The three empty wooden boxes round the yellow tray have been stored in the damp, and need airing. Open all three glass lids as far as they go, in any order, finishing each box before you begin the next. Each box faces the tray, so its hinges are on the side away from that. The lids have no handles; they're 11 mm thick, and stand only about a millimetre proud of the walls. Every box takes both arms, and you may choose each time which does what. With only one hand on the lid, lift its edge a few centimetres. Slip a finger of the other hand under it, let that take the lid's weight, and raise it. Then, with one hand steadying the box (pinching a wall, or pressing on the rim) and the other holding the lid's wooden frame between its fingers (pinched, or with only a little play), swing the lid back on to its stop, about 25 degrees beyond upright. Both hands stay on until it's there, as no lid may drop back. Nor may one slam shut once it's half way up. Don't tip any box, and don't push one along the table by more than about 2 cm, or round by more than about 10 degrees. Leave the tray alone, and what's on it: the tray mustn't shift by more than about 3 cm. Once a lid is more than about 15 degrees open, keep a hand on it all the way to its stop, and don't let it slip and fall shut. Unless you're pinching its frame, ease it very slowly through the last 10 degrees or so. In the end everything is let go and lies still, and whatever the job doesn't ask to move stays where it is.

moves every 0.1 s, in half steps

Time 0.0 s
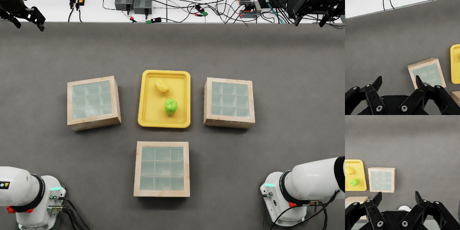C567 R625645397499600490600501498089e630588286 L367665408497600504599503487089e367588285

R479512489501488510460 L514508484499512492460
R456524480503476521460 L531516468498524482460
R436538465504470527460 L548524446497532475460
R430546452506470527460 L556528431497532475460
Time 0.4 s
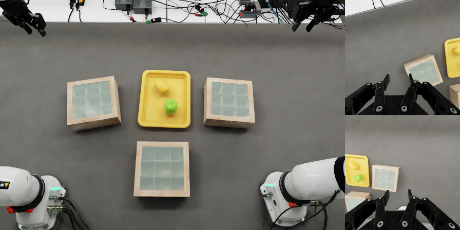C567 R620649396492599489599509507051e630588285 L372669405505600501597496477052e367588284

R428548440507472525460 L555524423501530478460
R427546431509472523460 L558522419503528478460
R425546427509474523466 L562522416503528480465
R428548425509476523483 L564524414503526480481
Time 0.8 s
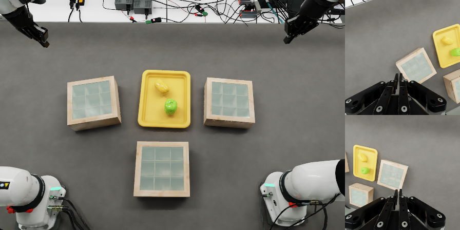C567 R610656389483598489596519521004e630587278 L380674395514599498593486465004e367587277

R448534440508482517492 L549516436504520484492
R447534442508484517500 L549516438504518484500
R443536442507482519500 L551518436504520484500
R434542436507480521500 L558524429502522482500
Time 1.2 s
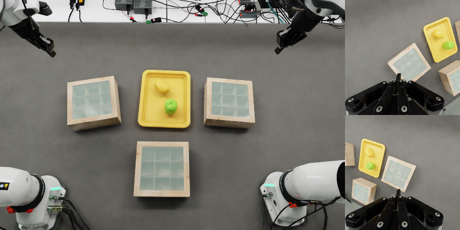C567 R602663382477596488592526529000e630586272 L387678387521598496588480457000e367586272

R449532448508484515500 L546516442504516486500
R449532447508484515500 L547516440504516486500
R445532442508484517500 L549518436504518484500
R436538437507482521500 L558522429504520482500
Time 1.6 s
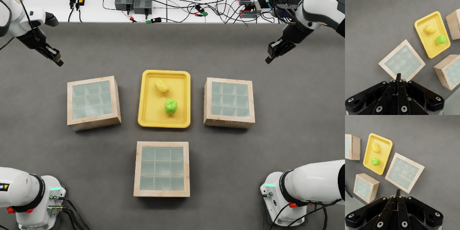C567 R595669376471595486587532537000e630586267 L394682379526596493583474450000e367585267

R451530447508486517500 L544516443504516486500
R451532445508486515500 L546516442504516486500
R447532442508486517500 L551516438504516484500
R438538435509482519500 L558522431504520482500
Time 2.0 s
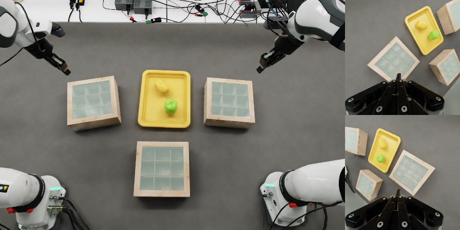C567 R587675369466593485582537544000e631586264 L401686371531595489577469445000e367585263

R451528447508486515500 L544516443506516487500
R451530445508486515500 L544518442506516487500
R447532442508486517500 L549518438504516484500
R440538437509484521500 L558522431504518482500
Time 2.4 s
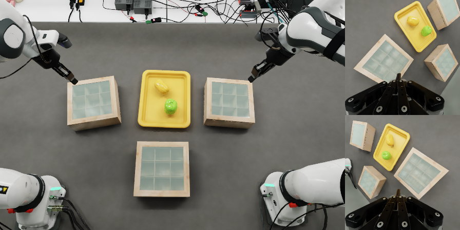C567 R580681362461590483575542551000e631586261 L408690363535593486571464439000e367585260

R454528449508488515500 L544514445504514486500
R455530447508488515500 L544516443506514487500
R449530443508486517500 L548518442504516484500
R440534437509484519500 L556522433504518482500
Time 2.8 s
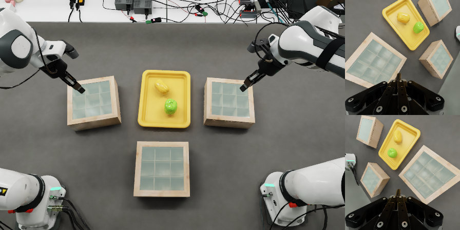C567 R573687355457588480568546557000e632586259 L415694355539590482564460435000e367585258

R454526449508488515500 L544516447506514487500
R455528445508488515500 L544518445506514487500
R453530443508486517500 L546518442504514484500
R444536436507484519500 L556522433504518482500
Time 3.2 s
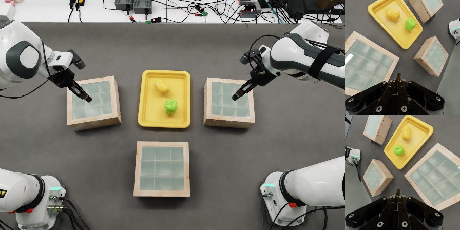C567 R566693348452585478560550562000e632586258 L422699347542588479557456430000e366585257

R458526450508488515500 L542516447504514486500
R457528448508488515500 L544520445506514487500
R453530447508486517500 L546520444504514484500
R446538438507484519500 L553524437504516482500
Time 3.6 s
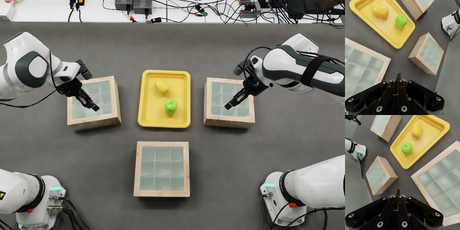C567 R559699340448582475552553567000e632586259 L429703339546585475549452427000e366585256

R458530452506488515500 L539518449504514484500
R458536452506486515500 L541522449504514484500
R454538451506486517500 L546524448504516484500
R445546444505482519500 L555532439504518482500
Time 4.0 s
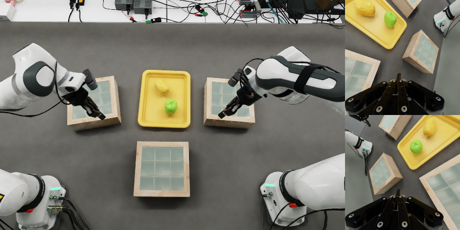C567 R553704332444578472542556572000e633586259 L436707331549582471540449424000e366585256

R457540458504486513500 L543526453504514486500
R458546456504486513500 L543532453502514486500
R454546455506484517500 L545536454502516486500
R447554446505482519500 L554542447502520482500
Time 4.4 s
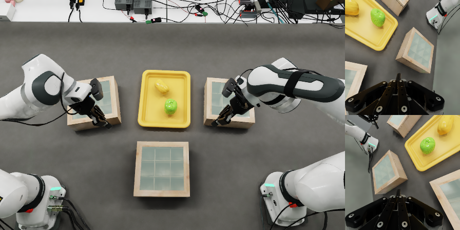C567 R547710325441574468532557575000e631586263 L442711323552579467531447421000e367585258

R461544458504486513500 L542536459502516486500
R460548456504486513500 L544542458500516486500
R458548454504484515500 L544542458500516486500
R456548452506482517500 L547546454500518484500
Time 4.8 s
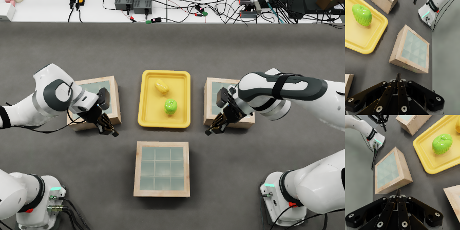C567 R541716318439570464521558578000e627586269 L449716315554575462521445419000e370585263

R464546457504484515500 L540542459502516486500
R468544465504486513500 L535542468502516486500
R473536474504488513500 L527536478502514488500
R474530480504488513500 L525532483502514488500
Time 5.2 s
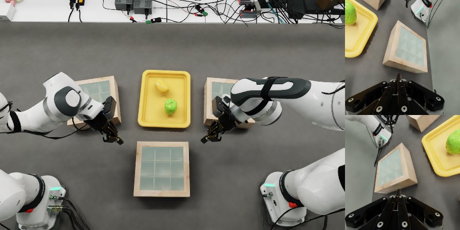C567 R537722311438567460511559580000e622587274 L453722309554572457511443418000e374586268

R476524485505490511500 L526526489502512488500
R475518489505492511500 L525522495501510490500
R475514491503494508500 L525518497501508490500
R475512491503494508500 L525516497501508490500
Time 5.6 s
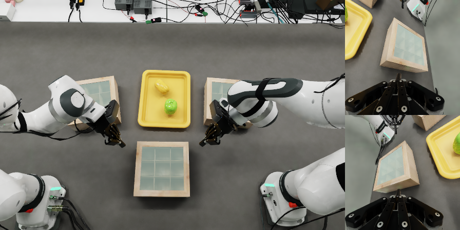C567 R536725309437565458506558581000e620587278 L454725307554571454505443418000e376586272

R475512491503494508500 L523516495501506490500
R475512491501494508500 L523516495501506490500
R479508493501496508500 L521512497501506492500
R480504497501496506500 L518508500501504494500
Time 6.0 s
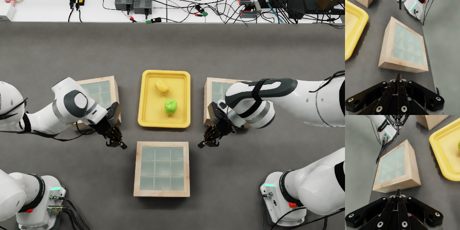C567 R535727308437565456502557582000e618588280 L456727306554569453502443418000e378587275

R482500500501498506500 L516504504501502494500
R484498500 L514500504501502494500
R484496500 L512500504501500494500
R484496498 L512498504
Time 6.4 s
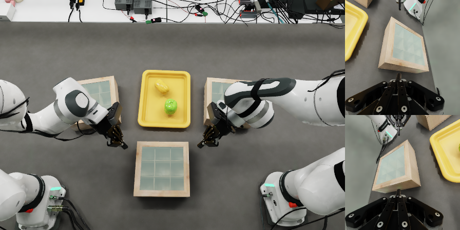C567 R534727308437564457501557582000e617588281 L456728306555569452501443418000e379587276

R488498498 L510500501
R492498499 L506500501
hold
hold
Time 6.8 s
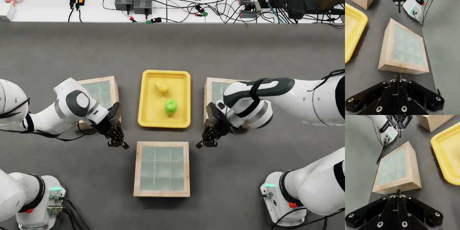C567 R533727308436563456500557582000e617588281 L457728306556568453500443418000e380588277

hold
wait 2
R494528499 L506528499
R486558496 L514556498500502500500
R484576496 L519574497
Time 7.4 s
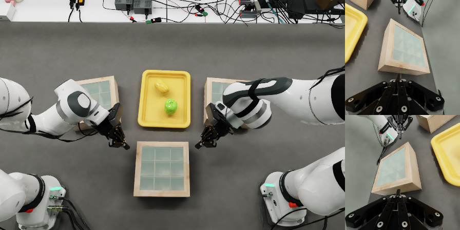C567 R532729307434562457500557582000e615589284 L458730306557567453499443418000e381589279

R478598497 L524588499
R473606502 L530592502
R477584505 L526570504
R477564505 L524548503
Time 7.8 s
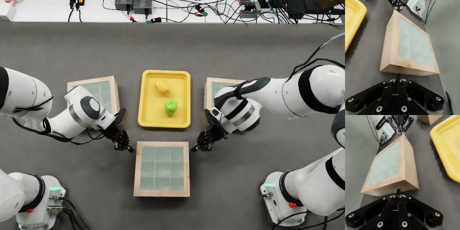C567 R529742306435561456499558581000e606594294 L461742305556567452499442419000e389593289

R479546507 L522528505
R477526507 L520512505
R475514505 L516504502
R479504503 L512502500
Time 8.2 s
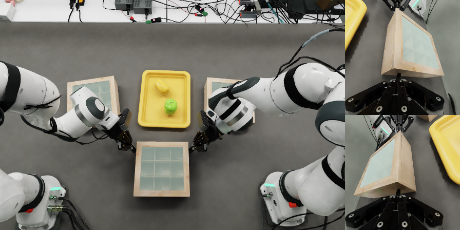C567 R525746307435562455499558581000e601598299 L464744306556567451499442419000e392595293

R481498503 L508502499
R483490504 L506502499
R481484503 L506502499
R479462503 L508500499
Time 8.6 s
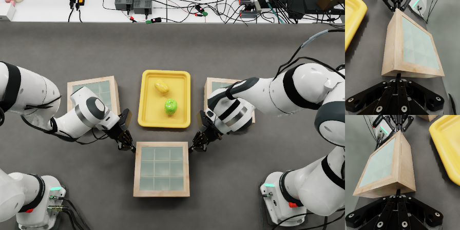C567 R525746307435562456499558582000e601598299 L464744306556567451499442419000e392595293

R479442503 L508500497
R479418503 L508500497
R482394502 L508498497
R482400498 L511496495
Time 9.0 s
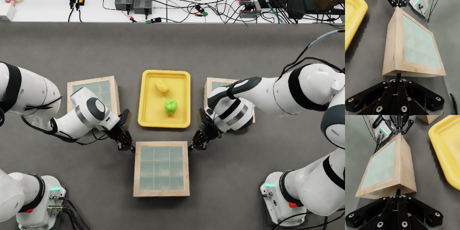C567 R524742308436563456500557582000e603596296 L463745306555568452500443418000e392595292

R485412492 L513494496
R486432488 L515492496
R500500500 L500500500
hold
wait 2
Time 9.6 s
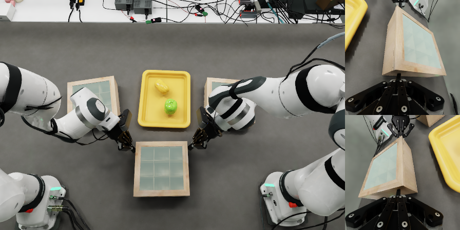C567 R524740309436563457501557582000e605594294 L464745306555569452500443418000e392595292

hold
hold
hold
hold
hold
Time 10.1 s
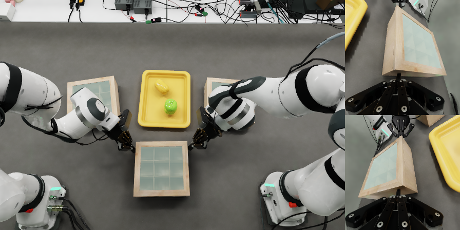C567 R524740308436563456500557582000e605594294 L464745306555568452500443418000e392596293

hold
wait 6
R498502498 L502496498502498502500
R497506495500496498500 L503494496502496500500
R493504495 L505492497
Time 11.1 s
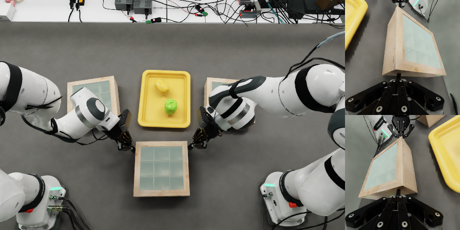C567 R524740309436563456500557582000e605595294 L464745306556568452500443418000e392596293

R486502496 L505490497
R482498496 L505488497
R478494495 L506488497
R478488495 L506488497
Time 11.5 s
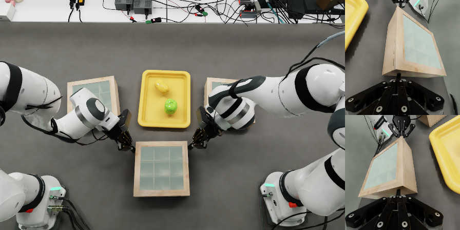C567 R524740309436563456499557582000e605595294 L464745306556568452500442418000e392596293

R476484495 L506488497
R476478495 L506488497
R475474494 L506488497
R475468494 L506488497
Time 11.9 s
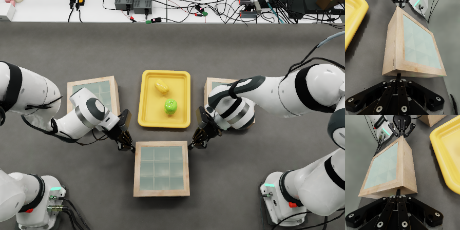C567 R524740309437564456499556583000e605595294 L464745306556568452500442418000e392596293

R475462494 L506488497
R475456494 L506488497
R475450494 L506488497
R476446495 L506488497
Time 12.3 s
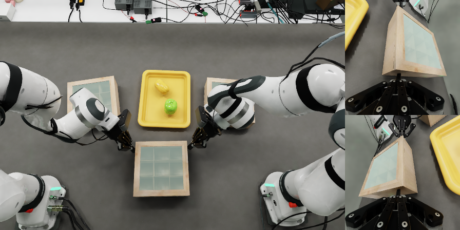C567 R524739309438564455499557582000e605594294 L463746306556568452501442418000e392596293

R479446493 L508488497
R481446493 L501480496
R485448492 L495474495
R487450490 L484456516499508506500
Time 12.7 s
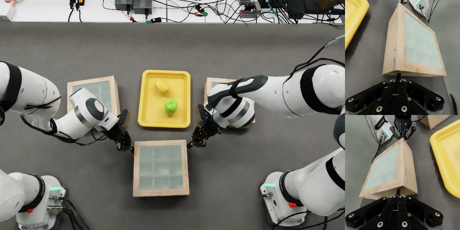C567 R523737310438564455499556583000e606593292 L463746306556568453501442418000e392596293

R489452488 L471438536496516512500
R494458485 L472436541496516514500
R500468486 L468432554493520521500
R506478487 L467434552492528527500
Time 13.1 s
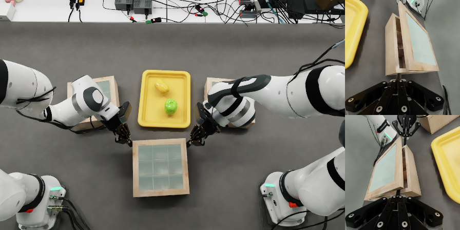C567 R521733310436563456498556583000e608592290 L460737312547569445495440420000e389594292

R508482485 L471436550489534533500
R510484485 L481440552489538535500
R510484485 L489448547489538537500
R510486485 L498462542489540539500
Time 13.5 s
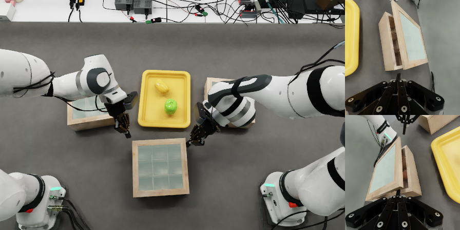C567 R521732310436563456499557582000e608592290 L458726318526570434487434426000e389595294

R510490485 L509474538489540539500
R510494487 L518482533488540541500
R509498491 L529486526490542541500
R505502497 L537486521490542541500
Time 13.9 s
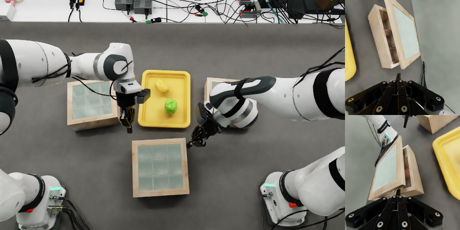C567 R522730308437563455499557582000e610591287 L461720321502566425483426434000e396601301

R502504500 L549486513492544541500
R498506502 L553490507495542540500
R497506504 L541498508498530532500
R499506504 L538506505502524527500
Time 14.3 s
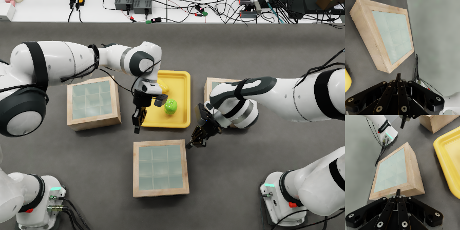C567 R522730307437563455499557582000e610591287 L469716319479560423481420443000e406612307

R499506506 L528508504503518523500
R499506506 L522504501505514521500
R499506506 L520502501507512519500
R499506506 L518502502510512517500
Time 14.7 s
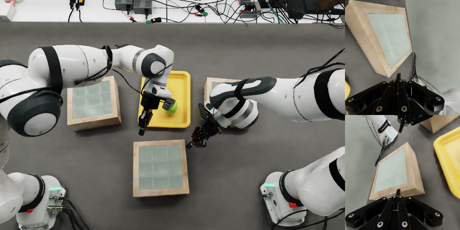C567 R522730308437563455499557582000e610591287 L473716317471556422481417447000e412618310

R499506506 L514504504510512517500
R499506504 L514504504510510516500
R497506504 L512506504510510516500
R498506502 L512506504510510516500
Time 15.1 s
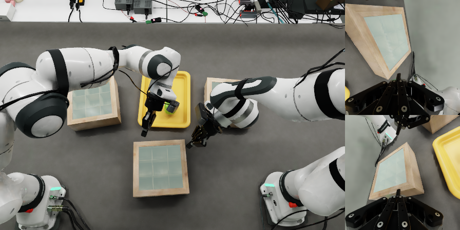C567 R522730308437563455499557582000e610591287 L475716316467555423481416449000e414621310

R498506502 L507508505510508514500
R498506502 L505508509510506514500
R497504504 L501508510511504512500
R497502504 L496508512511504512500
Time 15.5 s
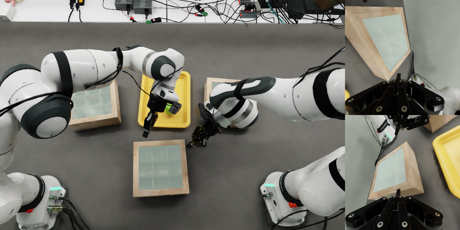C567 R522731308437564455500557582000e610591287 L477716315465553423481416450000e416623310

R497500504 L496506512513504512500
L496506512513502512500
L499504508511502508500
L499504504507502505500
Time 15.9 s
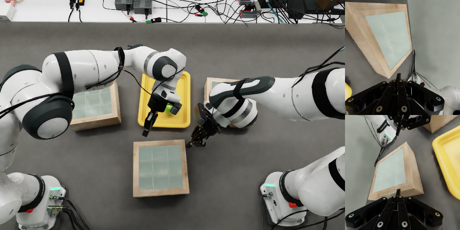C567 R522731308437564455500557582000e609591288 L476716316462555426484417446000e417624310

hold
hold
hold
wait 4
R508502499506500503500 L472500500503488492500
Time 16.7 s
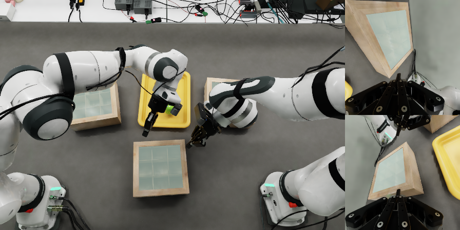C567 R522731308437564455499557582000e609591288 L476717317461556427485418445000e416623310

R516502502509500505500 L442500498506478485500
R516502500509502505500 L438498495506478485500
R520504499511502506500 L424494481507470477500
R520504499513504508500 L422492467508464471500
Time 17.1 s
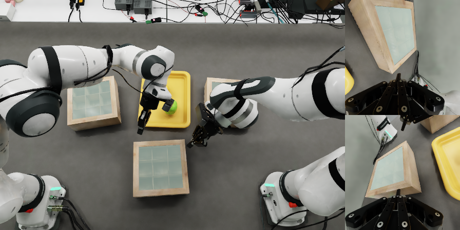C567 R524732309437565457497553585000e609591288 L470719319472561426486421440000e410615308

R518506500515506510500 L425502455511458467500
R516506500517506510500 L422510449513456465500
R512506500517506510500 L429516446515454466500
R510506499517506510500 L437522445517454466500
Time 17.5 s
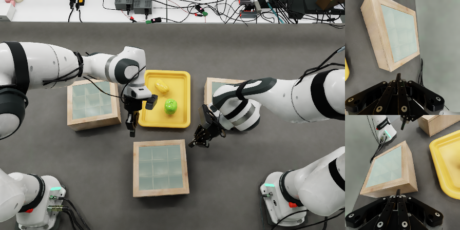C567 R525735311434565463496546589000e609591288 L462722316496567426488426434000e397602301

R506510497517506510500 L447528444517454466500
R505512495519506511500 L453532447517454466500
R501518494519504509500 L458536450519454468500
R499522492517504508500 L462540454519454468500
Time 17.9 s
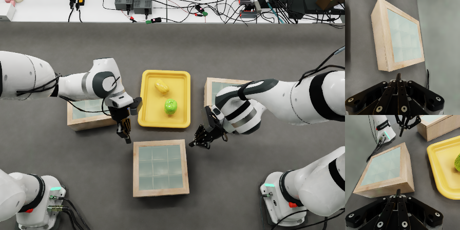C567 R526736312431565469495539592000e609591288 L459727311520570432492432428000e389594292

R495528493517504508500 L469546459518454470500
R493532493515504508500 L475550464518454470500
R491536493513504506500 L488562472520454472500
R489536492511504506500 L497572477520456472500
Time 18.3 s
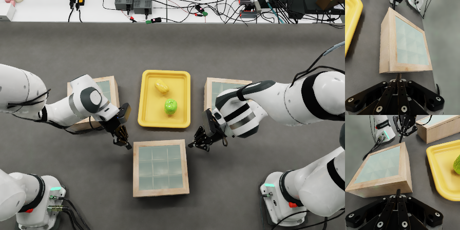C567 R525741311428564475493530595000e606592290 L460736307549568446500438421000e387592288

R485528494508504503500 L500564484516470484500
R480520497506504503500 L500556488511482493500
R478512499 L503540496506490499500
R478506501 L506528501504494501500
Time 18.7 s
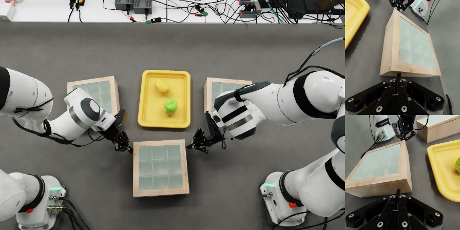C567 R524743311427564476493528596000e604594292 L461742305557567453503441419000e389593290

R478504499 L504518503504496501500
R478502499 L505512505504496501500
R478500499 L506508503504496501500
R478498497 L506506503504496501500
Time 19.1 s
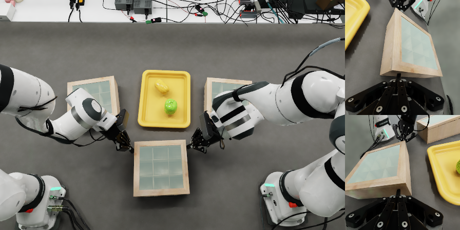C567 R523744311427564476493527596000e603594292 L462743305557567453503441419000e390594291

R478494497 L504506501504496501500
R476488497 L504504501504496501500
R474480496 L504504501504496501500
R474472496 L504504501504496501500
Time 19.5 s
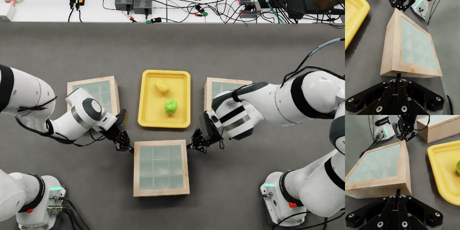C567 R523744311428565476493527596000e603594292 L462743305557567453503441419000e390594291

R472464496500506502500 L504504501504496501500
R472456496497506504500 L504504501504496501500
R472448496497506508500 L504504501504496501500
R472442496498508512500 L504504501
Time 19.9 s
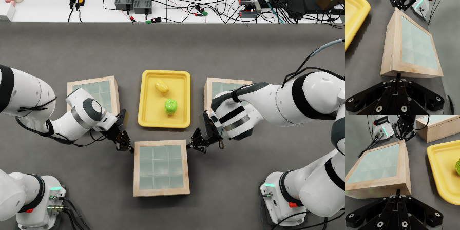C567 R523743311429566477494526596000e604594291 L462743305557568454504442419000e390594291

R473442494498506514500 L504502499
R473438492498508518500 L504500499
R473434492495510524500 L504500499
R473436492495510524500 L504500499
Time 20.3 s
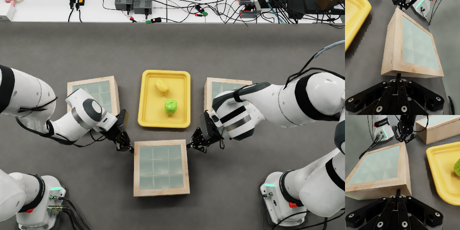C567 R523742311427565478494526596000e605593290 L462744306557568455505442419000e390594291

R473436494496510528500 L504500499
R473438494498510530500 L504498499
R472442496498508528500 L504498499
R472446496499506524500 L504498499
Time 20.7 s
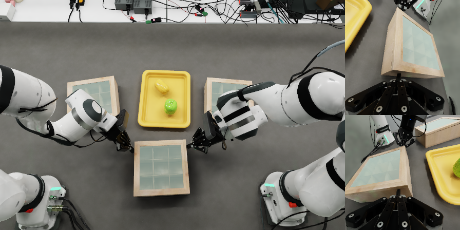C567 R523740311423560478495528596000e606593290 L462744306557569455505443418000e390594290

R472448498499506520500 L504498499
R470450498502506518500 L502498498
R470450498502506518500 L502498498
R472452498500504516500 L504496499
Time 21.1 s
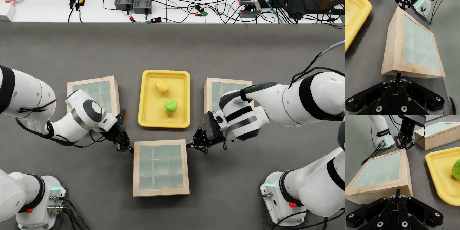C567 R522738311421557480495527596000e606593290 L462744306557569456505443418000e390594290

R474460498500502512500 L506496499
R478468499499502508500 L508494499
R480474499499502508500 L508494499
R480478497499502506500 L508492499
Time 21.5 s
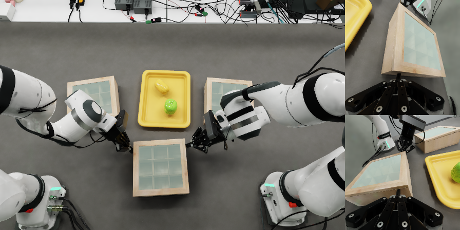C567 R522736311420556480495527596000e608592289 L462744305557569456505443418000e390594290

R480480497499502506500 L510492499
R480480497499502506500 L510492499
R480480497499502506500 L510492499
R480480497499502506500 L510492499
R480480497499502506500 L510492499
R480480497499502506500 L510492499
R480480497499502506500 L510492499
R480480497499502506500 L510492499
R480480497499502506500 L510492499
R482480498499502506500 L510492499
R484480498499502506500 L510492499
R486480498499502506500 L510492499
R488480498499502506500 L510492499
R488480498499502506500 L510492499
R490480499499502506500 L510492499
R492480499499502506500 L510492499
R492480499499502506500 L510492499
R492482499 L508492499
R494486497 L506494501
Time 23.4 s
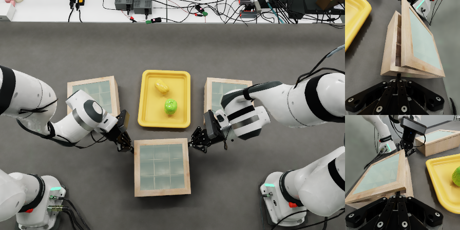C567 R520734311418553480494527596000e608592288 L463744305558569456505443418000e390594290

R504498501 L496498501
R510504501 L492500501
R512508502 L490500501
R512508500 L490500501
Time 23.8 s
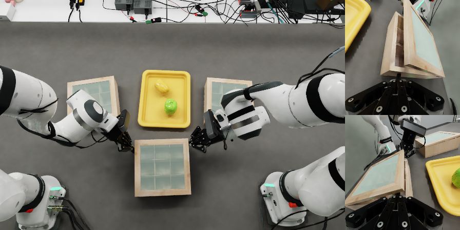C567 R519733311417552480494527596000e609591288 L464744305558569456505443418000e390594290

R512508500 L490500501
R510506499 L490500501
R506504499 L490500501
R504502499 L490500501
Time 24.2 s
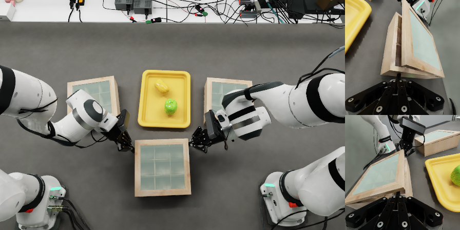C567 R521734311418553481495527596000e609591288 L464743306558568456505443418000e390594290

L492502499
L492502497
L493502495
L495502495
L495500495
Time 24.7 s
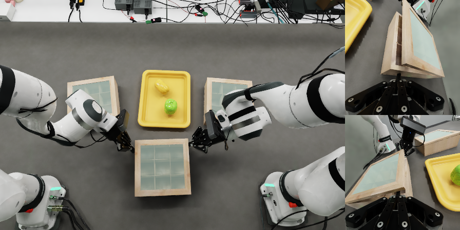C567 R521734311418554481495527596000e609591287 L463744306558568456505443418000e390594290

L496500497
hold
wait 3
R498496500498500498500 L496494501
R500494498499500496500 L490490503500502500500
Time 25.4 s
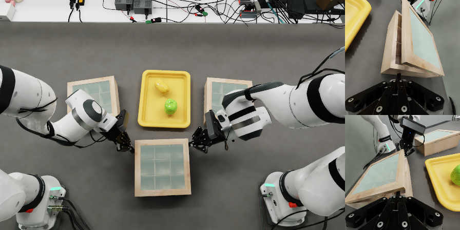C567 R521734311418554481495527596000e609591287 L463744305558568455505443418000e390594290

R500490498 L480472526497512506500
R500488498499500494500 L471454547494520513500
R500490498499500494500 L481456550494514511500
R501490496499498494500 L492446559494516513500
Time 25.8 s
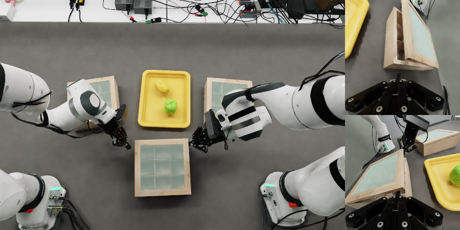C567 R521732311419556482496526597000e610590285 L457739310549570448500441420000e387593290

R499490494497498492500 L494444558491524519500
R499488492497498492500 L500442557487532524500
R499488490497496492500 L512440562486534526500
R499490490497496494500 L524448558486536526500
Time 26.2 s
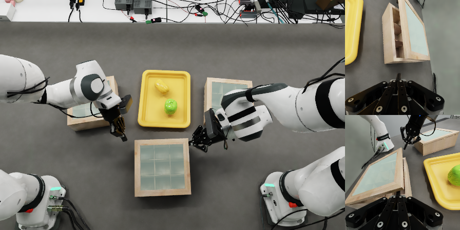C567 R521731311420557483498526597000e611590283 L454731315533572438494436423000e386593290

R499494490497496494500 L533462553486536528500
R501496490497496495500 L544474544484538528500
R501500490497496495500 L553482538484538528500
R499500490497496495500 L567486529482540528500
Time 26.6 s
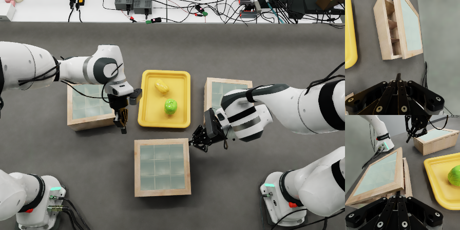C567 R521730311421559482498526596000e612589282 L454721321506570429489429430000e391597297

R499500492 L576488523484540528500
R499500494 L587490510484540528500
L594494503484540526500
L583502501489530519500
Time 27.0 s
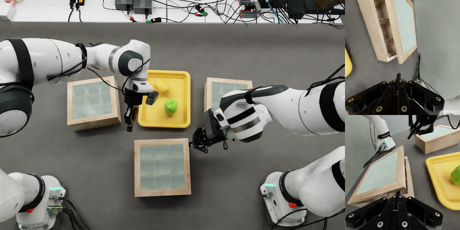C567 R521730310422560481497527596000e612589281 L461717321481563425487423438000e401607305

R499500504 L577508497492522515500
R499500504 L568512493492516511500
R499500504 L562508488493514507500
R499500504 L558508488495512505500
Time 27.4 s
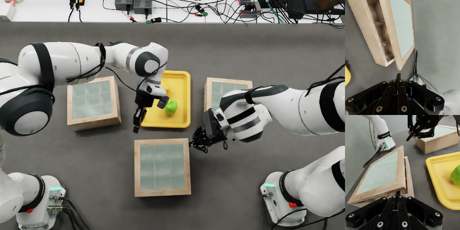C567 R521730310422560481497527596000e612589281 L467716320471559425487419442000e408614309

R497500504 L554508487495510503500
L552510489497510504500
L550510489497508504500
L548512488497508504500
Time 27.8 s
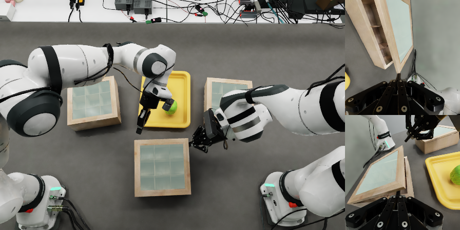C567 R521730310422560481497527596000e612589281 L470716319466557425488418443000e412618310

L548512486496508501500
L544512488496506501500
L540514491
L535514495
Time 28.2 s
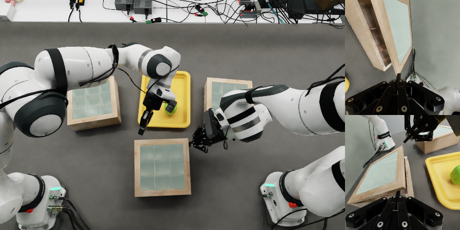C567 R521730310422560481497527596000e612589281 L472716318464555425488417445000e414621310

L531514494
L531512494
L529512494
L527510494
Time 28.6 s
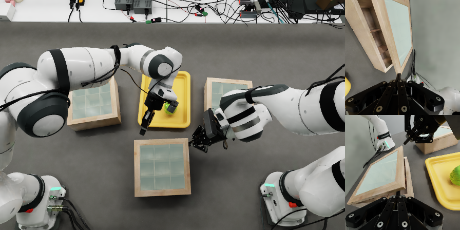C567 R521730310422560481497527596000e612589281 L474716318463555425487417445000e415622311

L521508495
L512504498
L504500501
hold
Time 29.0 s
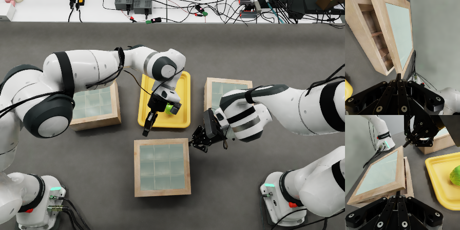C567 R521730310422560481497527596000e612589281 L476718317463555425487417445000e416624311

L498496500
L496496499
L496496499
L496496499
L496496499
L496496497
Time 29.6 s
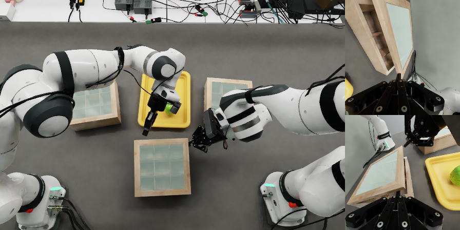C567 R521730310422560481497527596000e612589281 L476718318463555425487417445000e416624311

L499496496
L499496496
L499496496
L499498496
L499498496
L499500496
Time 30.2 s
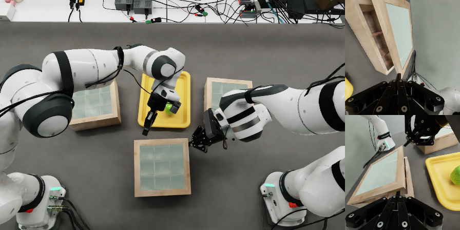C567 R521730310422559480497527596000e612589282 L476717318463555425487417445000e416624311

L499500496
hold
hold
hold
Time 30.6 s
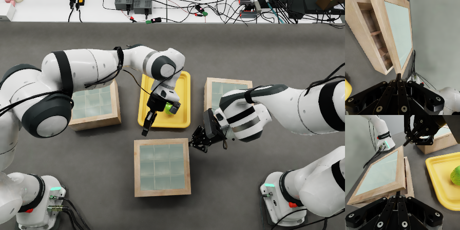C567 R521730310422559480497527596000e612589282 L475717317463555425487417445000e416624311

hold
L504502501
L501506492502500498540
L496510483502500498540
L493512477502500498540
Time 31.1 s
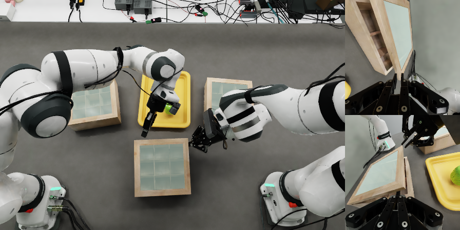C567 R521730310422559480497527596000e612589282 L475717316463555425487417445021e416623311

L492514473502500498540
L488518468502502498528
L485524466502502498515
L485526464
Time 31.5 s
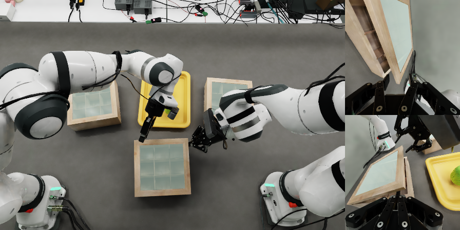C567 R521730310422559480497527596000e612589282 L473720312463555425488417445056e415620309

L483528463
L486522470
L489518476
L496508487
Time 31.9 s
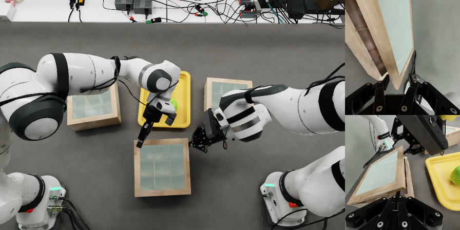C567 R521730310422559480497527596000e612589282 L471723307463555425489417445056e414618308

L499502496
L503482494505502497500
L506466489508500501500
L507442479511500506500
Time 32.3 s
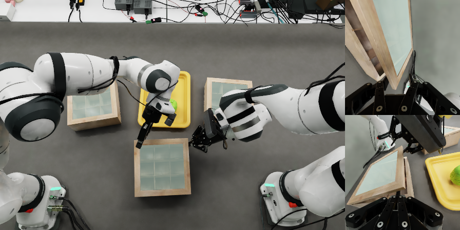C567 R521730310422559481497527596000e612589282 L471721306463556426489418444056e413616306

L506422469515498510500
R495502491 L505414460516496512500
R490504484500498500500 L504416456516496514500
R486504482 L501430460514496512500
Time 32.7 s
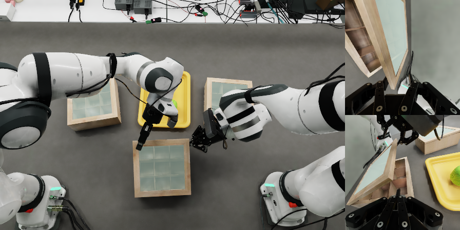C567 R520730310422559480497527596000e612589282 L472710302461560430495422437056e410609301

R486506482 L501444464513496510500
R488508486 L500458468509496509500
R489510488 L500466474507496509500
R491510491 L499472476505496507500
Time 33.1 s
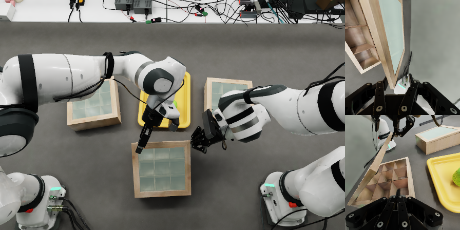C567 R520730309422559480496527596000e611589282 L473704298461562432499426433056e408605296

R491510491 L499476480503498506500
R491510491 L499476480503498506500
R491510491 L498478482503498506500
R491508491 L498480484503500506500
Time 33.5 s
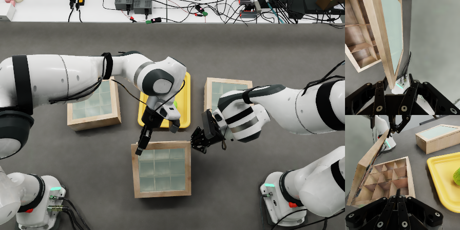C567 R520731309422559479496528596000e611590282 L473701296461563433502428431056e407603294

R493512491 L498484486
R495514491 L497488490
R495512491 L499490492
R495510493 L499492494
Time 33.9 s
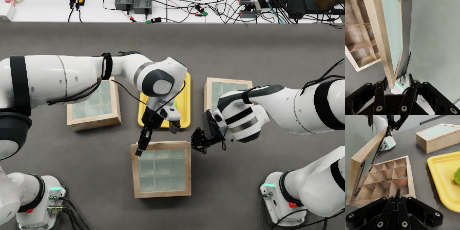C567 R520732309422560479496528596000e610590283 L473700296460563433502428430056e407603294

R493508493 L499492494
R493506495 L499494496
R493504495 L500494498
R493504495 L502496500
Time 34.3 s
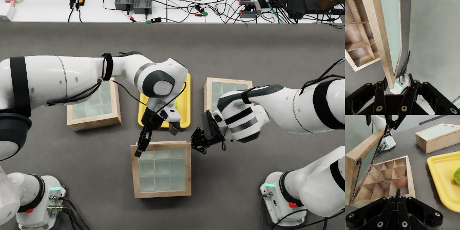C567 R520732309422559480496528596000e610590283 L472700294459562433503428431056e407603293

R493504493 L504498503
R495504493 L503498505
R497502494 L503500505
L503500505
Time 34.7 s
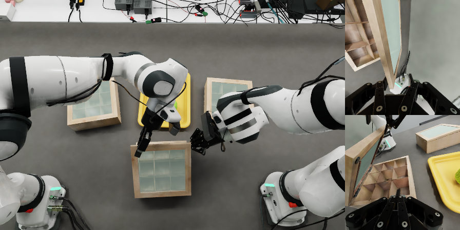C567 R519733308422559480496528596000e609590284 L472700294459562433503428431056e407603293

L503500505
L503500505
L503500505
L501502504
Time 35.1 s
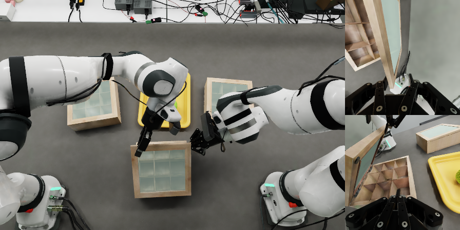C567 R519733308422559480496528596000e609590284 L473699295459563434503428431056e407603293

hold
hold
hold
hold
R502504502 L500504500498500500460
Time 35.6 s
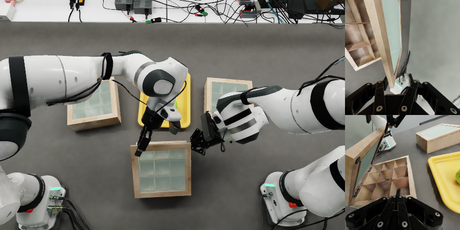C567 R519733308422559480496527596000e609590284 L473699295459563434503428431055e407603293

R502508502 L500504500498500500460
R502510502 L500504500498500500460
R502514502 L500502498498500500462
R504514501 L502502498498500500478
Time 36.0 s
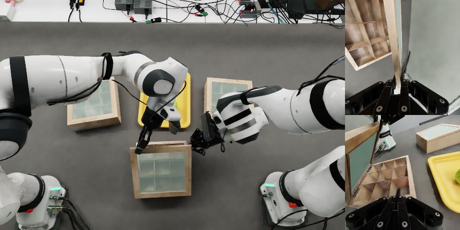C567 R519733308422559480496527596000e609590284 L472700295459562433503428431014e407603293

R504516501 L502500498498500498485
R504514501 L503498496502500498488
R506514501 L503496494504500499488
R506512501 L503484478514500500488
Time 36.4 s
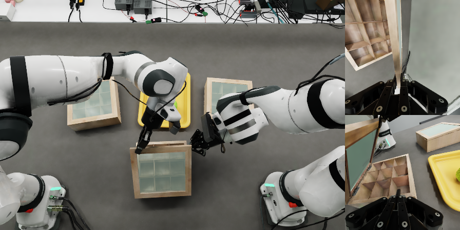C567 R520735307422560480496527596000e608591285 L472699295459562433503428431012e407603293

R506512501 L503470464524500499490
R506510501 L504456444538500499490
R508512499 L499448431549500499490
R508512499 L495448423557502498490
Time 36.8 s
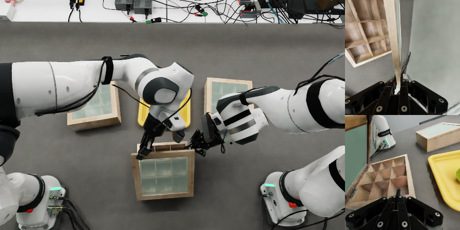C567 R519735307422559480496527596000e608591285 L475694287457569442505438422012e404599286

R508512499 L489452420563502497490
R508512499 L486468444549502495490
R508512499 L485476445549500495490
R508512499 L485480445549500495490
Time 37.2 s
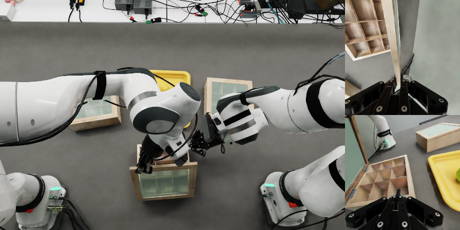C567 R519735307422559480496527596000e608591285 L475688275457581460505457410012e397592275

R508512499 L485486464539500495490
R510512499 L486488454543500496490
R510512497 L485490445545502496490
R510512497 L484492437543502496490
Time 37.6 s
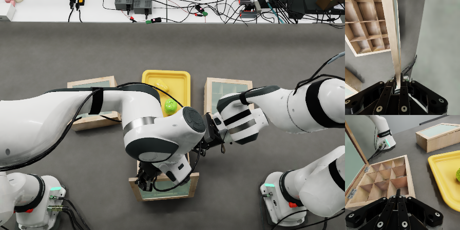C567 R519735307422559480496527596000e608591285 L476685266456586474505474404012e394590269

R510512497 L485494431541502498490
R510512497 L483500433529502496490
R510512499 L485502435521502495490
R512512500 L486506440511502495490
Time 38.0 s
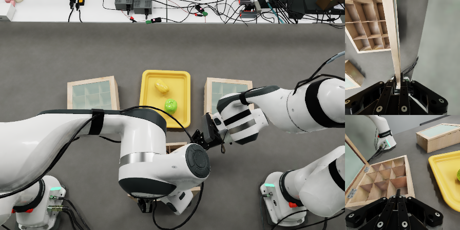C567 R519735307421558480495527596000e608591286 L476684256456589487506488401013e392589265

R512512502 L486508442507504495490
R512512502 L485510445505504497490
R512512502 L485512445
R512512502 L484514451
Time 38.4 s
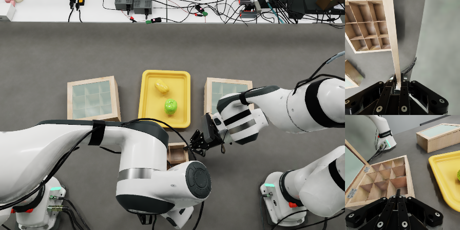C567 R519735307421558480495527596000e608591286 L476684250457589489505490401014e392589263

R512512502 L486514454
R512512502 L485514460
R512512502 L485514462
R512512502 L485516464
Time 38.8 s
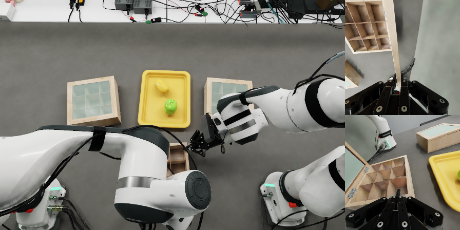C567 R519735307421558480495527596000e608591286 L477685246457590490505491400015e392589263

R512512502 L485516464
R512512504 L485516464
R512512504 L485516464
R512512504 L485516464
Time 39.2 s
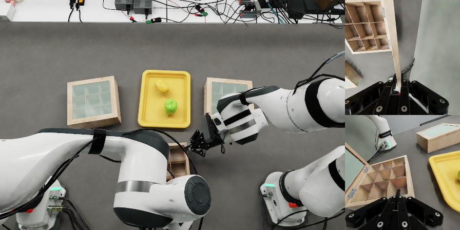C567 R519735307421558480495527596000e608591286 L477685245457590491505492400015e392589262

R512512504 L485518464
R512512504 L485518464
R514512504 L485518462
R514512504 L485520462
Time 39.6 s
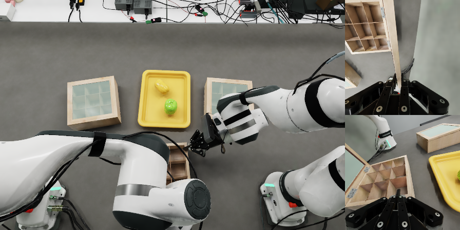C567 R519735307421558480495527596000e608591286 L477685243458590491504492400016e392589262

R514512504 L485520460
R514512504 L485520460
R514512504 L485520460
R514512504 L485522460
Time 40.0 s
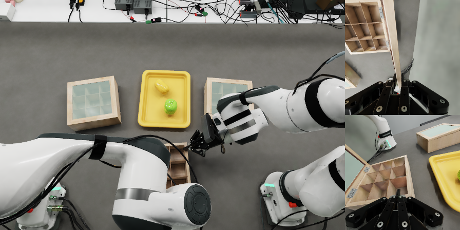C567 R519735307421558480495527596000e608591286 L477686242458590492504493400016e392589262

R514512504 L485522460494500501490
R514512504 L485522460494500501490
R514512504 L485524460494500501490
R514512504 L485524460494500501490
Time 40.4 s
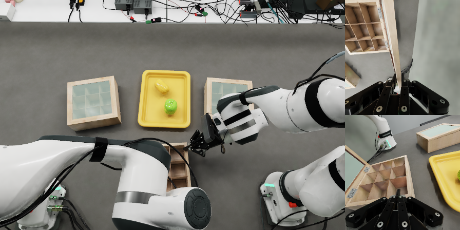C567 R519735307421558480495527596000e608591286 L477686240458590492504493400017e393589262

R514512504 L486524458494500501490
R514512504 L486526458494500501490
R514512504 L486526458494500501490
R514512504 L485526460494500501490
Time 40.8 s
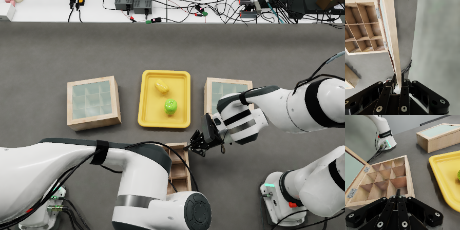C567 R519735307421558480495527596000e608591286 L477687238458590492504493400017e393590262

R514512504 L485526460494500501490
R514512504 L485526460494500501490
R514512504 L485528460494500501490
R514512504 L485528462494500501490
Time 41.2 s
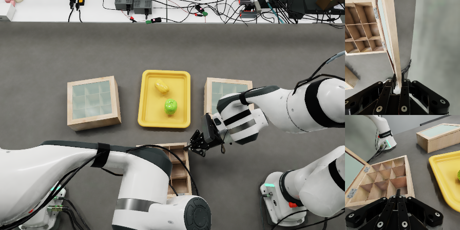C567 R519735307421558480495527596000e608591286 L477687236458590492504493400018e393590261

R514512504 L485528462494500501490
R514512504 L485526466494500501490
R514512504 L484526470494500501490
R514512504 L484524472494500501490
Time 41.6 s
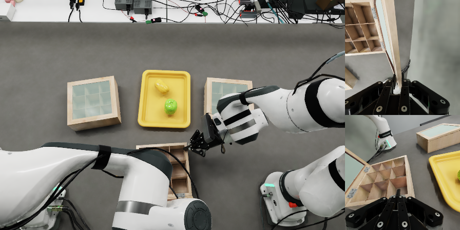C567 R519735307421558480495527596000e608591286 L477688235458590492504493400018e394590261

R514512504 L483524473
R514512504 L483524473
R514512504 L483524473
R514512504 L485522480
R514512504 L486518488
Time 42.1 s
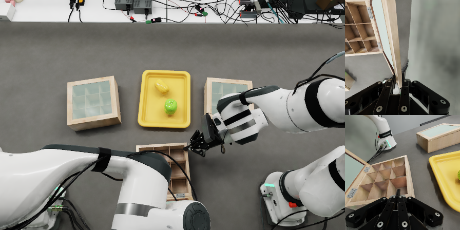C567 R519735307421558480495527596000e608591286 L477689232458590489504490401019e394590261

R514512504 L487516494
R514512504 L488512500
R514512504 L489510505
R514512504 L489510505
R514512504 L489510505
R514512504 L489510505
R514512504 L489510505
R514512504 L489510505
R514512504 L489510505
R514512504 L489510505
R514512504 L489510505
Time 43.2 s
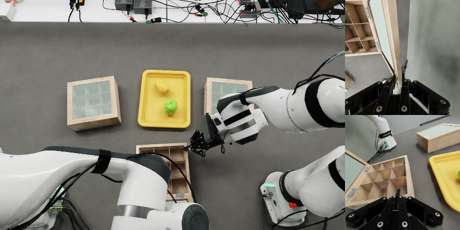C567 R519735307421558479495528596000e608591286 L476690231458590489504490401019e394590261

R507504507 L490512503500500502517
R500498512 L490512501500500502517
R500482512 L496500501500500502517
R500468512 L507484509502500500508
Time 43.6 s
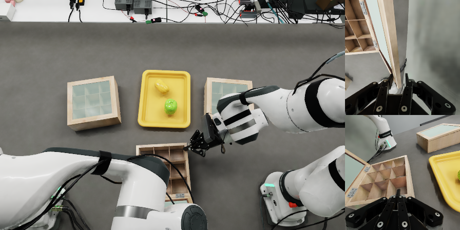C567 R519735307421558480495527596000e608591285 L474691230456589488504489401036e394590261

R511440512 L532448519
R521412511 L544420520
R514394514504498501500 L553400544
R506378513505496505500 L557394568
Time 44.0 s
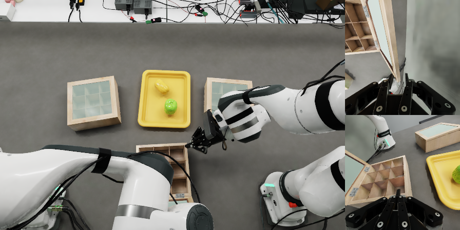C567 R521732309423560480496527596000e611590283 L476685229456589488504488401036e394590261

R494390513507496505500 L539414596
R484406514505496505500 L520436616506500497500
R478424513505496505500 L505454628506502497500
R479440507 L497466607508504497500
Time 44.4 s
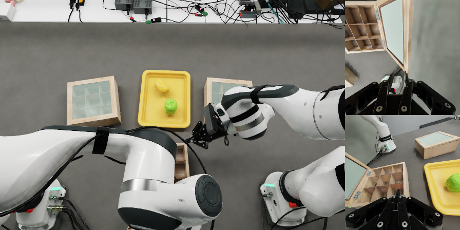C567 R520723312422560481494523597000e617587276 L479677240456588484506485401036e394590263

R472446510 L483468607511504495500
R463446517502498502500 L473470609513504496500
R457446522504496503500 L461472622513504494500
R459450519 L463474606513504494500
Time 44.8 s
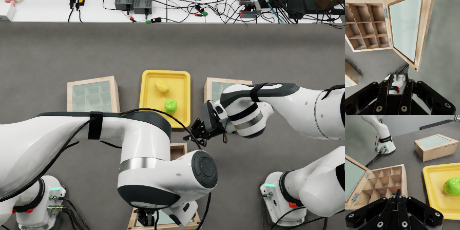C567 R518720315422560482494521597000e617587275 L477676250456588483506484401036e392589264

R457454516 L455478609513504494500
R453460518 L450482610513504496500
R449462519502496502500 L443488617515506496500
R453466516 L454486603513504496500
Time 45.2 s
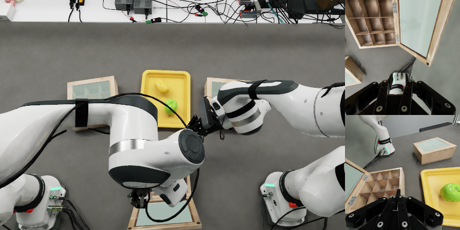C567 R514718318421559483493520598000e616587276 L471676261456588483506484401036e387588264

R451468516 L452488602513500494500
R447468515 L451490606514496490500
R443468518502494500500 L446494616516492488500
R450468513 L456492599516494488500
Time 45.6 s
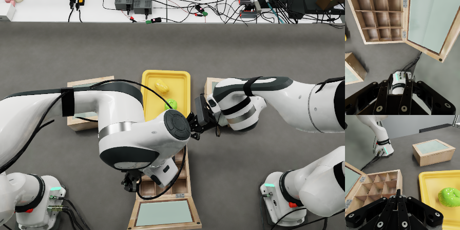C567 R511717321421559483493519598000e614588279 L466678269456588482509484402036e383587263

R448468513 L450494600516490488500
R446468513500496502500 L448496600516488488500
R441466516502496502500 L443500609514484486500
R448466511 L453496594514488488500
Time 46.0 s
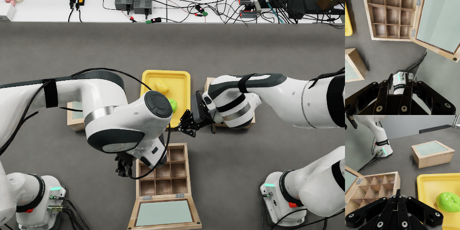C567 R507717324421559483492517598000e612589282 L459680281461590480518485403036e377586261

R446466511 L447498594514486488500
R446468513 L445500591514482486500
R442466514502494500500 L440502599514480486500
R446466511 L448496584512484487500
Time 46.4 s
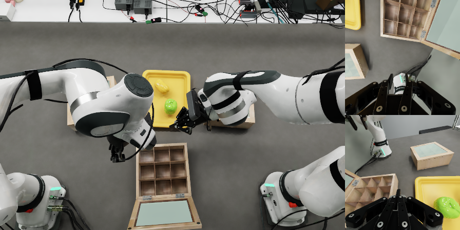C567 R503717327421559484491516598000e609590284 L453683291466591477527486405036e372585259

R444466510 L444498583512482487500
R442466510500496502500 L442500585512480486500
R440466514502496502500 L437504590512478484500
R446466509 L447498575510482485500
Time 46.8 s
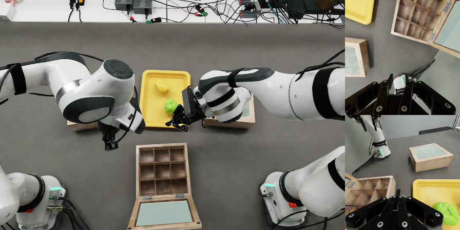C567 R499717329421559484491515598000e607591287 L447686299472593475536486408036e368585257

R444466508 L443498575510480485500
R440466508 L441500575510478485500
R436464511502494502500 L434506580510474483500
R443464506 L447500565510480487500
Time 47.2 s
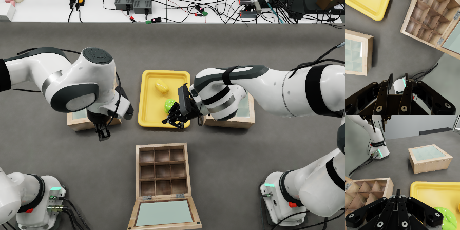C567 R495718333421559484490513599000e604593290 L438690309480594473548485413036e364586255

R440466508 L443502565510478485500
R438466508502496500500 L440502566510476485500
R434464511 L435506574510472483500
R430464513 L425510576510470483500
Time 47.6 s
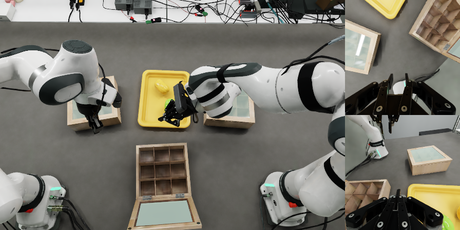C567 R490718336421560484489512599000e602595293 L430694317488595472558484420036e361586254

R426464512502496502500 L421512576511468481500
R428466512 L426510571510470483500
R428466512502496502500 L424510566512468484500
R425466514 L423510564512466484500
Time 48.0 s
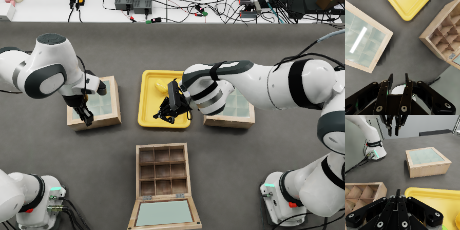C567 R485719339421560484488511599000e599597296 L421698324498596471569481430036e359586252

R428466512502496502500 L429508559512470484500
R425464514 L426510556510468483500
R423466514502496502500 L422512556510466483500
R428464512 L430508551512470486500
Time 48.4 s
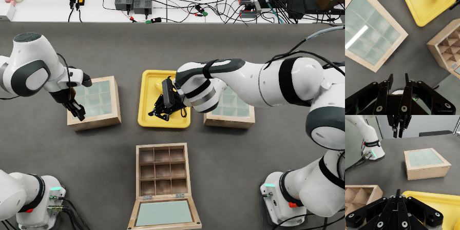C567 R479721343421560484487509599000e595601299 L410704332510596473580476445036e357587251

R423464514502496502500 L426512550512468484500
R421464513504496503500 L422512550512466484500
R428462512 L431508543512472486500
R423464514 L426510542512470486500
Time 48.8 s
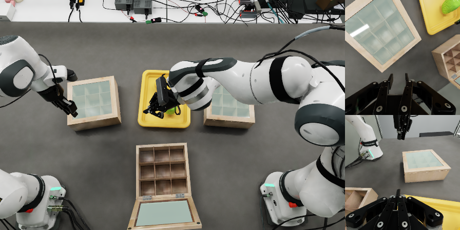C567 R473722346421560485486507599000e591605302 L400709337521595477587472460036e356587251

R421466515502498502500 L423514544512466484500
R428464512 L436508538512472487500
R423466514501498504500 L430514539512468486500
R421468517503496505500 L426520540510466485500
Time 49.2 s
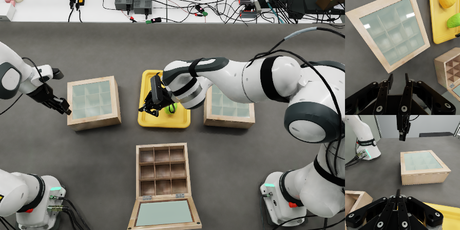C567 R468724349421560485485505599000e588609305 L392713341531594484591466476036e355587250

R430464513 L439512536510474489500
R425466516 L431520535510470489500
R423468516504498503500 L432526537510468489500
R430464511 L441522534509474491500
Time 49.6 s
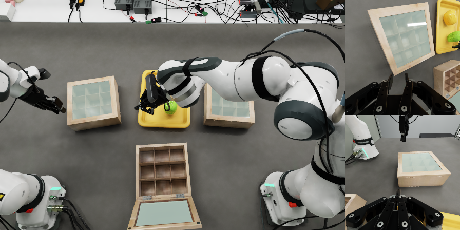C567 R462726352421560485484503599000e584613308 L384717344539591491591460491036e354587251

R428466510 L441526530507474491500
R430466507502498502500 L448522529507474493500
R432466507 L451520530507476493500
R439462506501498504500 L456516526507482495500
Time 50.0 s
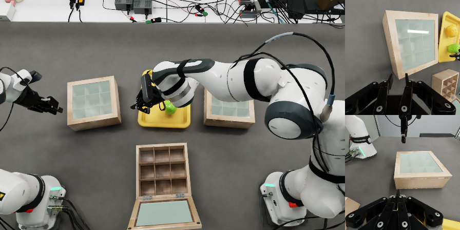C567 R458729354421560485483502599000e581617310 L379722345545589498589455504036e354587254

R443464504 L462514525508484497500
R445464501 L466512524508486497500
R448462499503498505500 L471510522508488497500
R450462497 L475510519508488497500
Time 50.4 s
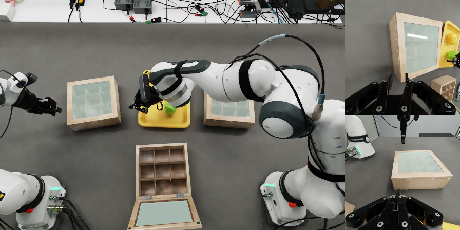C567 R455732356421560485483502599000e579621311 L377725346548588503587452513036e354586256

R450462497504496503500 L475510521508488497500
R450460497505496505500 L477510519508490499500
R452458497505496505500 L481506520506494499500
R456454496503498505500 L483500520506498501500
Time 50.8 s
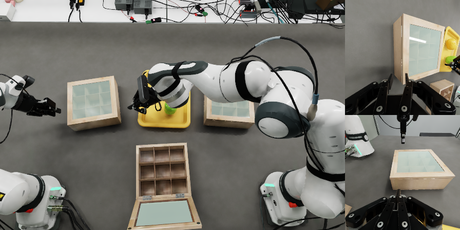C567 R454734356421560486483501599000e577623312 L375727346550587506585450519036e354586258

R458450494 L485496520508500503500
R461446493 L485494520508502503500
R463442493503498505500 L487492520508504503500
R463442493503498505500 L487492518508504503500
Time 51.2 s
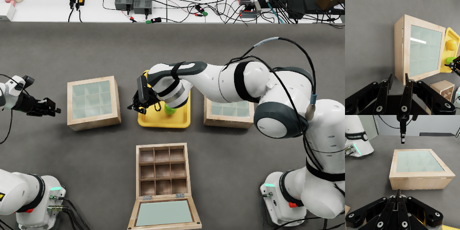C567 R453734357421560486483501599000e577623312 L375728347549587507585450519036e354586258

R463442491503496505500 L490492517506504503500
R469448492 L492492515
R481462491 L494492511
R495478493 L495494505
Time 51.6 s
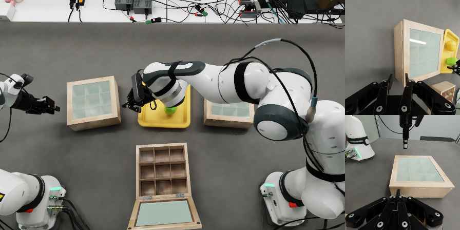C567 R448728356420558485481498598000e576623310 L374727349549587509585450517036e353586258

R506490497 L498498502
R510500499
R512506500 L499502496
R510506497 L499502496
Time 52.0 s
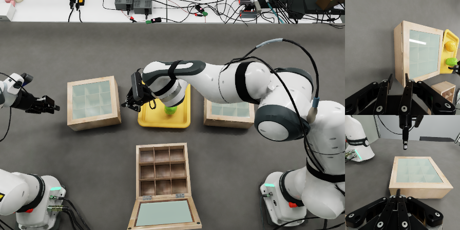C567 R448727356420558486482499598000e576622310 L374726349549587509585451516036e353586258

R509504495 L499502496
R507502495 L501502496
R505498497
R502496498
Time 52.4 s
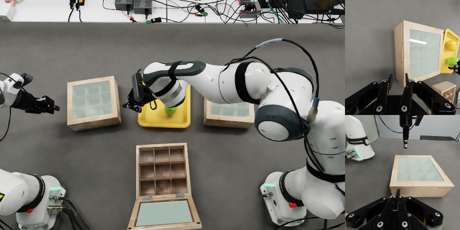C567 R449728356421559486482499598000e576622310 L373727349548587509586451516036e353586258

R502496498
hold
hold
hold
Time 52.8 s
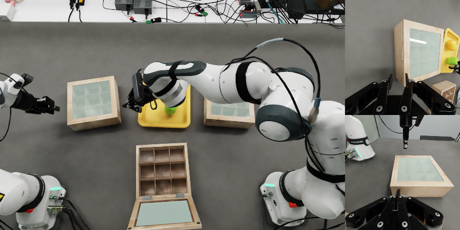C567 R449728355421559486481499598000e577622310 L374727349549587508586451516036e353586259

hold
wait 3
R489526492 L506528497500500500464
R484552488 L515556496500500500464
R478568485500502502500 L519574495500500500465
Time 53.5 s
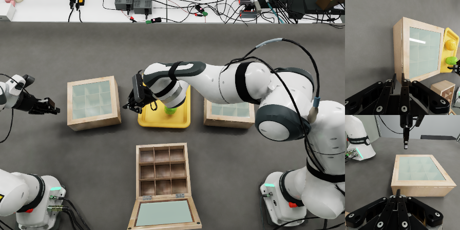C567 R449730354421559484481500598000e576623310 L376729348550586508584449516010e354586262

R469588490 L518590498502502502482
R460600500 L516594502
R458578512503506505500 L505572507501502506500
R455558520505506505500 L500550512501500508500
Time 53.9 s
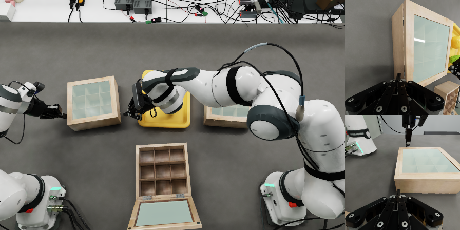C567 R448741350422560482479503598000e573629312 L380740347551586506584449516000e361587276

R453540520505506505500 L500528514503498506500
R449522515505506505500 L504512515506498503500
R448514509508506503500 L507504511506498503500
R453506506508506503500 L507502507506498501500
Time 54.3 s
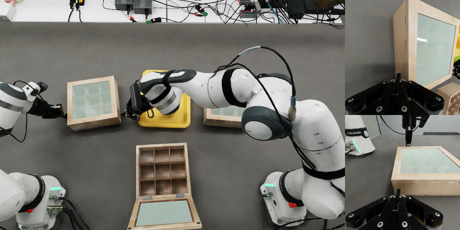C567 R444743350421559482480502598000e571632313 L380742348550587505585450516000e364587281

R459502502506506501500 L505502505506498501500
R467494504504506501500 L504502503506498501500
R471486506504506501500 L504504503506498503500
R477478509504506501500 L504504503506498503500
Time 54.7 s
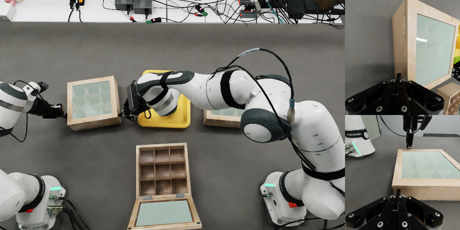C567 R442741350421558483480501598000e570633312 L381742348550587506585450516000e364587281

R479470507504506501500 L504504501506498503500
R479460505502506500500 L504502501506498501500
R480454501 L506502497
R482456498 L507502495
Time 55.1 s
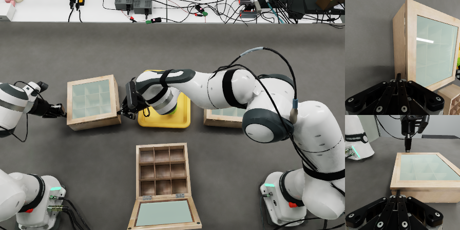C567 R440736351420558484481501598000e571631311 L380743349549587508586450515000e364587281

R484462496 L507502495
R489470494 L505500495
R493476495 L503500496
R495478495 L496490497
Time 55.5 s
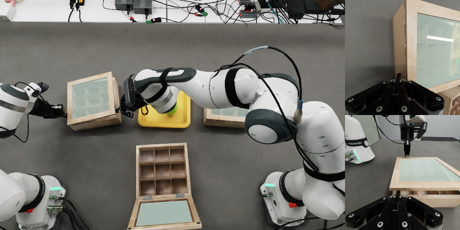C567 R439731350419557484481501598000e572629310 L381743349549587508586450515000e364587281

R493480495 L488482498
R493486495 L482454500500500502500
R495492495 L476424501
R497498495 L473410504
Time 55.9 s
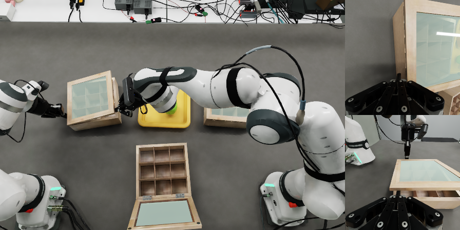C567 R438729350419557484481501598000e572628309 L379740349546589505587454514000e362587277

R496502497505502497500 L486392512503492506500
R496502497505502497500 L500386512502492514500
R496502497505502497500 L512384514499494520500
L509412509500494516500
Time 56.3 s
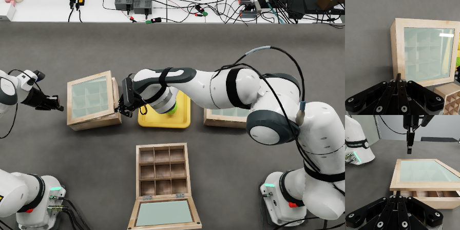C567 R438729350420558485482500598000e572627309 L381726352540592506590460514000e356586261

L512424514497496520500
L513434520494496527500
L520432527491496533500
L533430541491494537500
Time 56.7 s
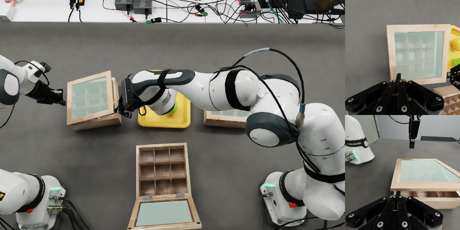C567 R438729349420559486482499598000e571627308 L387717354529596505594471514000e358586253

L536434549493494539500
L533440551493494539500
L535452557490494541500
L534462563490494541500
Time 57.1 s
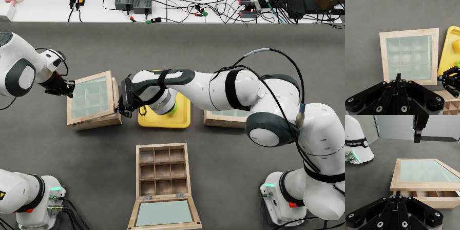C567 R438729350420559486482499598000e571627308 L398708359513599503598487514000e363586255

L533470567490492541500
L538478574490492543500
L540482578490492545500
L540484578490492543500
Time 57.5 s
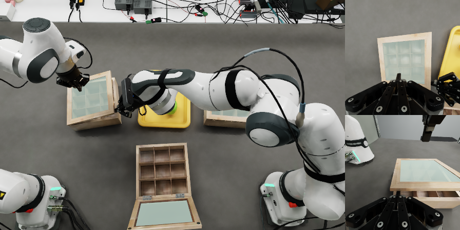C567 R438729350420559486482499598000e571627308 L408704365495600499599505514000e370586265

L543486583490492545500
L547488585492492545500
L543490583494492544500
L549496585496492546500
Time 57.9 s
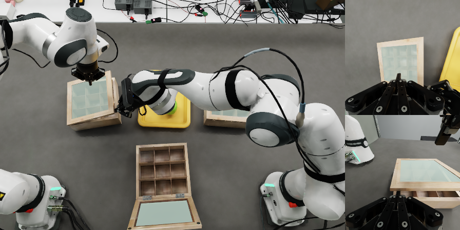C567 R438729350420559486482499598000e571627308 L418703372477597495596524513000e378588280

L548500589495492548500
L539500584498492544500
L542508589498492546500
L542512593499490550500
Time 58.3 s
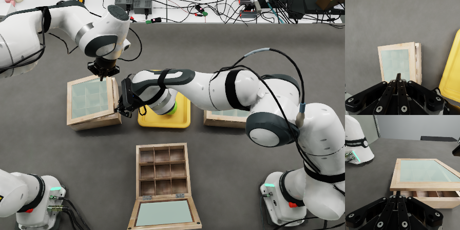C567 R438729350420559486482499598000e571627308 L428704378459591491590542511000e387596296

L529510585500490542500
L529520585502490545500
L519528583502490545500
L509524578504490543500
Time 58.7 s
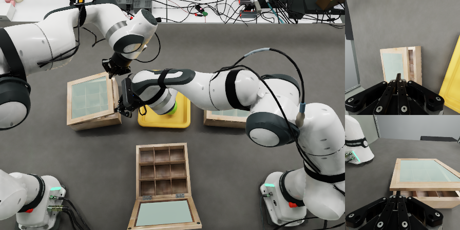C567 R438729350420559486482499598000e571627308 L436708383444582487582557508000e399609309

L496528570507492539500
L483526562508492533500
L472520555510492530500
L467510550511492526500
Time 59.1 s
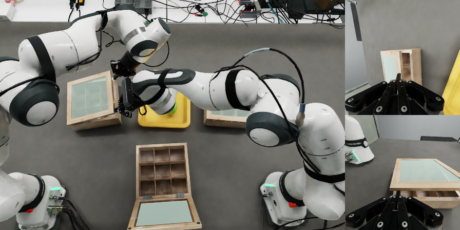C567 R438729350420559486482499598000e571627308 L438715386435574485574567506000e408621316

L467502548511492524500
L468496544511492522500
L468496542513492522500
L468498542513494522500
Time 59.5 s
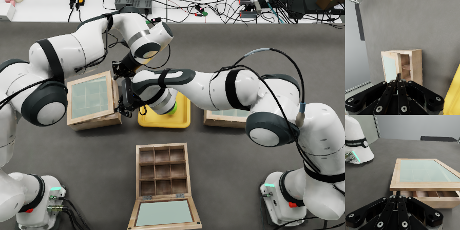C567 R438729350420559486482499598000e571627308 L437718387431571484571570506000e410626318

L468500542513494522500
L468494540511494520500
L470490538512494518500
L470484538512494514500
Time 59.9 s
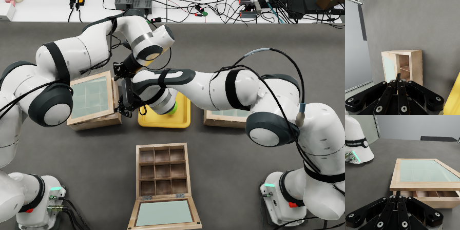C567 R438729350420559486482499598000e571627308 L437720387429568484569573506000e412629319

L470480538514494514500
L469478538514494514500
L469480538514494514500
L476486531511496510500
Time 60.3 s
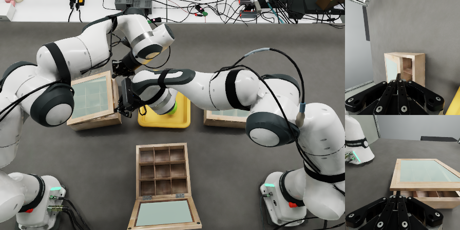C567 R438729350420559486482499598000e571627308 L435718391427566485566575509000e412630319

L485494518507496507500
L495500509
hold
hold
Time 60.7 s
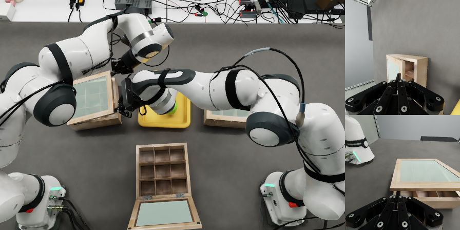C567 R438729350420558486482499598000e571627308 L433718392425565486564576512000e413632320

hold
hold
L498496498
L496496497
L496498497
L498498498
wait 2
L492504499498502498540
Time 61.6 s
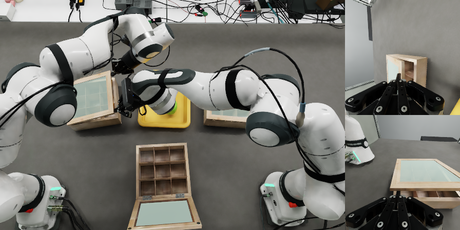C567 R438729350420558486482499598000e571627308 L434718393425565486564576512001e413632320

L486510498498502500540
L480514499498502500540
L476520499498502500540
L470528498500502498528
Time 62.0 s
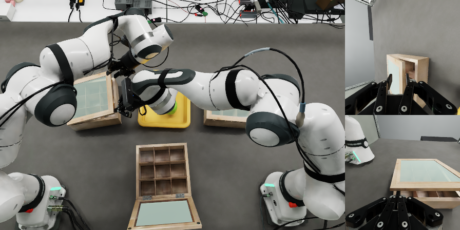C567 R438729350420558486482499598000e571627308 L432719392424564485562577512047e413632320

L464534499501504496516
L460534497
L459532492
L465524491
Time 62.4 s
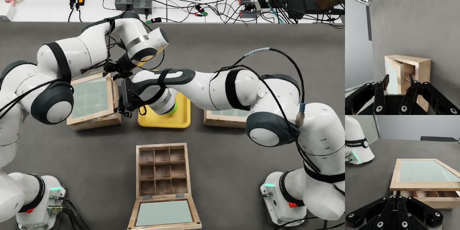C567 R438729350420558486482499598000e571627308 L427724392424564485563577510056e411631321

L473520492
L485510494
L492504497
L490482497
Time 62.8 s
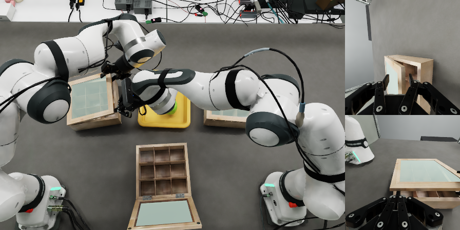C567 R438729350420558486482499598000e571627308 L425725391424564485563577510056e409629321

L486464498505502497500
L476440497505502495500
L467420493503502492500
L469436492501502494500
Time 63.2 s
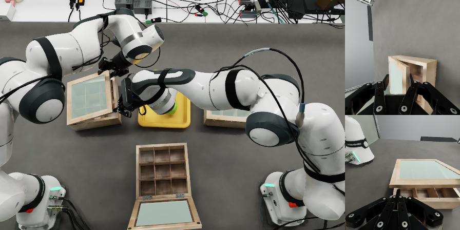C567 R438729350420558486482499598000e571627308 L423719392425565486563576512056e408624319

R499504506 L463434489499502494500
R498508512 L462440485497502494500
R498510514 L464448485497502494500
R496514512 L464454483497502494500
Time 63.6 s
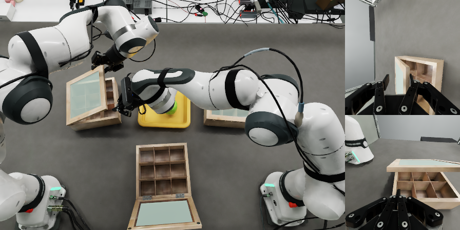C567 R437729351420558486482498598000e571628309 L419708392426566487565575514056e403617315

R497516508 L466460483497502494500
R498514502 L468468481495504493500
R498512500 L472476484495504493500
R498510500 L478482485495504493500
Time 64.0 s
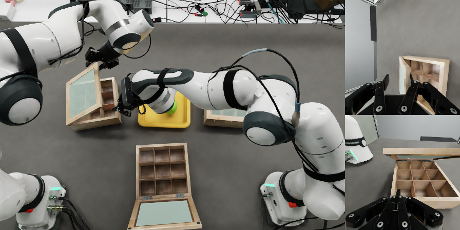C567 R437730352420558486482499598000e570630309 L415702391427567487565575514056e400612313

R498508500 L482488485497502494500
R498508498 L486492486497502494500
R500512498 L489498488497504494500
R502518498 L493502489495504493500
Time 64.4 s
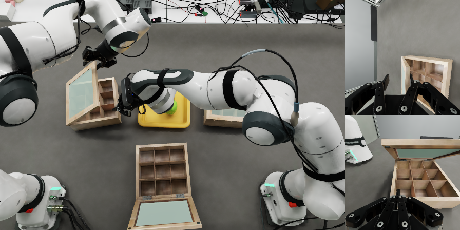C567 R437731352420558486482499598000e570630309 L413700391427567487565574514056e399610311

R504518499 L495506491495504493500
R502514498 L495506491497504494500
R502508498 L497508492497502494500
L497506492497502494500
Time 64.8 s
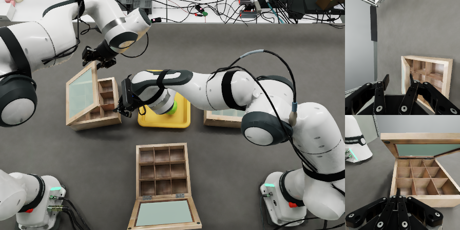C567 R437733352420559486482499598000e570631310 L413700390427567488566574513056e399610311

L497506492497502495500
L499504492
L501502494
L503502494
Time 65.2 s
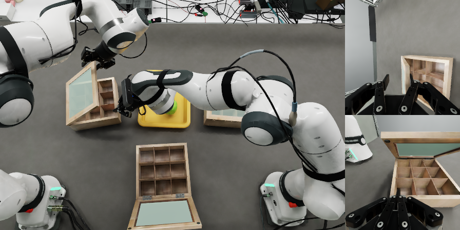C567 R437733352420559486482499598000e570631310 L412700390428568487567573512056e398608310

L505502497
L504502499
L504502501
hold
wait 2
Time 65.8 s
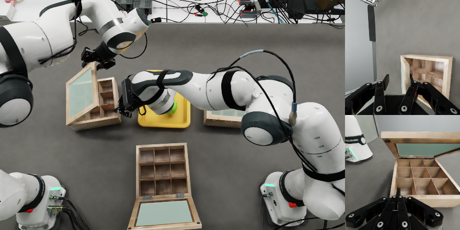C567 R437733352420559486482499598000e570631310 L412701389428568487567573511056e397608310

hold
hold
hold
hold
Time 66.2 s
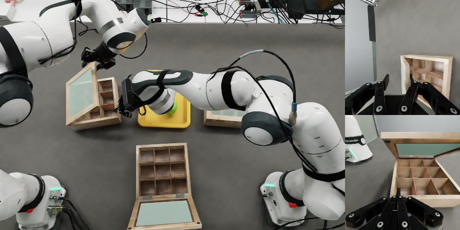C567 R437733352420558486482499598000e570631310 L412701389428568487567573511056e397608310

hold
hold
R500504502 L502500502500500500460
R499508506 L502500502500500500460
R499512506 L502500502500500500460
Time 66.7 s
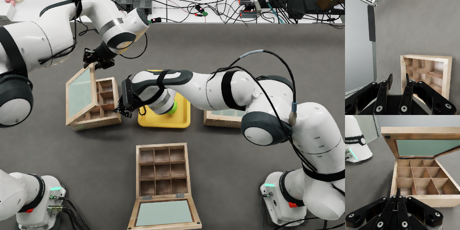C567 R437734352420558486482499598000e570631310 L413701389428568487567573511030e397608310

R499514506 L500500502500498500462
R497514506 L500500502500498500478
R497512506 L500500502500498500485
R497510504 L498498502500498500488
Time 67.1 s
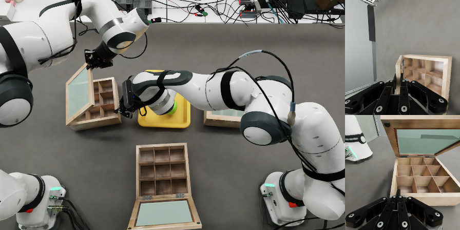C567 R438735352420559486482499598000e569632310 L413701389428568487567573511012e397608310

R497510504 L496496501500496500488
R497512504 L476480497502498484488
R499514504 L457462492506498471490
R500516502 L435448487508500457490
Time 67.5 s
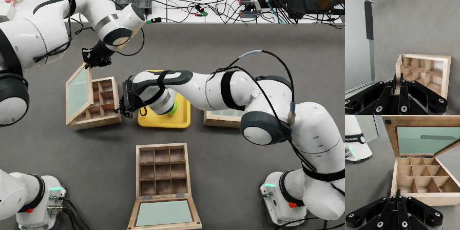C567 R438735352420558486482499598000e570632310 L411699390433573485572569514012e394606308

R500518500 L418438481511502447490
R500520498 L431450476512504459490
R500520498 L425456470511506461490
R500518498 L424462463513506461490
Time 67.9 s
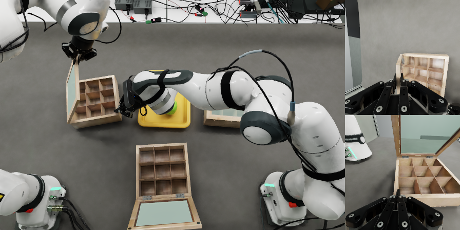C567 R438735352420558486482499598000e570632310 L400691389452587488585550518012e382595297

R500518498 L444474466510506469490
R500518498 L434476465511506465490
R500518498 L427476462511506461490
R500518498 L440482466508506469490
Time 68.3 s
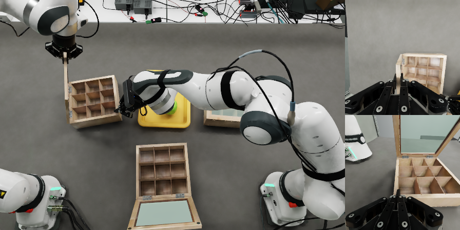C567 R438735352420558486482499598000e570632310 L391687387468594491592533519012e375589285

R500518498 L431484462509506465490
R500518498 L425486461511506461490
R500518498 L440492466508506469490
R500518498 L432494462511506465490
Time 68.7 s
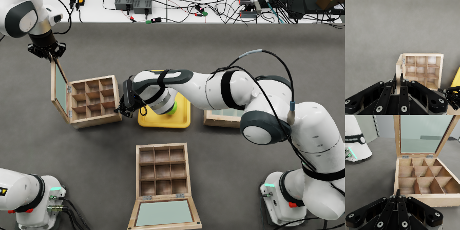C567 R438735352420558486482499598000e570632310 L381685385486599495597515520012e369586275

R500518498 L427498462511504461490
R500518498 L442500464510504469490
R500518498 L434504463511504465490
R500518498 L431508462511504461490
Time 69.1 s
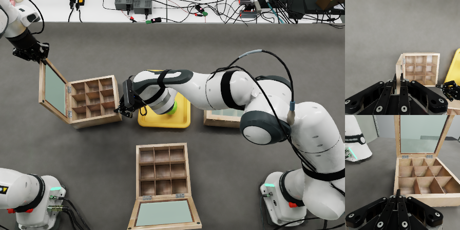C567 R438735352420558486482499598000e570632310 L371685383504600498598496521012e365585268

R502518498 L448508467510506469490
R502518498 L446512466511504467490
R502518498 L452514467510504469490
R502518498 L454514469510504469490
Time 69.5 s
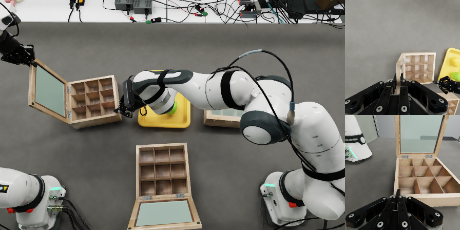C567 R437735352420558486482499598000e570633310 L362687381521598502596479520012e362585266

R502518498 L468510471509504477490
R502518498 L476510472509504481490
R502518498 L481510475508504485490
R502518498 L483510477508504485490
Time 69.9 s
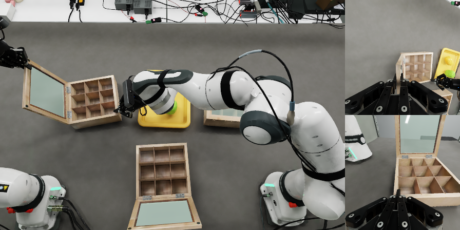C567 R437735352419558486482499598000e570633310 L357689379531595504593469520012e360586265

R502518498 L485510478508504485490
R502518498 L487510480506504487490
R502518498 L488508482506506487490
R504518499 L490508483506506487490
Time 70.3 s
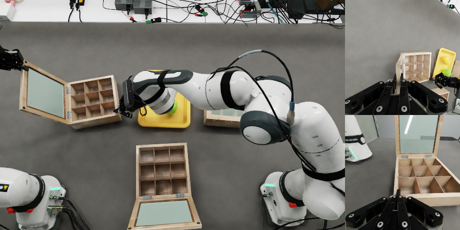C567 R437735352419558486482499598000e570633310 L354690378536593506591463520012e359586265

R504518499 L490508484506506487490
R504518499 L492508485503506490490
R504518499 L496506485503504492490
R504518499 L498506486501504496490
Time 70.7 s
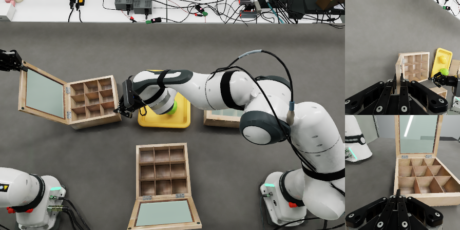C567 R437735352419557486482499598000e569633311 L353690378540592507590460518012e359586265

R506518499 L498506486
R506518499 L498506486
R506518499 L498506486
R506518499 L498506486
R506518499 L498506486
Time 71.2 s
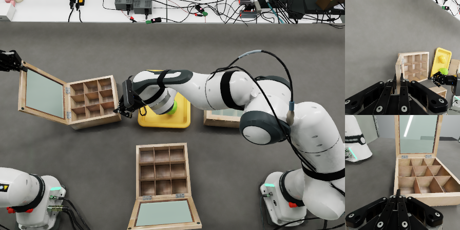C567 R437735352419557486482499598000e569633311 L353690378540591507589459518012e359586265

R506518499 L500506488
R506518499 L500506488
R506518499 L502506488
R506518499 L501506490
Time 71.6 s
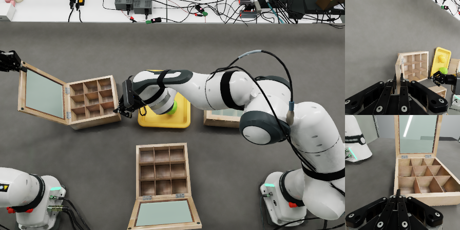C567 R437735352419557486482499598000e569633311 L352690377541591507589458517012e359586265

R506518499 L501506490
R506518499 L501506490
R506518499 L501506492
R508518499 L503506492
R508518499 L503506494
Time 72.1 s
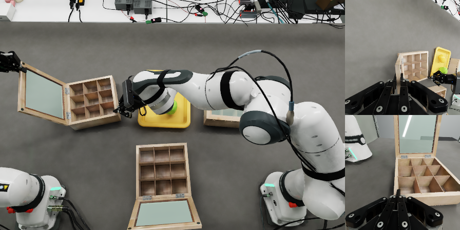C567 R437735352419557486482499598000e569633311 L352690377541591508589458517012e359586264

R508518499 L503506494
R508518499 L503506496
R508518499 L503506496
R508518499 L505506497
R508518499 L505506497
R508518499 L503506496
R508518499 L505506497
R508518499 L505506497
R506512499 L506504497500502502524
R506504499 L510502497497502504524
R504490499 L505490497497502504524
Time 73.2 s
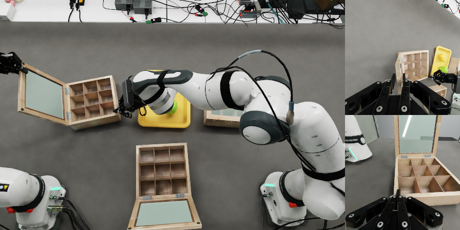C567 R437735352419557486482499598000e569633311 L353692375542591506589458517029e359586264

R504474499 L496470501499500504513
R512446500 L480428511
R520418503 L466394513503496505500
R534408503495506493500 L461372517505496505500
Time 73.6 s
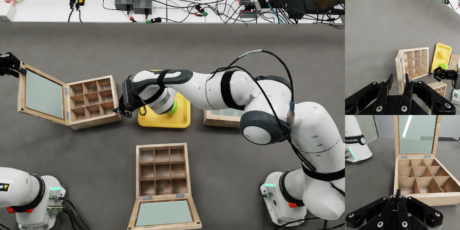C567 R437734352419557486482499598000e570632310 L351687373542591504590458515036e358586262

R548404503489512492500 L463362519503494505500
R563408501485518490500 L469364520503492505500
R559424498487516490500 L479392521501492504500
R575430496485518490500 L503416523508502503500
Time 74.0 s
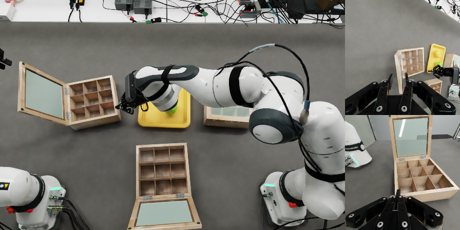C567 R441727353420558487488505599000e573626309 L347674372542591506590457513036e358586257

R591432496483522490500 L526434520514512500500
R595434497483524492500 L536444519516516500500
R602434496483524492500 L563454515519520497500
R604434494483524494500 L585462512521522495500
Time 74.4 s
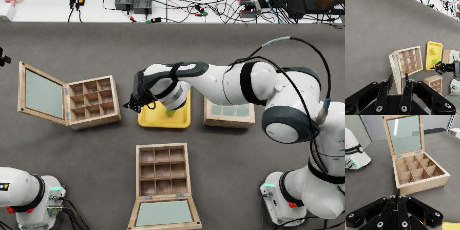C567 R452724354421561490498513599000e579617307 L351669372543590506590456502036e358586254

R606434492483524494500 L604472508523524493500
R582440491488520496500 L583474513521514493500
R580442491488518496500 L583478515521512493500
R582444491486520496500 L587480516523510493500
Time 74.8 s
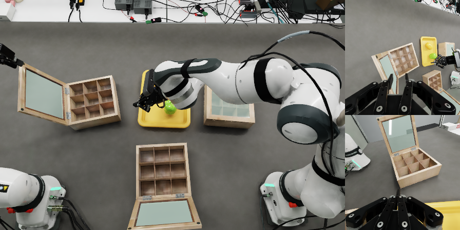C567 R463722354422563493506519598000e585610305 L363669369547588506588454488036e358587249

R590446492484522496500 L599484518523514493500
R576446492488518496500 L584482520521508495500
R580444493488518496500 L586484518521508493500
R584444491488520498500 L590484519521510493500
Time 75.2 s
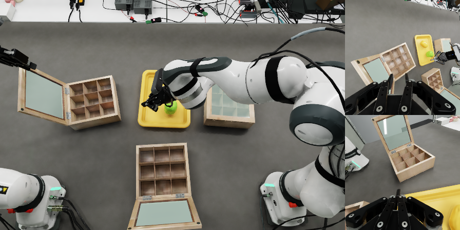C567 R473721355424565495514524596000e590605303 L375671368549587508586454478036e357587246

R592444490486522498500 L601486516521512491500
R578446493488518498500 L582484517519508493500
R580446491488518498500 L585484516519506493500
R582446491486518498500 L589486516519508493500
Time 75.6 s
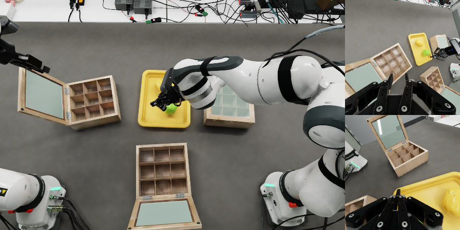C567 R483720355425566497521528594000e595601300 L386674367552585509582453468036e356588244

R590448490486520498500 L601486516521510491500
R576448492488516500500 L584484518517506492500
R580448491488516500500 L585486516517506492500
R582448491488518502500 L589486516517506492500
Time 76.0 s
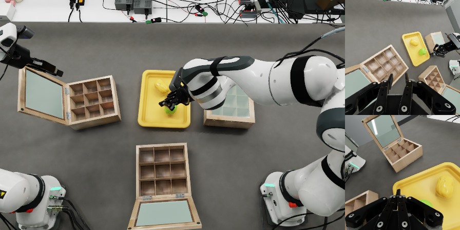C567 R493720355427568499528531591000e600597296 L397677366554583509579453459036e356588243

R590450492486520500500 L599488514519510491500
R576450490488516502500 L585484516517506492500
R578448491488516502500 L587486514517506492500
R580448489488518502500 L591486517517506492500
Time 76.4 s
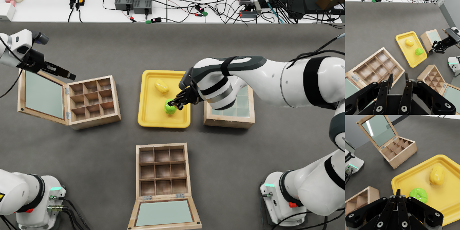C567 R503719355428570501535535587000e604594293 L409680364557582510574455451036e355588244

R590450490486520500500 L601490516517508490500
R574452490488516502500 L584488518515506492500
R578452489488516502500 L586492518515506492500
R582454489488516500500 L590496520515508492500
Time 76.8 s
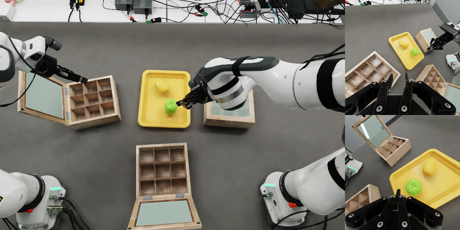C567 R512718355429570503542539582000e609592289 L420682362559580511569456443036e354588245

R590456490486518500500 L602500522515508492500
R576456488490514501500 L588500524511506493500
R579456487488514500500 L590504524511506493500
R583458487488514500500 L595504525513508494500
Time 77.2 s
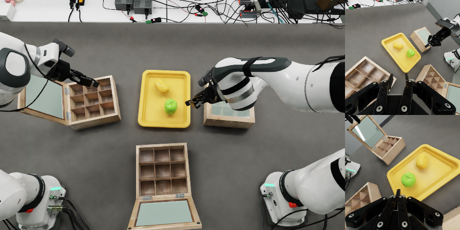C567 R522718355430572504548542577000e613590286 L431685360562578511564457436036e355587249

R591458486486516498500 L606506525515508494500
R574458488490512501500 L589502526511506493500
R577458486490514501500 L593504525511506493500
R579460487488514500500 L599504528511506493500
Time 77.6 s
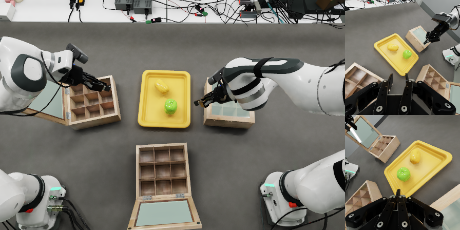C567 R532718356432573505553545572000e617588282 L441689358564576510559459430036e357586254

R589462486486516498500 L611504527513508492500
R575462486490514501500 L599498530511506493500
R577462486490516501500 L603502530511506495500
R579462485488516500500 L607504531513506494500
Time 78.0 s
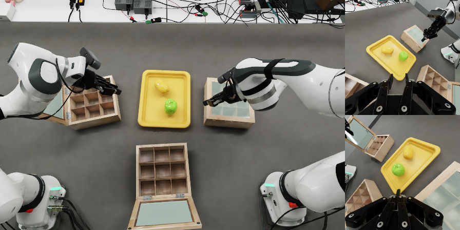C567 R542718356434575505559547566000e621587278 L452693357566574509553462424036e361585260

R587464484486518500500 L617506530513508492500
R571462486490514501500 L601504528511506493500
R573464486490516501500 L605508529511506495500
R577466484490516501500 L609510529511506493500
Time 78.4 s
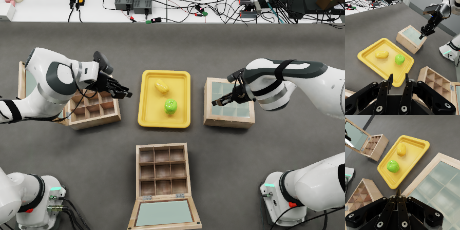C567 R552718356436577506564549559000e625586274 L462696356568572508547465419036e368585266

R585468483488518500500 L621512527513508492500
R571466484490516501500 L606508525511506493500
R571466484490516501500 L608512525511506495500
R573468484488518500500 L612514523511506493500
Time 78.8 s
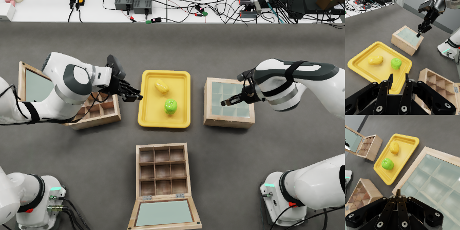C567 R563719356438578506569550553000e627586271 L473700355570571507540468414036e375586272

R583470485486518500500 L622516521513508492500
R569470485490516501500 L606512521511506493500
R571472486490518501500 L610516521511506495500
R571474484490518501500 L614518520511506493500
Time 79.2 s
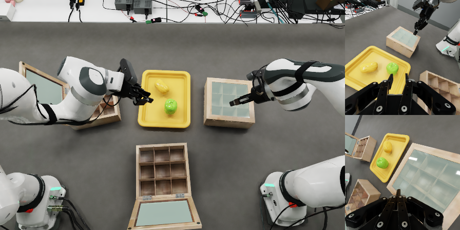C567 R573719356440580506573552545000e630586268 L484704354572569506533473410036e383588277

R579474483488520498500 L625518517511508491500
R565472483490516501500 L609516517509506493500
R567472485490518501500 L611520517509506495500
R569476483488520500500 L615522516511506493500
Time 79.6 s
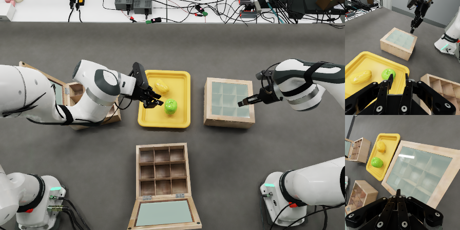C567 R583720356442581506577553537000e631586266 L495708354574568503526477406036e390591282

R579480485486522498500 L625524513511508491500
R563478484490518499500 L609518513509506493500
R565480485488520498500 L611524513509506493500
R567482485488520498500 L615526514511508493500
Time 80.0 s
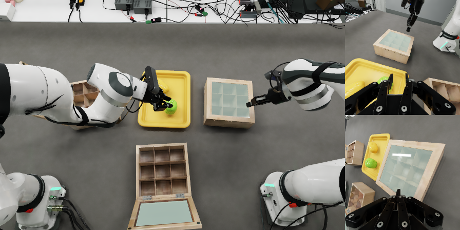C567 R592722356443582506580553529000e632586266 L504712353575566501519481404036e397595286

R575484484486524498500 L624530509513510492500
R561482484488520498500 L610524509509506493500
R559486484488522498500 L612528507509508491500
R556490486486522496500 L614530510511508491500
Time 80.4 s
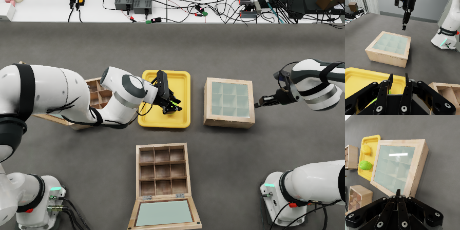C567 R602723356446584506583553517000e632586266 L516717352576565499509487401036e405600290

R558494486484522496500 L616530508512510489500
R552494487486520496500 L608528507509508491500
R540498487486520498500 L598528505509508491500
R530502490486518496500 L588524506507508491500
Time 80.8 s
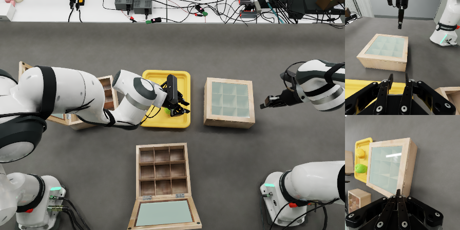C567 R609724355448585506585552507000e633586266 L525723351577563497501494400036e411606294

R522506489488516496500 L578518507507506491500
R519506491488514496500 L572512506505504491500
R519504495490512497500 L566508503503504490500
R521502497493512495500 L564504501501502490500
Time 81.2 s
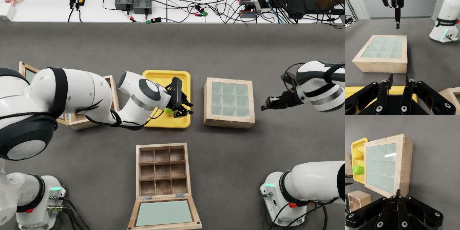C567 R610727354448585504586552501000e633586268 L529726352578563496496499400036e415610296

R520498499493512495500 L563502501501502490500
R520498501495512495500 L561502500499502490500
R520498503495512495500 L561504498499502490500
R520496503495510495500 L557502500499500492500
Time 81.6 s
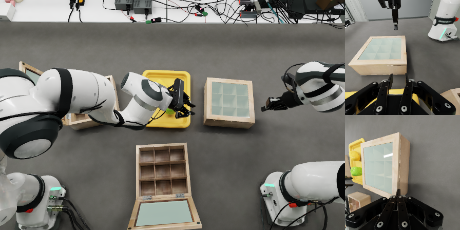C567 R611728354449586504586551497000e633586269 L532728351578562494492501400036e416612297

R516494504497508495500 L550498501497498492500
R516490504497506495500 L548494501497496492500
R513488506499506496500 L544490500497496494500
R513488506499506496500 L544488500495496493500
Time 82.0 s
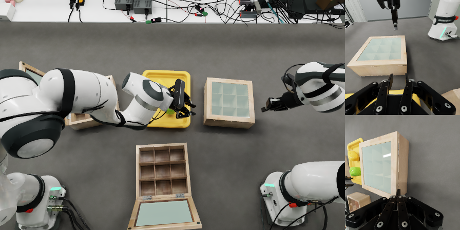C567 R612729353449586503586551497000e633586269 L532729352578562494491502400036e417613297

R513488506499506496500 L542490500495496493500
R509488505498506498500 L538492499495494493500
R506488503 L528496502497496495500
R502490500 L516500502
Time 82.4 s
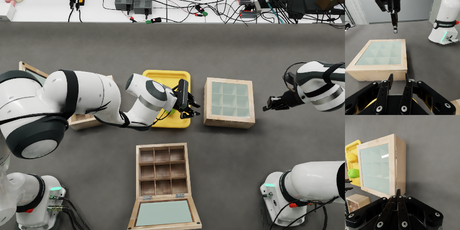C567 R614728354451587503587549494000e633586269 L538728351580559494492501400036e419615298

R500490498 L503500505
R496492497 L497498504
R496492497 L494498501
R497494495 L494496501
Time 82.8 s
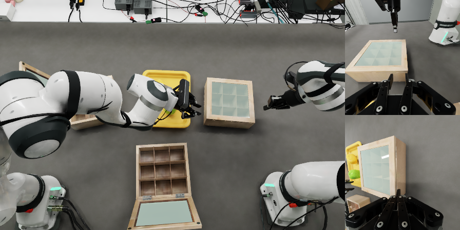C567 R614727355451587504587549493000e633586269 L539728351581559494492500400036e419616298

R495498493 L494496501
R495500491 L494496501
R495502491 L494496501
R497502492 L494496501
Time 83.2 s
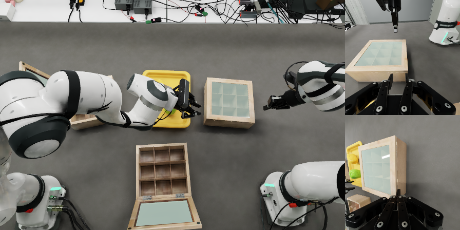C567 R614727354451587504587549493000e633586268 L538728352581559494493500400036e419616298

R499502496 L494496499
L494496499
L496496497
L496498497
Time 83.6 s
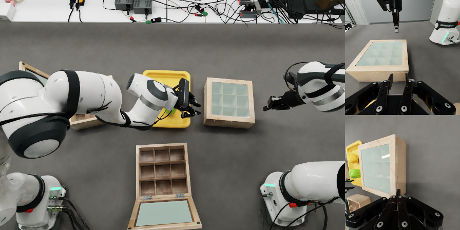C567 R613727354451587504587549493000e633586268 L538728352581559495493500400036e419615298

L497500495
R494528501 L505528497500500502464
R486558502 L515556496500502502464
R483572504502502500500 L521568497500502502465
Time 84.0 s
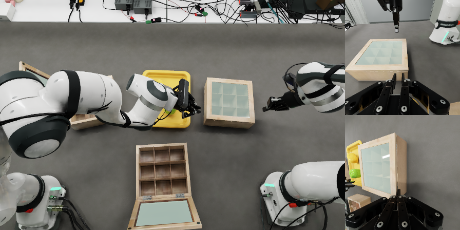C567 R612728353450586504586550493000e633586269 L538730352580560494493500400010e420616298

R479592509 L533590498500502500482
R476602511 L544600502
R482586512 L546580506
R484566514 L545562508
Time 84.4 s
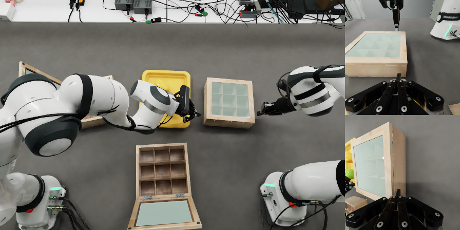C567 R609738352449586504586551492000e632587278 L540741350579560493493497400000e423623301

R485546522 L545544510505502497500
R484530526 L548524507506500497500
R485524524 L548514503506500497500
R489522521 L542506500505500497500
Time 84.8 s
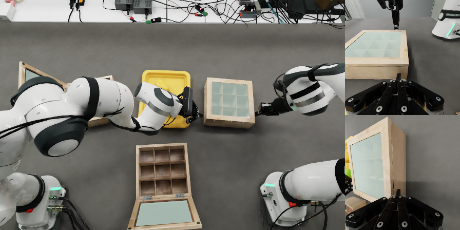C567 R607740352449586504586551492000e631587282 L544743350580560493493498400000e426626301

R492522517 L537502497
R494522515 L528494500
R494522515 L524486501
R494522515 L522478501
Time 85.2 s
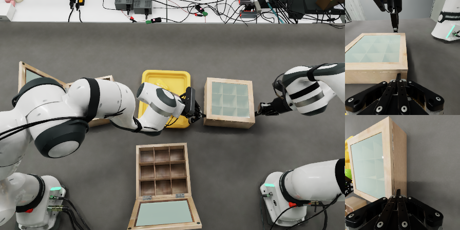C567 R607740352449586504586551492000e631587282 L546741350580559494493499400000e426626301

R494522515 L520470499
R496522516 L519460495
R494522515 L519452493
R492522513 L517456490
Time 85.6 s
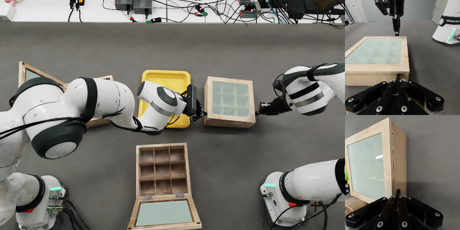C567 R607740353450586505586550493000e630587283 L548736351581559495494499400000e426625300

R492522511 L514462488
R493518509 L508470489
R493514507 L504476488
R501498504 L506478487501504504500
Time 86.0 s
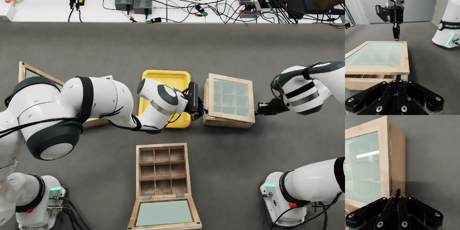C567 R606743354451587504587549493000e629588286 L549731351581558495495499400000e425623299

R510484503 L508478487501504504500
R518450502 L506484487
R524420501500500498500 L506492487
R529406498 L504498488
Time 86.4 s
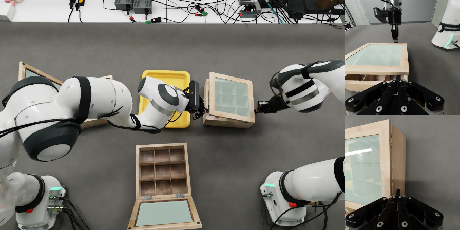C567 R607741356452588503588548494000e630588285 L549728350581559496495499400000e424621298

R520388501499506492500 L502502488
R512380500498506484500 L501502490
R502378498495508475500 L501502490
R503404492497506479500 L501502490
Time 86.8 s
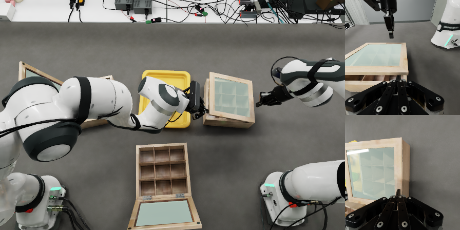C567 R605727360459591502591541493000e630586272 L549729350580559495494500400000e424621298

R494414497497506475500 L501500492
R492424503496506471500 L501500496
R486426512493508465500
R475428521493508463500
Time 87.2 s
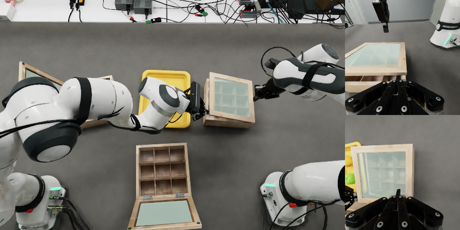C567 R598717362470595500595530492000e628586264 L549729349580560494493500400000e425621297

R472432526493508461500
R476438529494510459500
R477448535492510458500
R474456543492510456500
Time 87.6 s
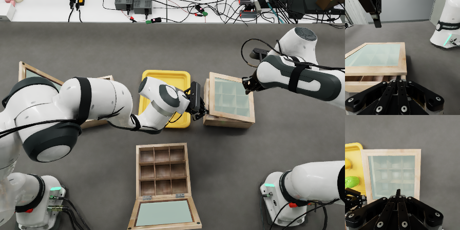C567 R587708366487599498599513491000e624586265 L549729349580560494493500400000e425621297

R475466547492510458500
R472474555492512456500
R471478561492512456500
R473480561492512456500
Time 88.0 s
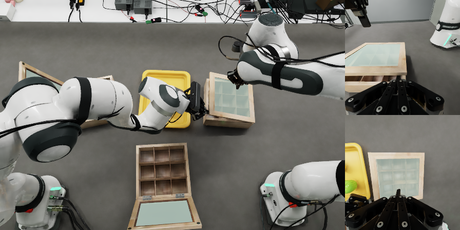C567 R577705370503600495599497490000e621587274 L549729349580560494493500400000e425621297

R471482567494512457500
R468484570494512455500
R470486569496512455500
R466490570496512453500
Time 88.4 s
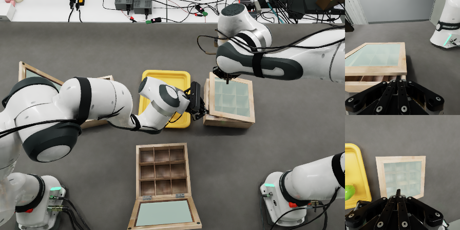C567 R565703376522597489597477489000e617592294 L549729349580560494493500400000e425621297

R463492576499512451500
R472492573500512456500
R469498579500512454500
R468502582501512450500
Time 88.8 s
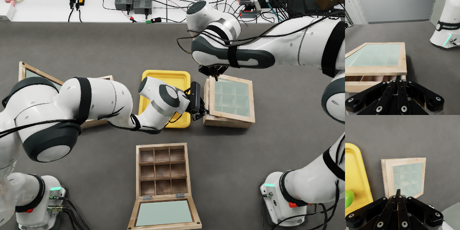C567 R555705380539590484591459491000e608603312 L549729349580560494493500400000e425621297

R483498578504512454500
R485510579507512452500
R493514578507512452500
R502508575508512457500
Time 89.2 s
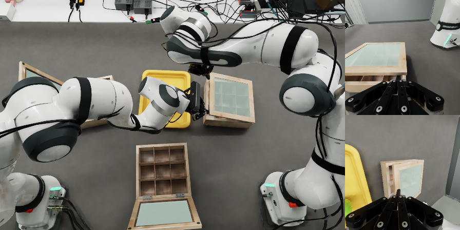C567 R548710384554582480582444493000e595619323 L549729349580560494493500400000e425621297

R513508568509512461500
R524504560513512467500
R537498556512510471500
R541488552513510476500
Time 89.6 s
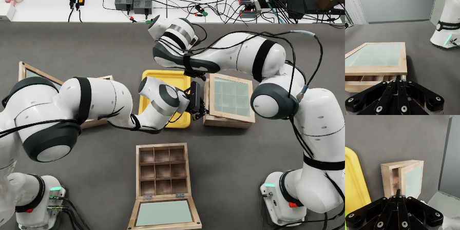C567 R545718387565573477573432493000e583637327 L549729349580560494493500400000e425621297

R544478550513508478500
R542474548513506480500
R542472546513504480500
R540474546513504480500
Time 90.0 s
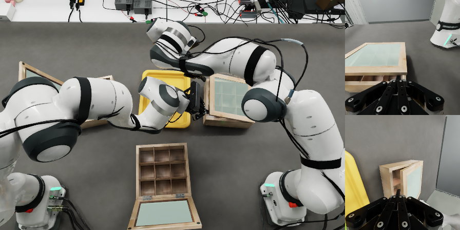C567 R545721388568569476570429492000e579645328 L549729349580560494493500400000e425621297

R540474544513502480500
R540470544513502482500
R538464544512502486500
R539458542514502488500
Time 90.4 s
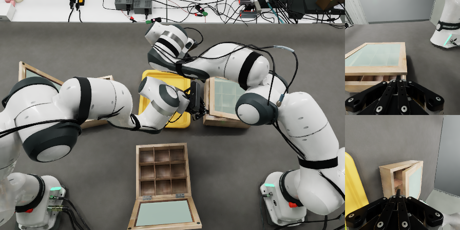C567 R545723389570567476568427492000e577650327 L549729349580560494493500400000e425621297

R541452542514502488500
R543450542514502488500
R543450540514502488500
R536458533511502491500
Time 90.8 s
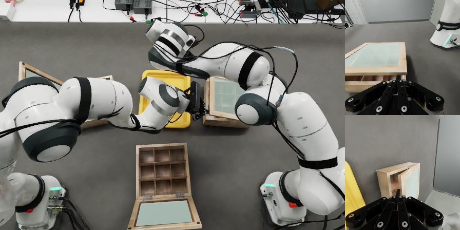C567 R548720392572566478565425489000e577651327 L549729349580560494493500400000e425621297

R523470521507502493500
R515482510e504494503
R508492503
hold
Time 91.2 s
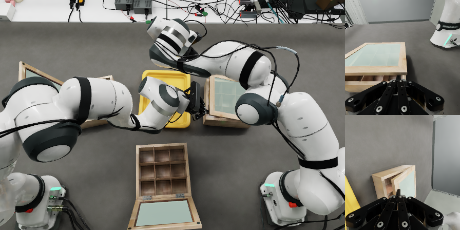C567 R551717394573565479563424486000e577650327 L549729349580560494493500400000e425621297

R500504498
R499504496
R499504496
R499504496
R499504496
R500504498
R500504498
R502504500
R502504500
hold
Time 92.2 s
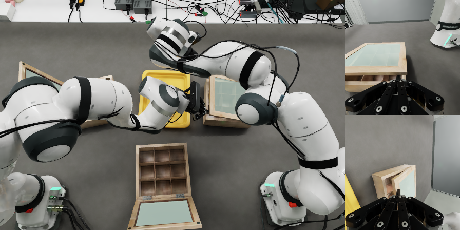C567 R550717394573564479563424487000e577650328 L549729349580560494493500400000e425621297

hold
R504508499500500500540
R508514497500498500540
R511520495500498500540
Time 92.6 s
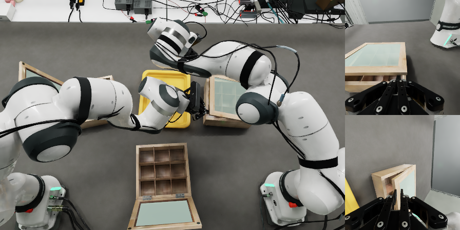C567 R551719393574564478563423488021e578650328 L549729349580560494493500400000e425621297

R513522496502498500540
R521520493504500501528
R527518492506500501515
R532518488
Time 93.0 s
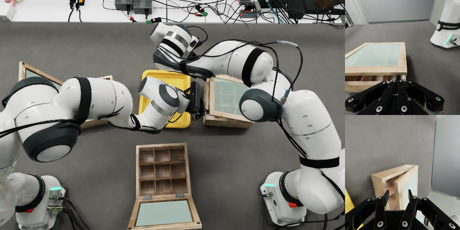C567 R554724393574563478563423490055e580647329 L549729349580560494493500400000e425621297

R536516487
R532512486
R526508487
R514500490
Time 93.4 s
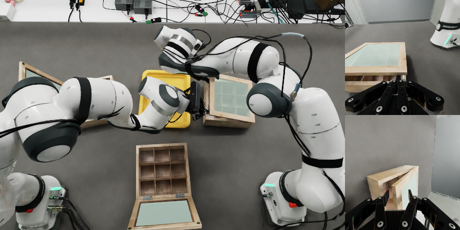C567 R559726392575563479563423490055e584642330 L549729349580560494493500400000e425621297

R505494491506504501500
R505474493504504503500
R509456495503502505500
R519430495501502506500
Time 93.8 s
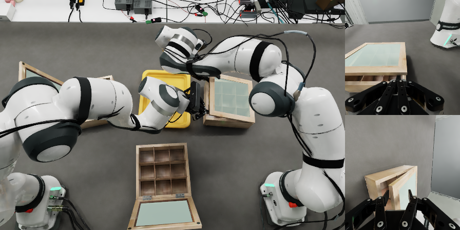C567 R559724392575563479563423490055e585639330 L549729349580560494493500400000e424621297

R529410494497502508500
R525424491497502508500
R534422489495500507500 L503502506
R536428485493500507500 L502506512
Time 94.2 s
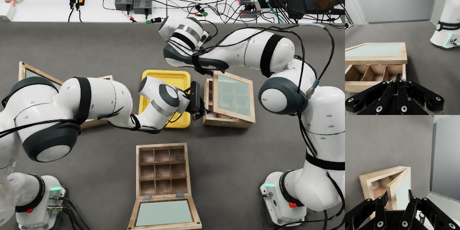C567 R563714393573565480565424491055e589632329 L549729349580560494493500400000e424621297

R535438483493500507500 L504506515
R535442483493502507500 L506510513
R533450482493502507500 L509514509
R529458482493502507500 L511516508
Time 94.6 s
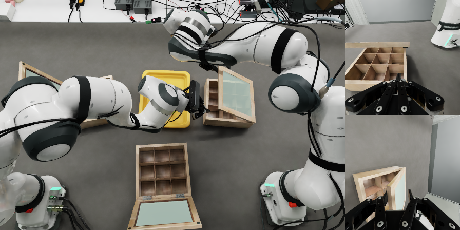C567 R567706393573566480566425493055e593625327 L549728350580559495494500400000e424621298

R527464481493502507500 L511520506
R521472481493502505500 L511520506
R519476480495502505500 L511522506
R515480482495502505500 L513522506
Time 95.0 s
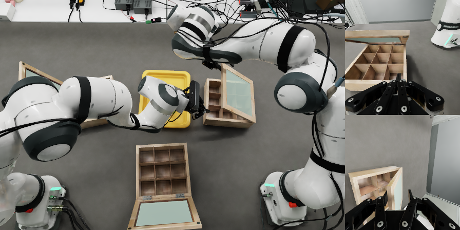C567 R570702393573566480566425495055e595622326 L549729350580560495493500400000e424621298

R511484481495504505500 L511526506
R506488483495504505500 L511530508
R504492484495504507500 L511530508
R502494484497504506500 L511526508
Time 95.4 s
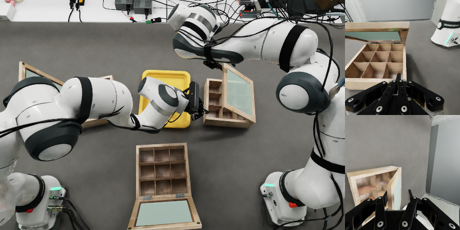C567 R570701393573566480566425496055e596621326 L548731350580560494493499400000e425622298

R502494484497504506500 L513520510
R502494484497504506500 L513514510
R502494488497504506500 L515512510
R501494494 L515512510
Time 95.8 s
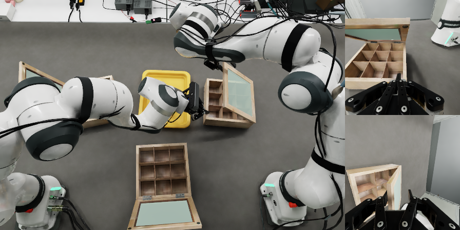C567 R571700391571567477568426496055e597620325 L548732350580560494493499400000e425623298

L513512508
L509512507
R497504504 L505508505
R497504504
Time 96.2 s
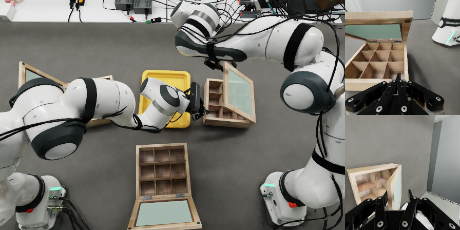C567 R571700390570567477568427496055e597619325 L550734351580560494493500400000e426625299

R499504504
R499502504 L498494498
L498494498
L496496497
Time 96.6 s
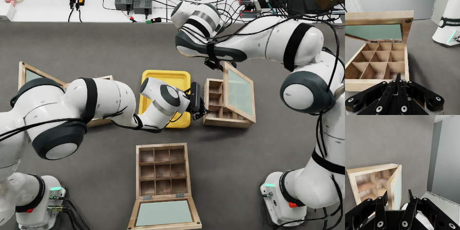C567 R571700390570567477568427496055e597619325 L550734351580560494493500400000e426625299

L497496495
L497496495
L497496495
L496496497
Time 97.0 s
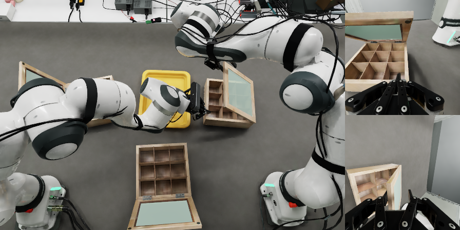C567 R571700390570567477568427496055e597619324 L550734351580559494493500400000e426625299

L496496497
L496496497
L494498497
L494498497
L494500497
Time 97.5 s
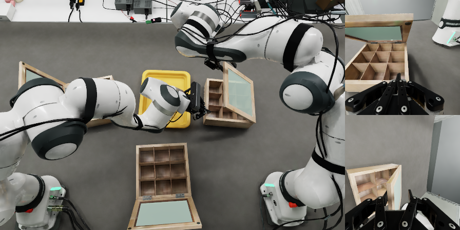C567 R571700390570567477568427496055e597619324 L550733351580559494493500400000e426625299

R498500502500500500460 L494506499500502500500
R498500502500500500460 L496510499
R498500502500500500460 L498512502
R500502502500500500462 L500512502
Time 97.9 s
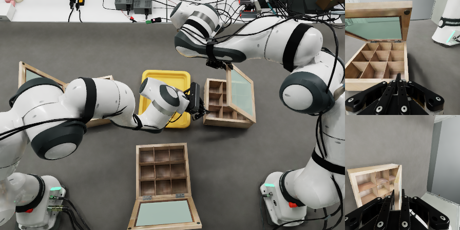C567 R571700390570567478568427496018e597619324 L550734351580560494493500400000e426625299

R502502502500500500479 L500514500
R502502502500500500485 L502514500
R504500503500502500487 L502516500
R504498501500502502487 L502518500
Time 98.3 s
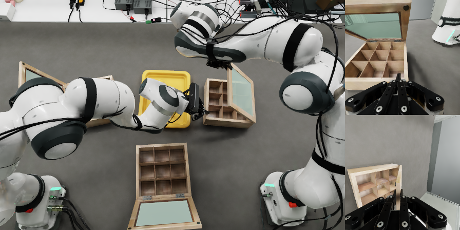C567 R571700390570567478568427496013e597618324 L549735351580560494493500400000e426625300

R524480499502502516487 L502518500
R545464496502502531490 L502520500
R570448491504502545490 L502520502
R587440482505502555490 L504520503
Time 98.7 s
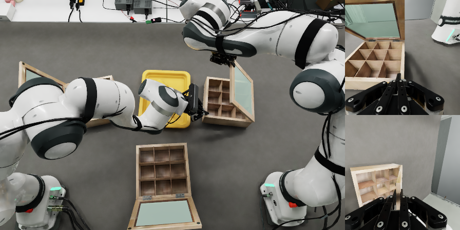C567 R573698392564574476575434495013e602615323 L548735350580560494492500400000e426625300

R574452474506500541490 L506518503
R580460465507498539490 L506516503
R578466458507498539490 L506516503
R560478460506498529490 L506516503
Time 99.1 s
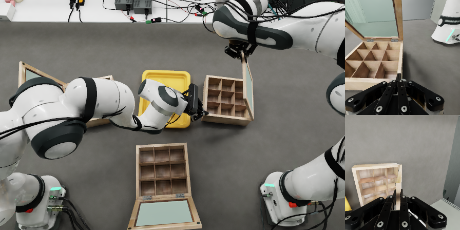C567 R585690393542588478589456493013e616600311 L548736351580559494492500400000e426625300

R570478457506498533490 L506516503
R577480456507500537490 L506516503
R562486458504500531490 L506516503
R572488457505500535490 L506516503
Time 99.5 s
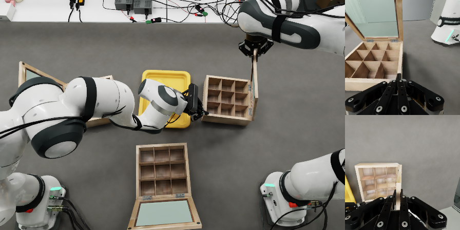C567 R594687392526595480596473493013e623593299 L549736351581559493492500400000e426625300

R579490456505500539490 L504516503
R562494458504500531490 L504516503
R570498457505502535490 L502516502
R574502458505502539490 L498516502
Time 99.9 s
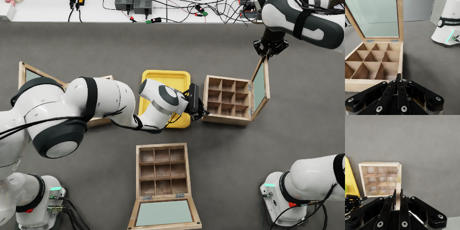C567 R603685391510598481599488493013e626589291 L549736351581558493492500400000e426626300

R558504462504502531490 L496516501
R566508461505502535490 L494516499
R570512461505502537490 L494516499
R554510463504502531490 L494516499
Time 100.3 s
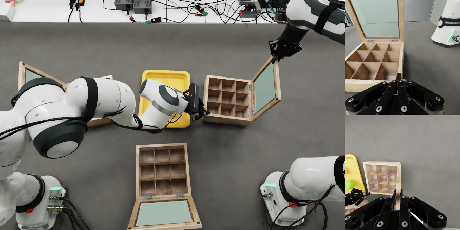C567 R613685390492598483600507493013e628588285 L550736351581558493492500400000e426626301

R558516464504502533490 L494516499
R551518465504502531490 L494516499
R549518464504502531490 L492516501
R535514466503502523490 L492516499
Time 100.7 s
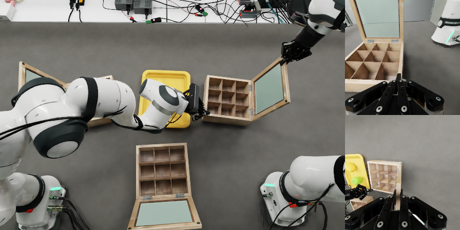C567 R623687388474595484597525493013e631588284 L550736351581558493492500400000e426626301

R529514468503502519490 L492516499
R522514471502502516490 L492516499
R520514470502502516490 L492516501
R518514472502502516490 L492516501
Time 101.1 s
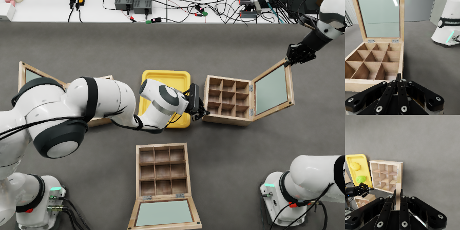C567 R627689387467593485594533493013e632588284 L550735351581558493492500400000e426626301

R516514474502500514490 L492516501
R513512476500500514490 L492516501
R513512478500500514490 L490516501
R513514478500500514490 L490516501
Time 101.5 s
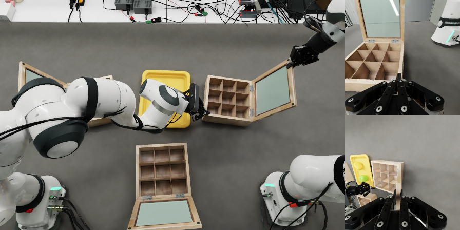C567 R630690386462592487593537493013e633588284 L550735351581558493492500400000e426626301

R509512479498500512490 L490516501
R505510480499500508490 L490516501
R503508480 L490516501
R503508480 L490516499
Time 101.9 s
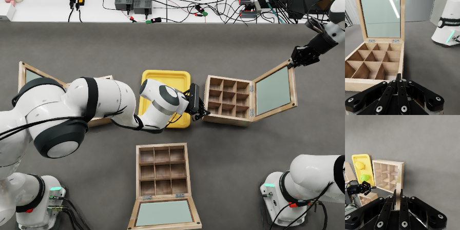C567 R631690386460591487591540494013e634588284 L550735351581558493492500400000e426626301

R503508480 L490516499
R503508480 L490516499
R500508482 L490516499
R500510482 L490516499
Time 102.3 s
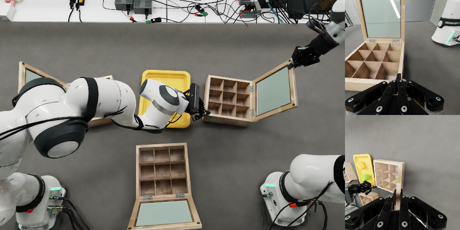C567 R631690386458590487591542493013e634588284 L550735351581558493492500400000e426627301

R500510484 L488516498
R498510486 L488516498
R498510486 L488516496
R498510486 L488516496
R498510486 L488516496
R498510486 L488516496
R498510486 L488516496
R498510486 L488516496
R498510486 L488516496
R498510486 L488516498
R494508485498500498523 L490510497
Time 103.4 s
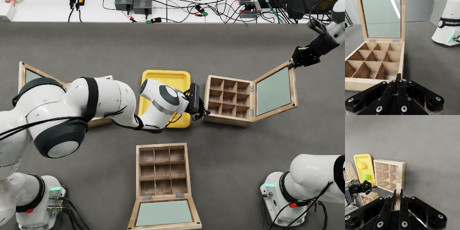C567 R631690385457590487590542493013e634588284 L550735351582558493492500400000e426627301

R492506487497500495523 L490502497
R498494488497500495523 L492488497
R505476495499500496513 L492472497
R519438507 L484444498
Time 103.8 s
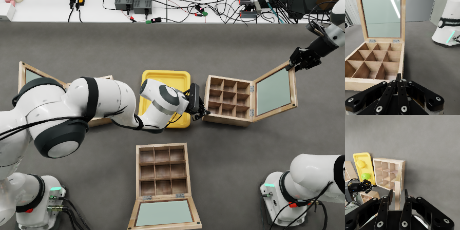C567 R631691383457589485590543493036e634588284 L550735351581558493492500400000e426626301

R534408515 L476416499
R540370520501500494500 L470388500
R541344522501500492500 L460366499
R532350519501500490500 L454352496
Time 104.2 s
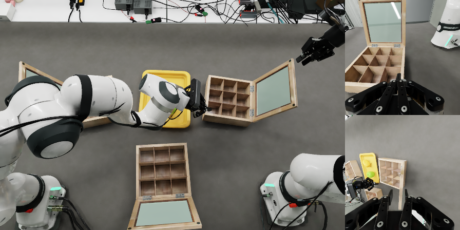C567 R636675384455588486589544494036e634587282 L550726352581558493491501400000e424622299

R524362517499502490500 L448348493
R514410512497504490500 L453382489
R509448511497504490500 L458418486
R507478509495506489500 L464452485497500506500
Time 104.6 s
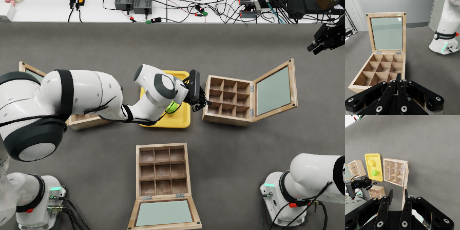C567 R638662385456589487590544496036e634587281 L548713353582557494492501400000e419614296

R505490507495506489500 L469470488497500506500
R505492507495506489500 L475472491497500506500
R505490507495506491500 L477468493
R501490508497504492500 L481464493
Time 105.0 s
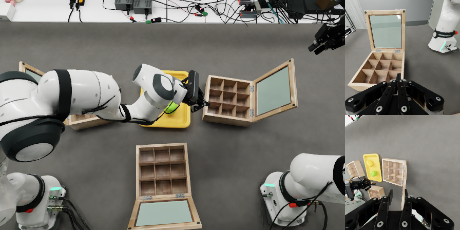C567 R639662385457589487590542494036e634587281 L546713352580559494492501400000e418613296

R497490510497502494500 L485466494
R495496507 L491474493
R495500505 L497486494
R499504504 L501498494
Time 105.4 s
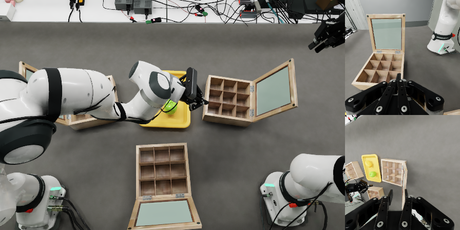C567 R638660386460591486592540493036e634587281 L544709351580559494492500400000e415609294

R502504502 L504506499
R504504503 L506508501
L507506505
L507504505
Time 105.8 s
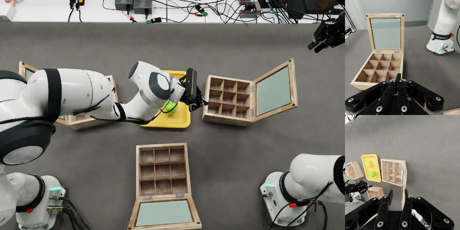C567 R638661387460590486591540493036e634587282 L543709351580560493492500400001e415609294

L507504505
L507504505
L507504505
L507502505
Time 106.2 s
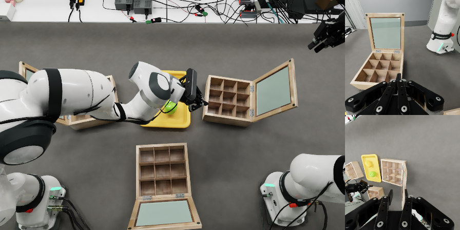C567 R638661387460590486591540493036e634587282 L543709351580560493492500400000e415609294

L507500505
L507498505
L505498505
hold
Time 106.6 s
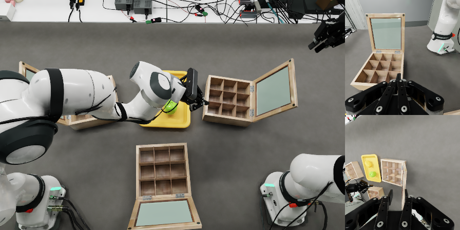C567 R638661387460590486591540492036e634587282 L544709351580559493492500400000e416610294

hold
hold
hold
hold
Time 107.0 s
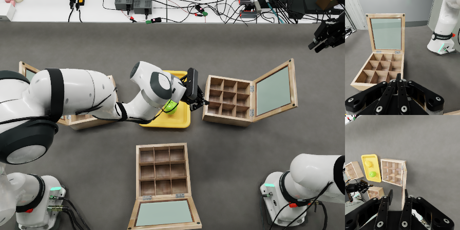C567 R638661387460590486591540492036e634587282 L545709351580559493492500400000e416610294

hold
hold
hold
hold
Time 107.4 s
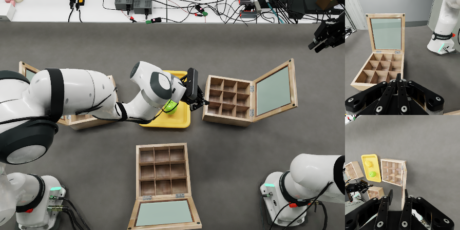C567 R638661387460590486591540493036e634587282 L545709351580559493492500400000e416610294

hold
hold
hold
hold
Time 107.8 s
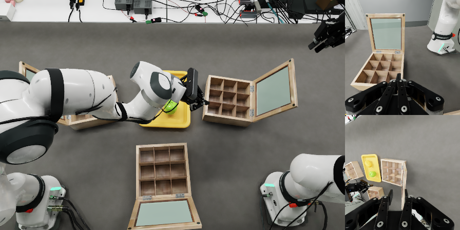C567 R638661387460590486591540493036e634587282 L545709351580559493492500400000e416610294

done
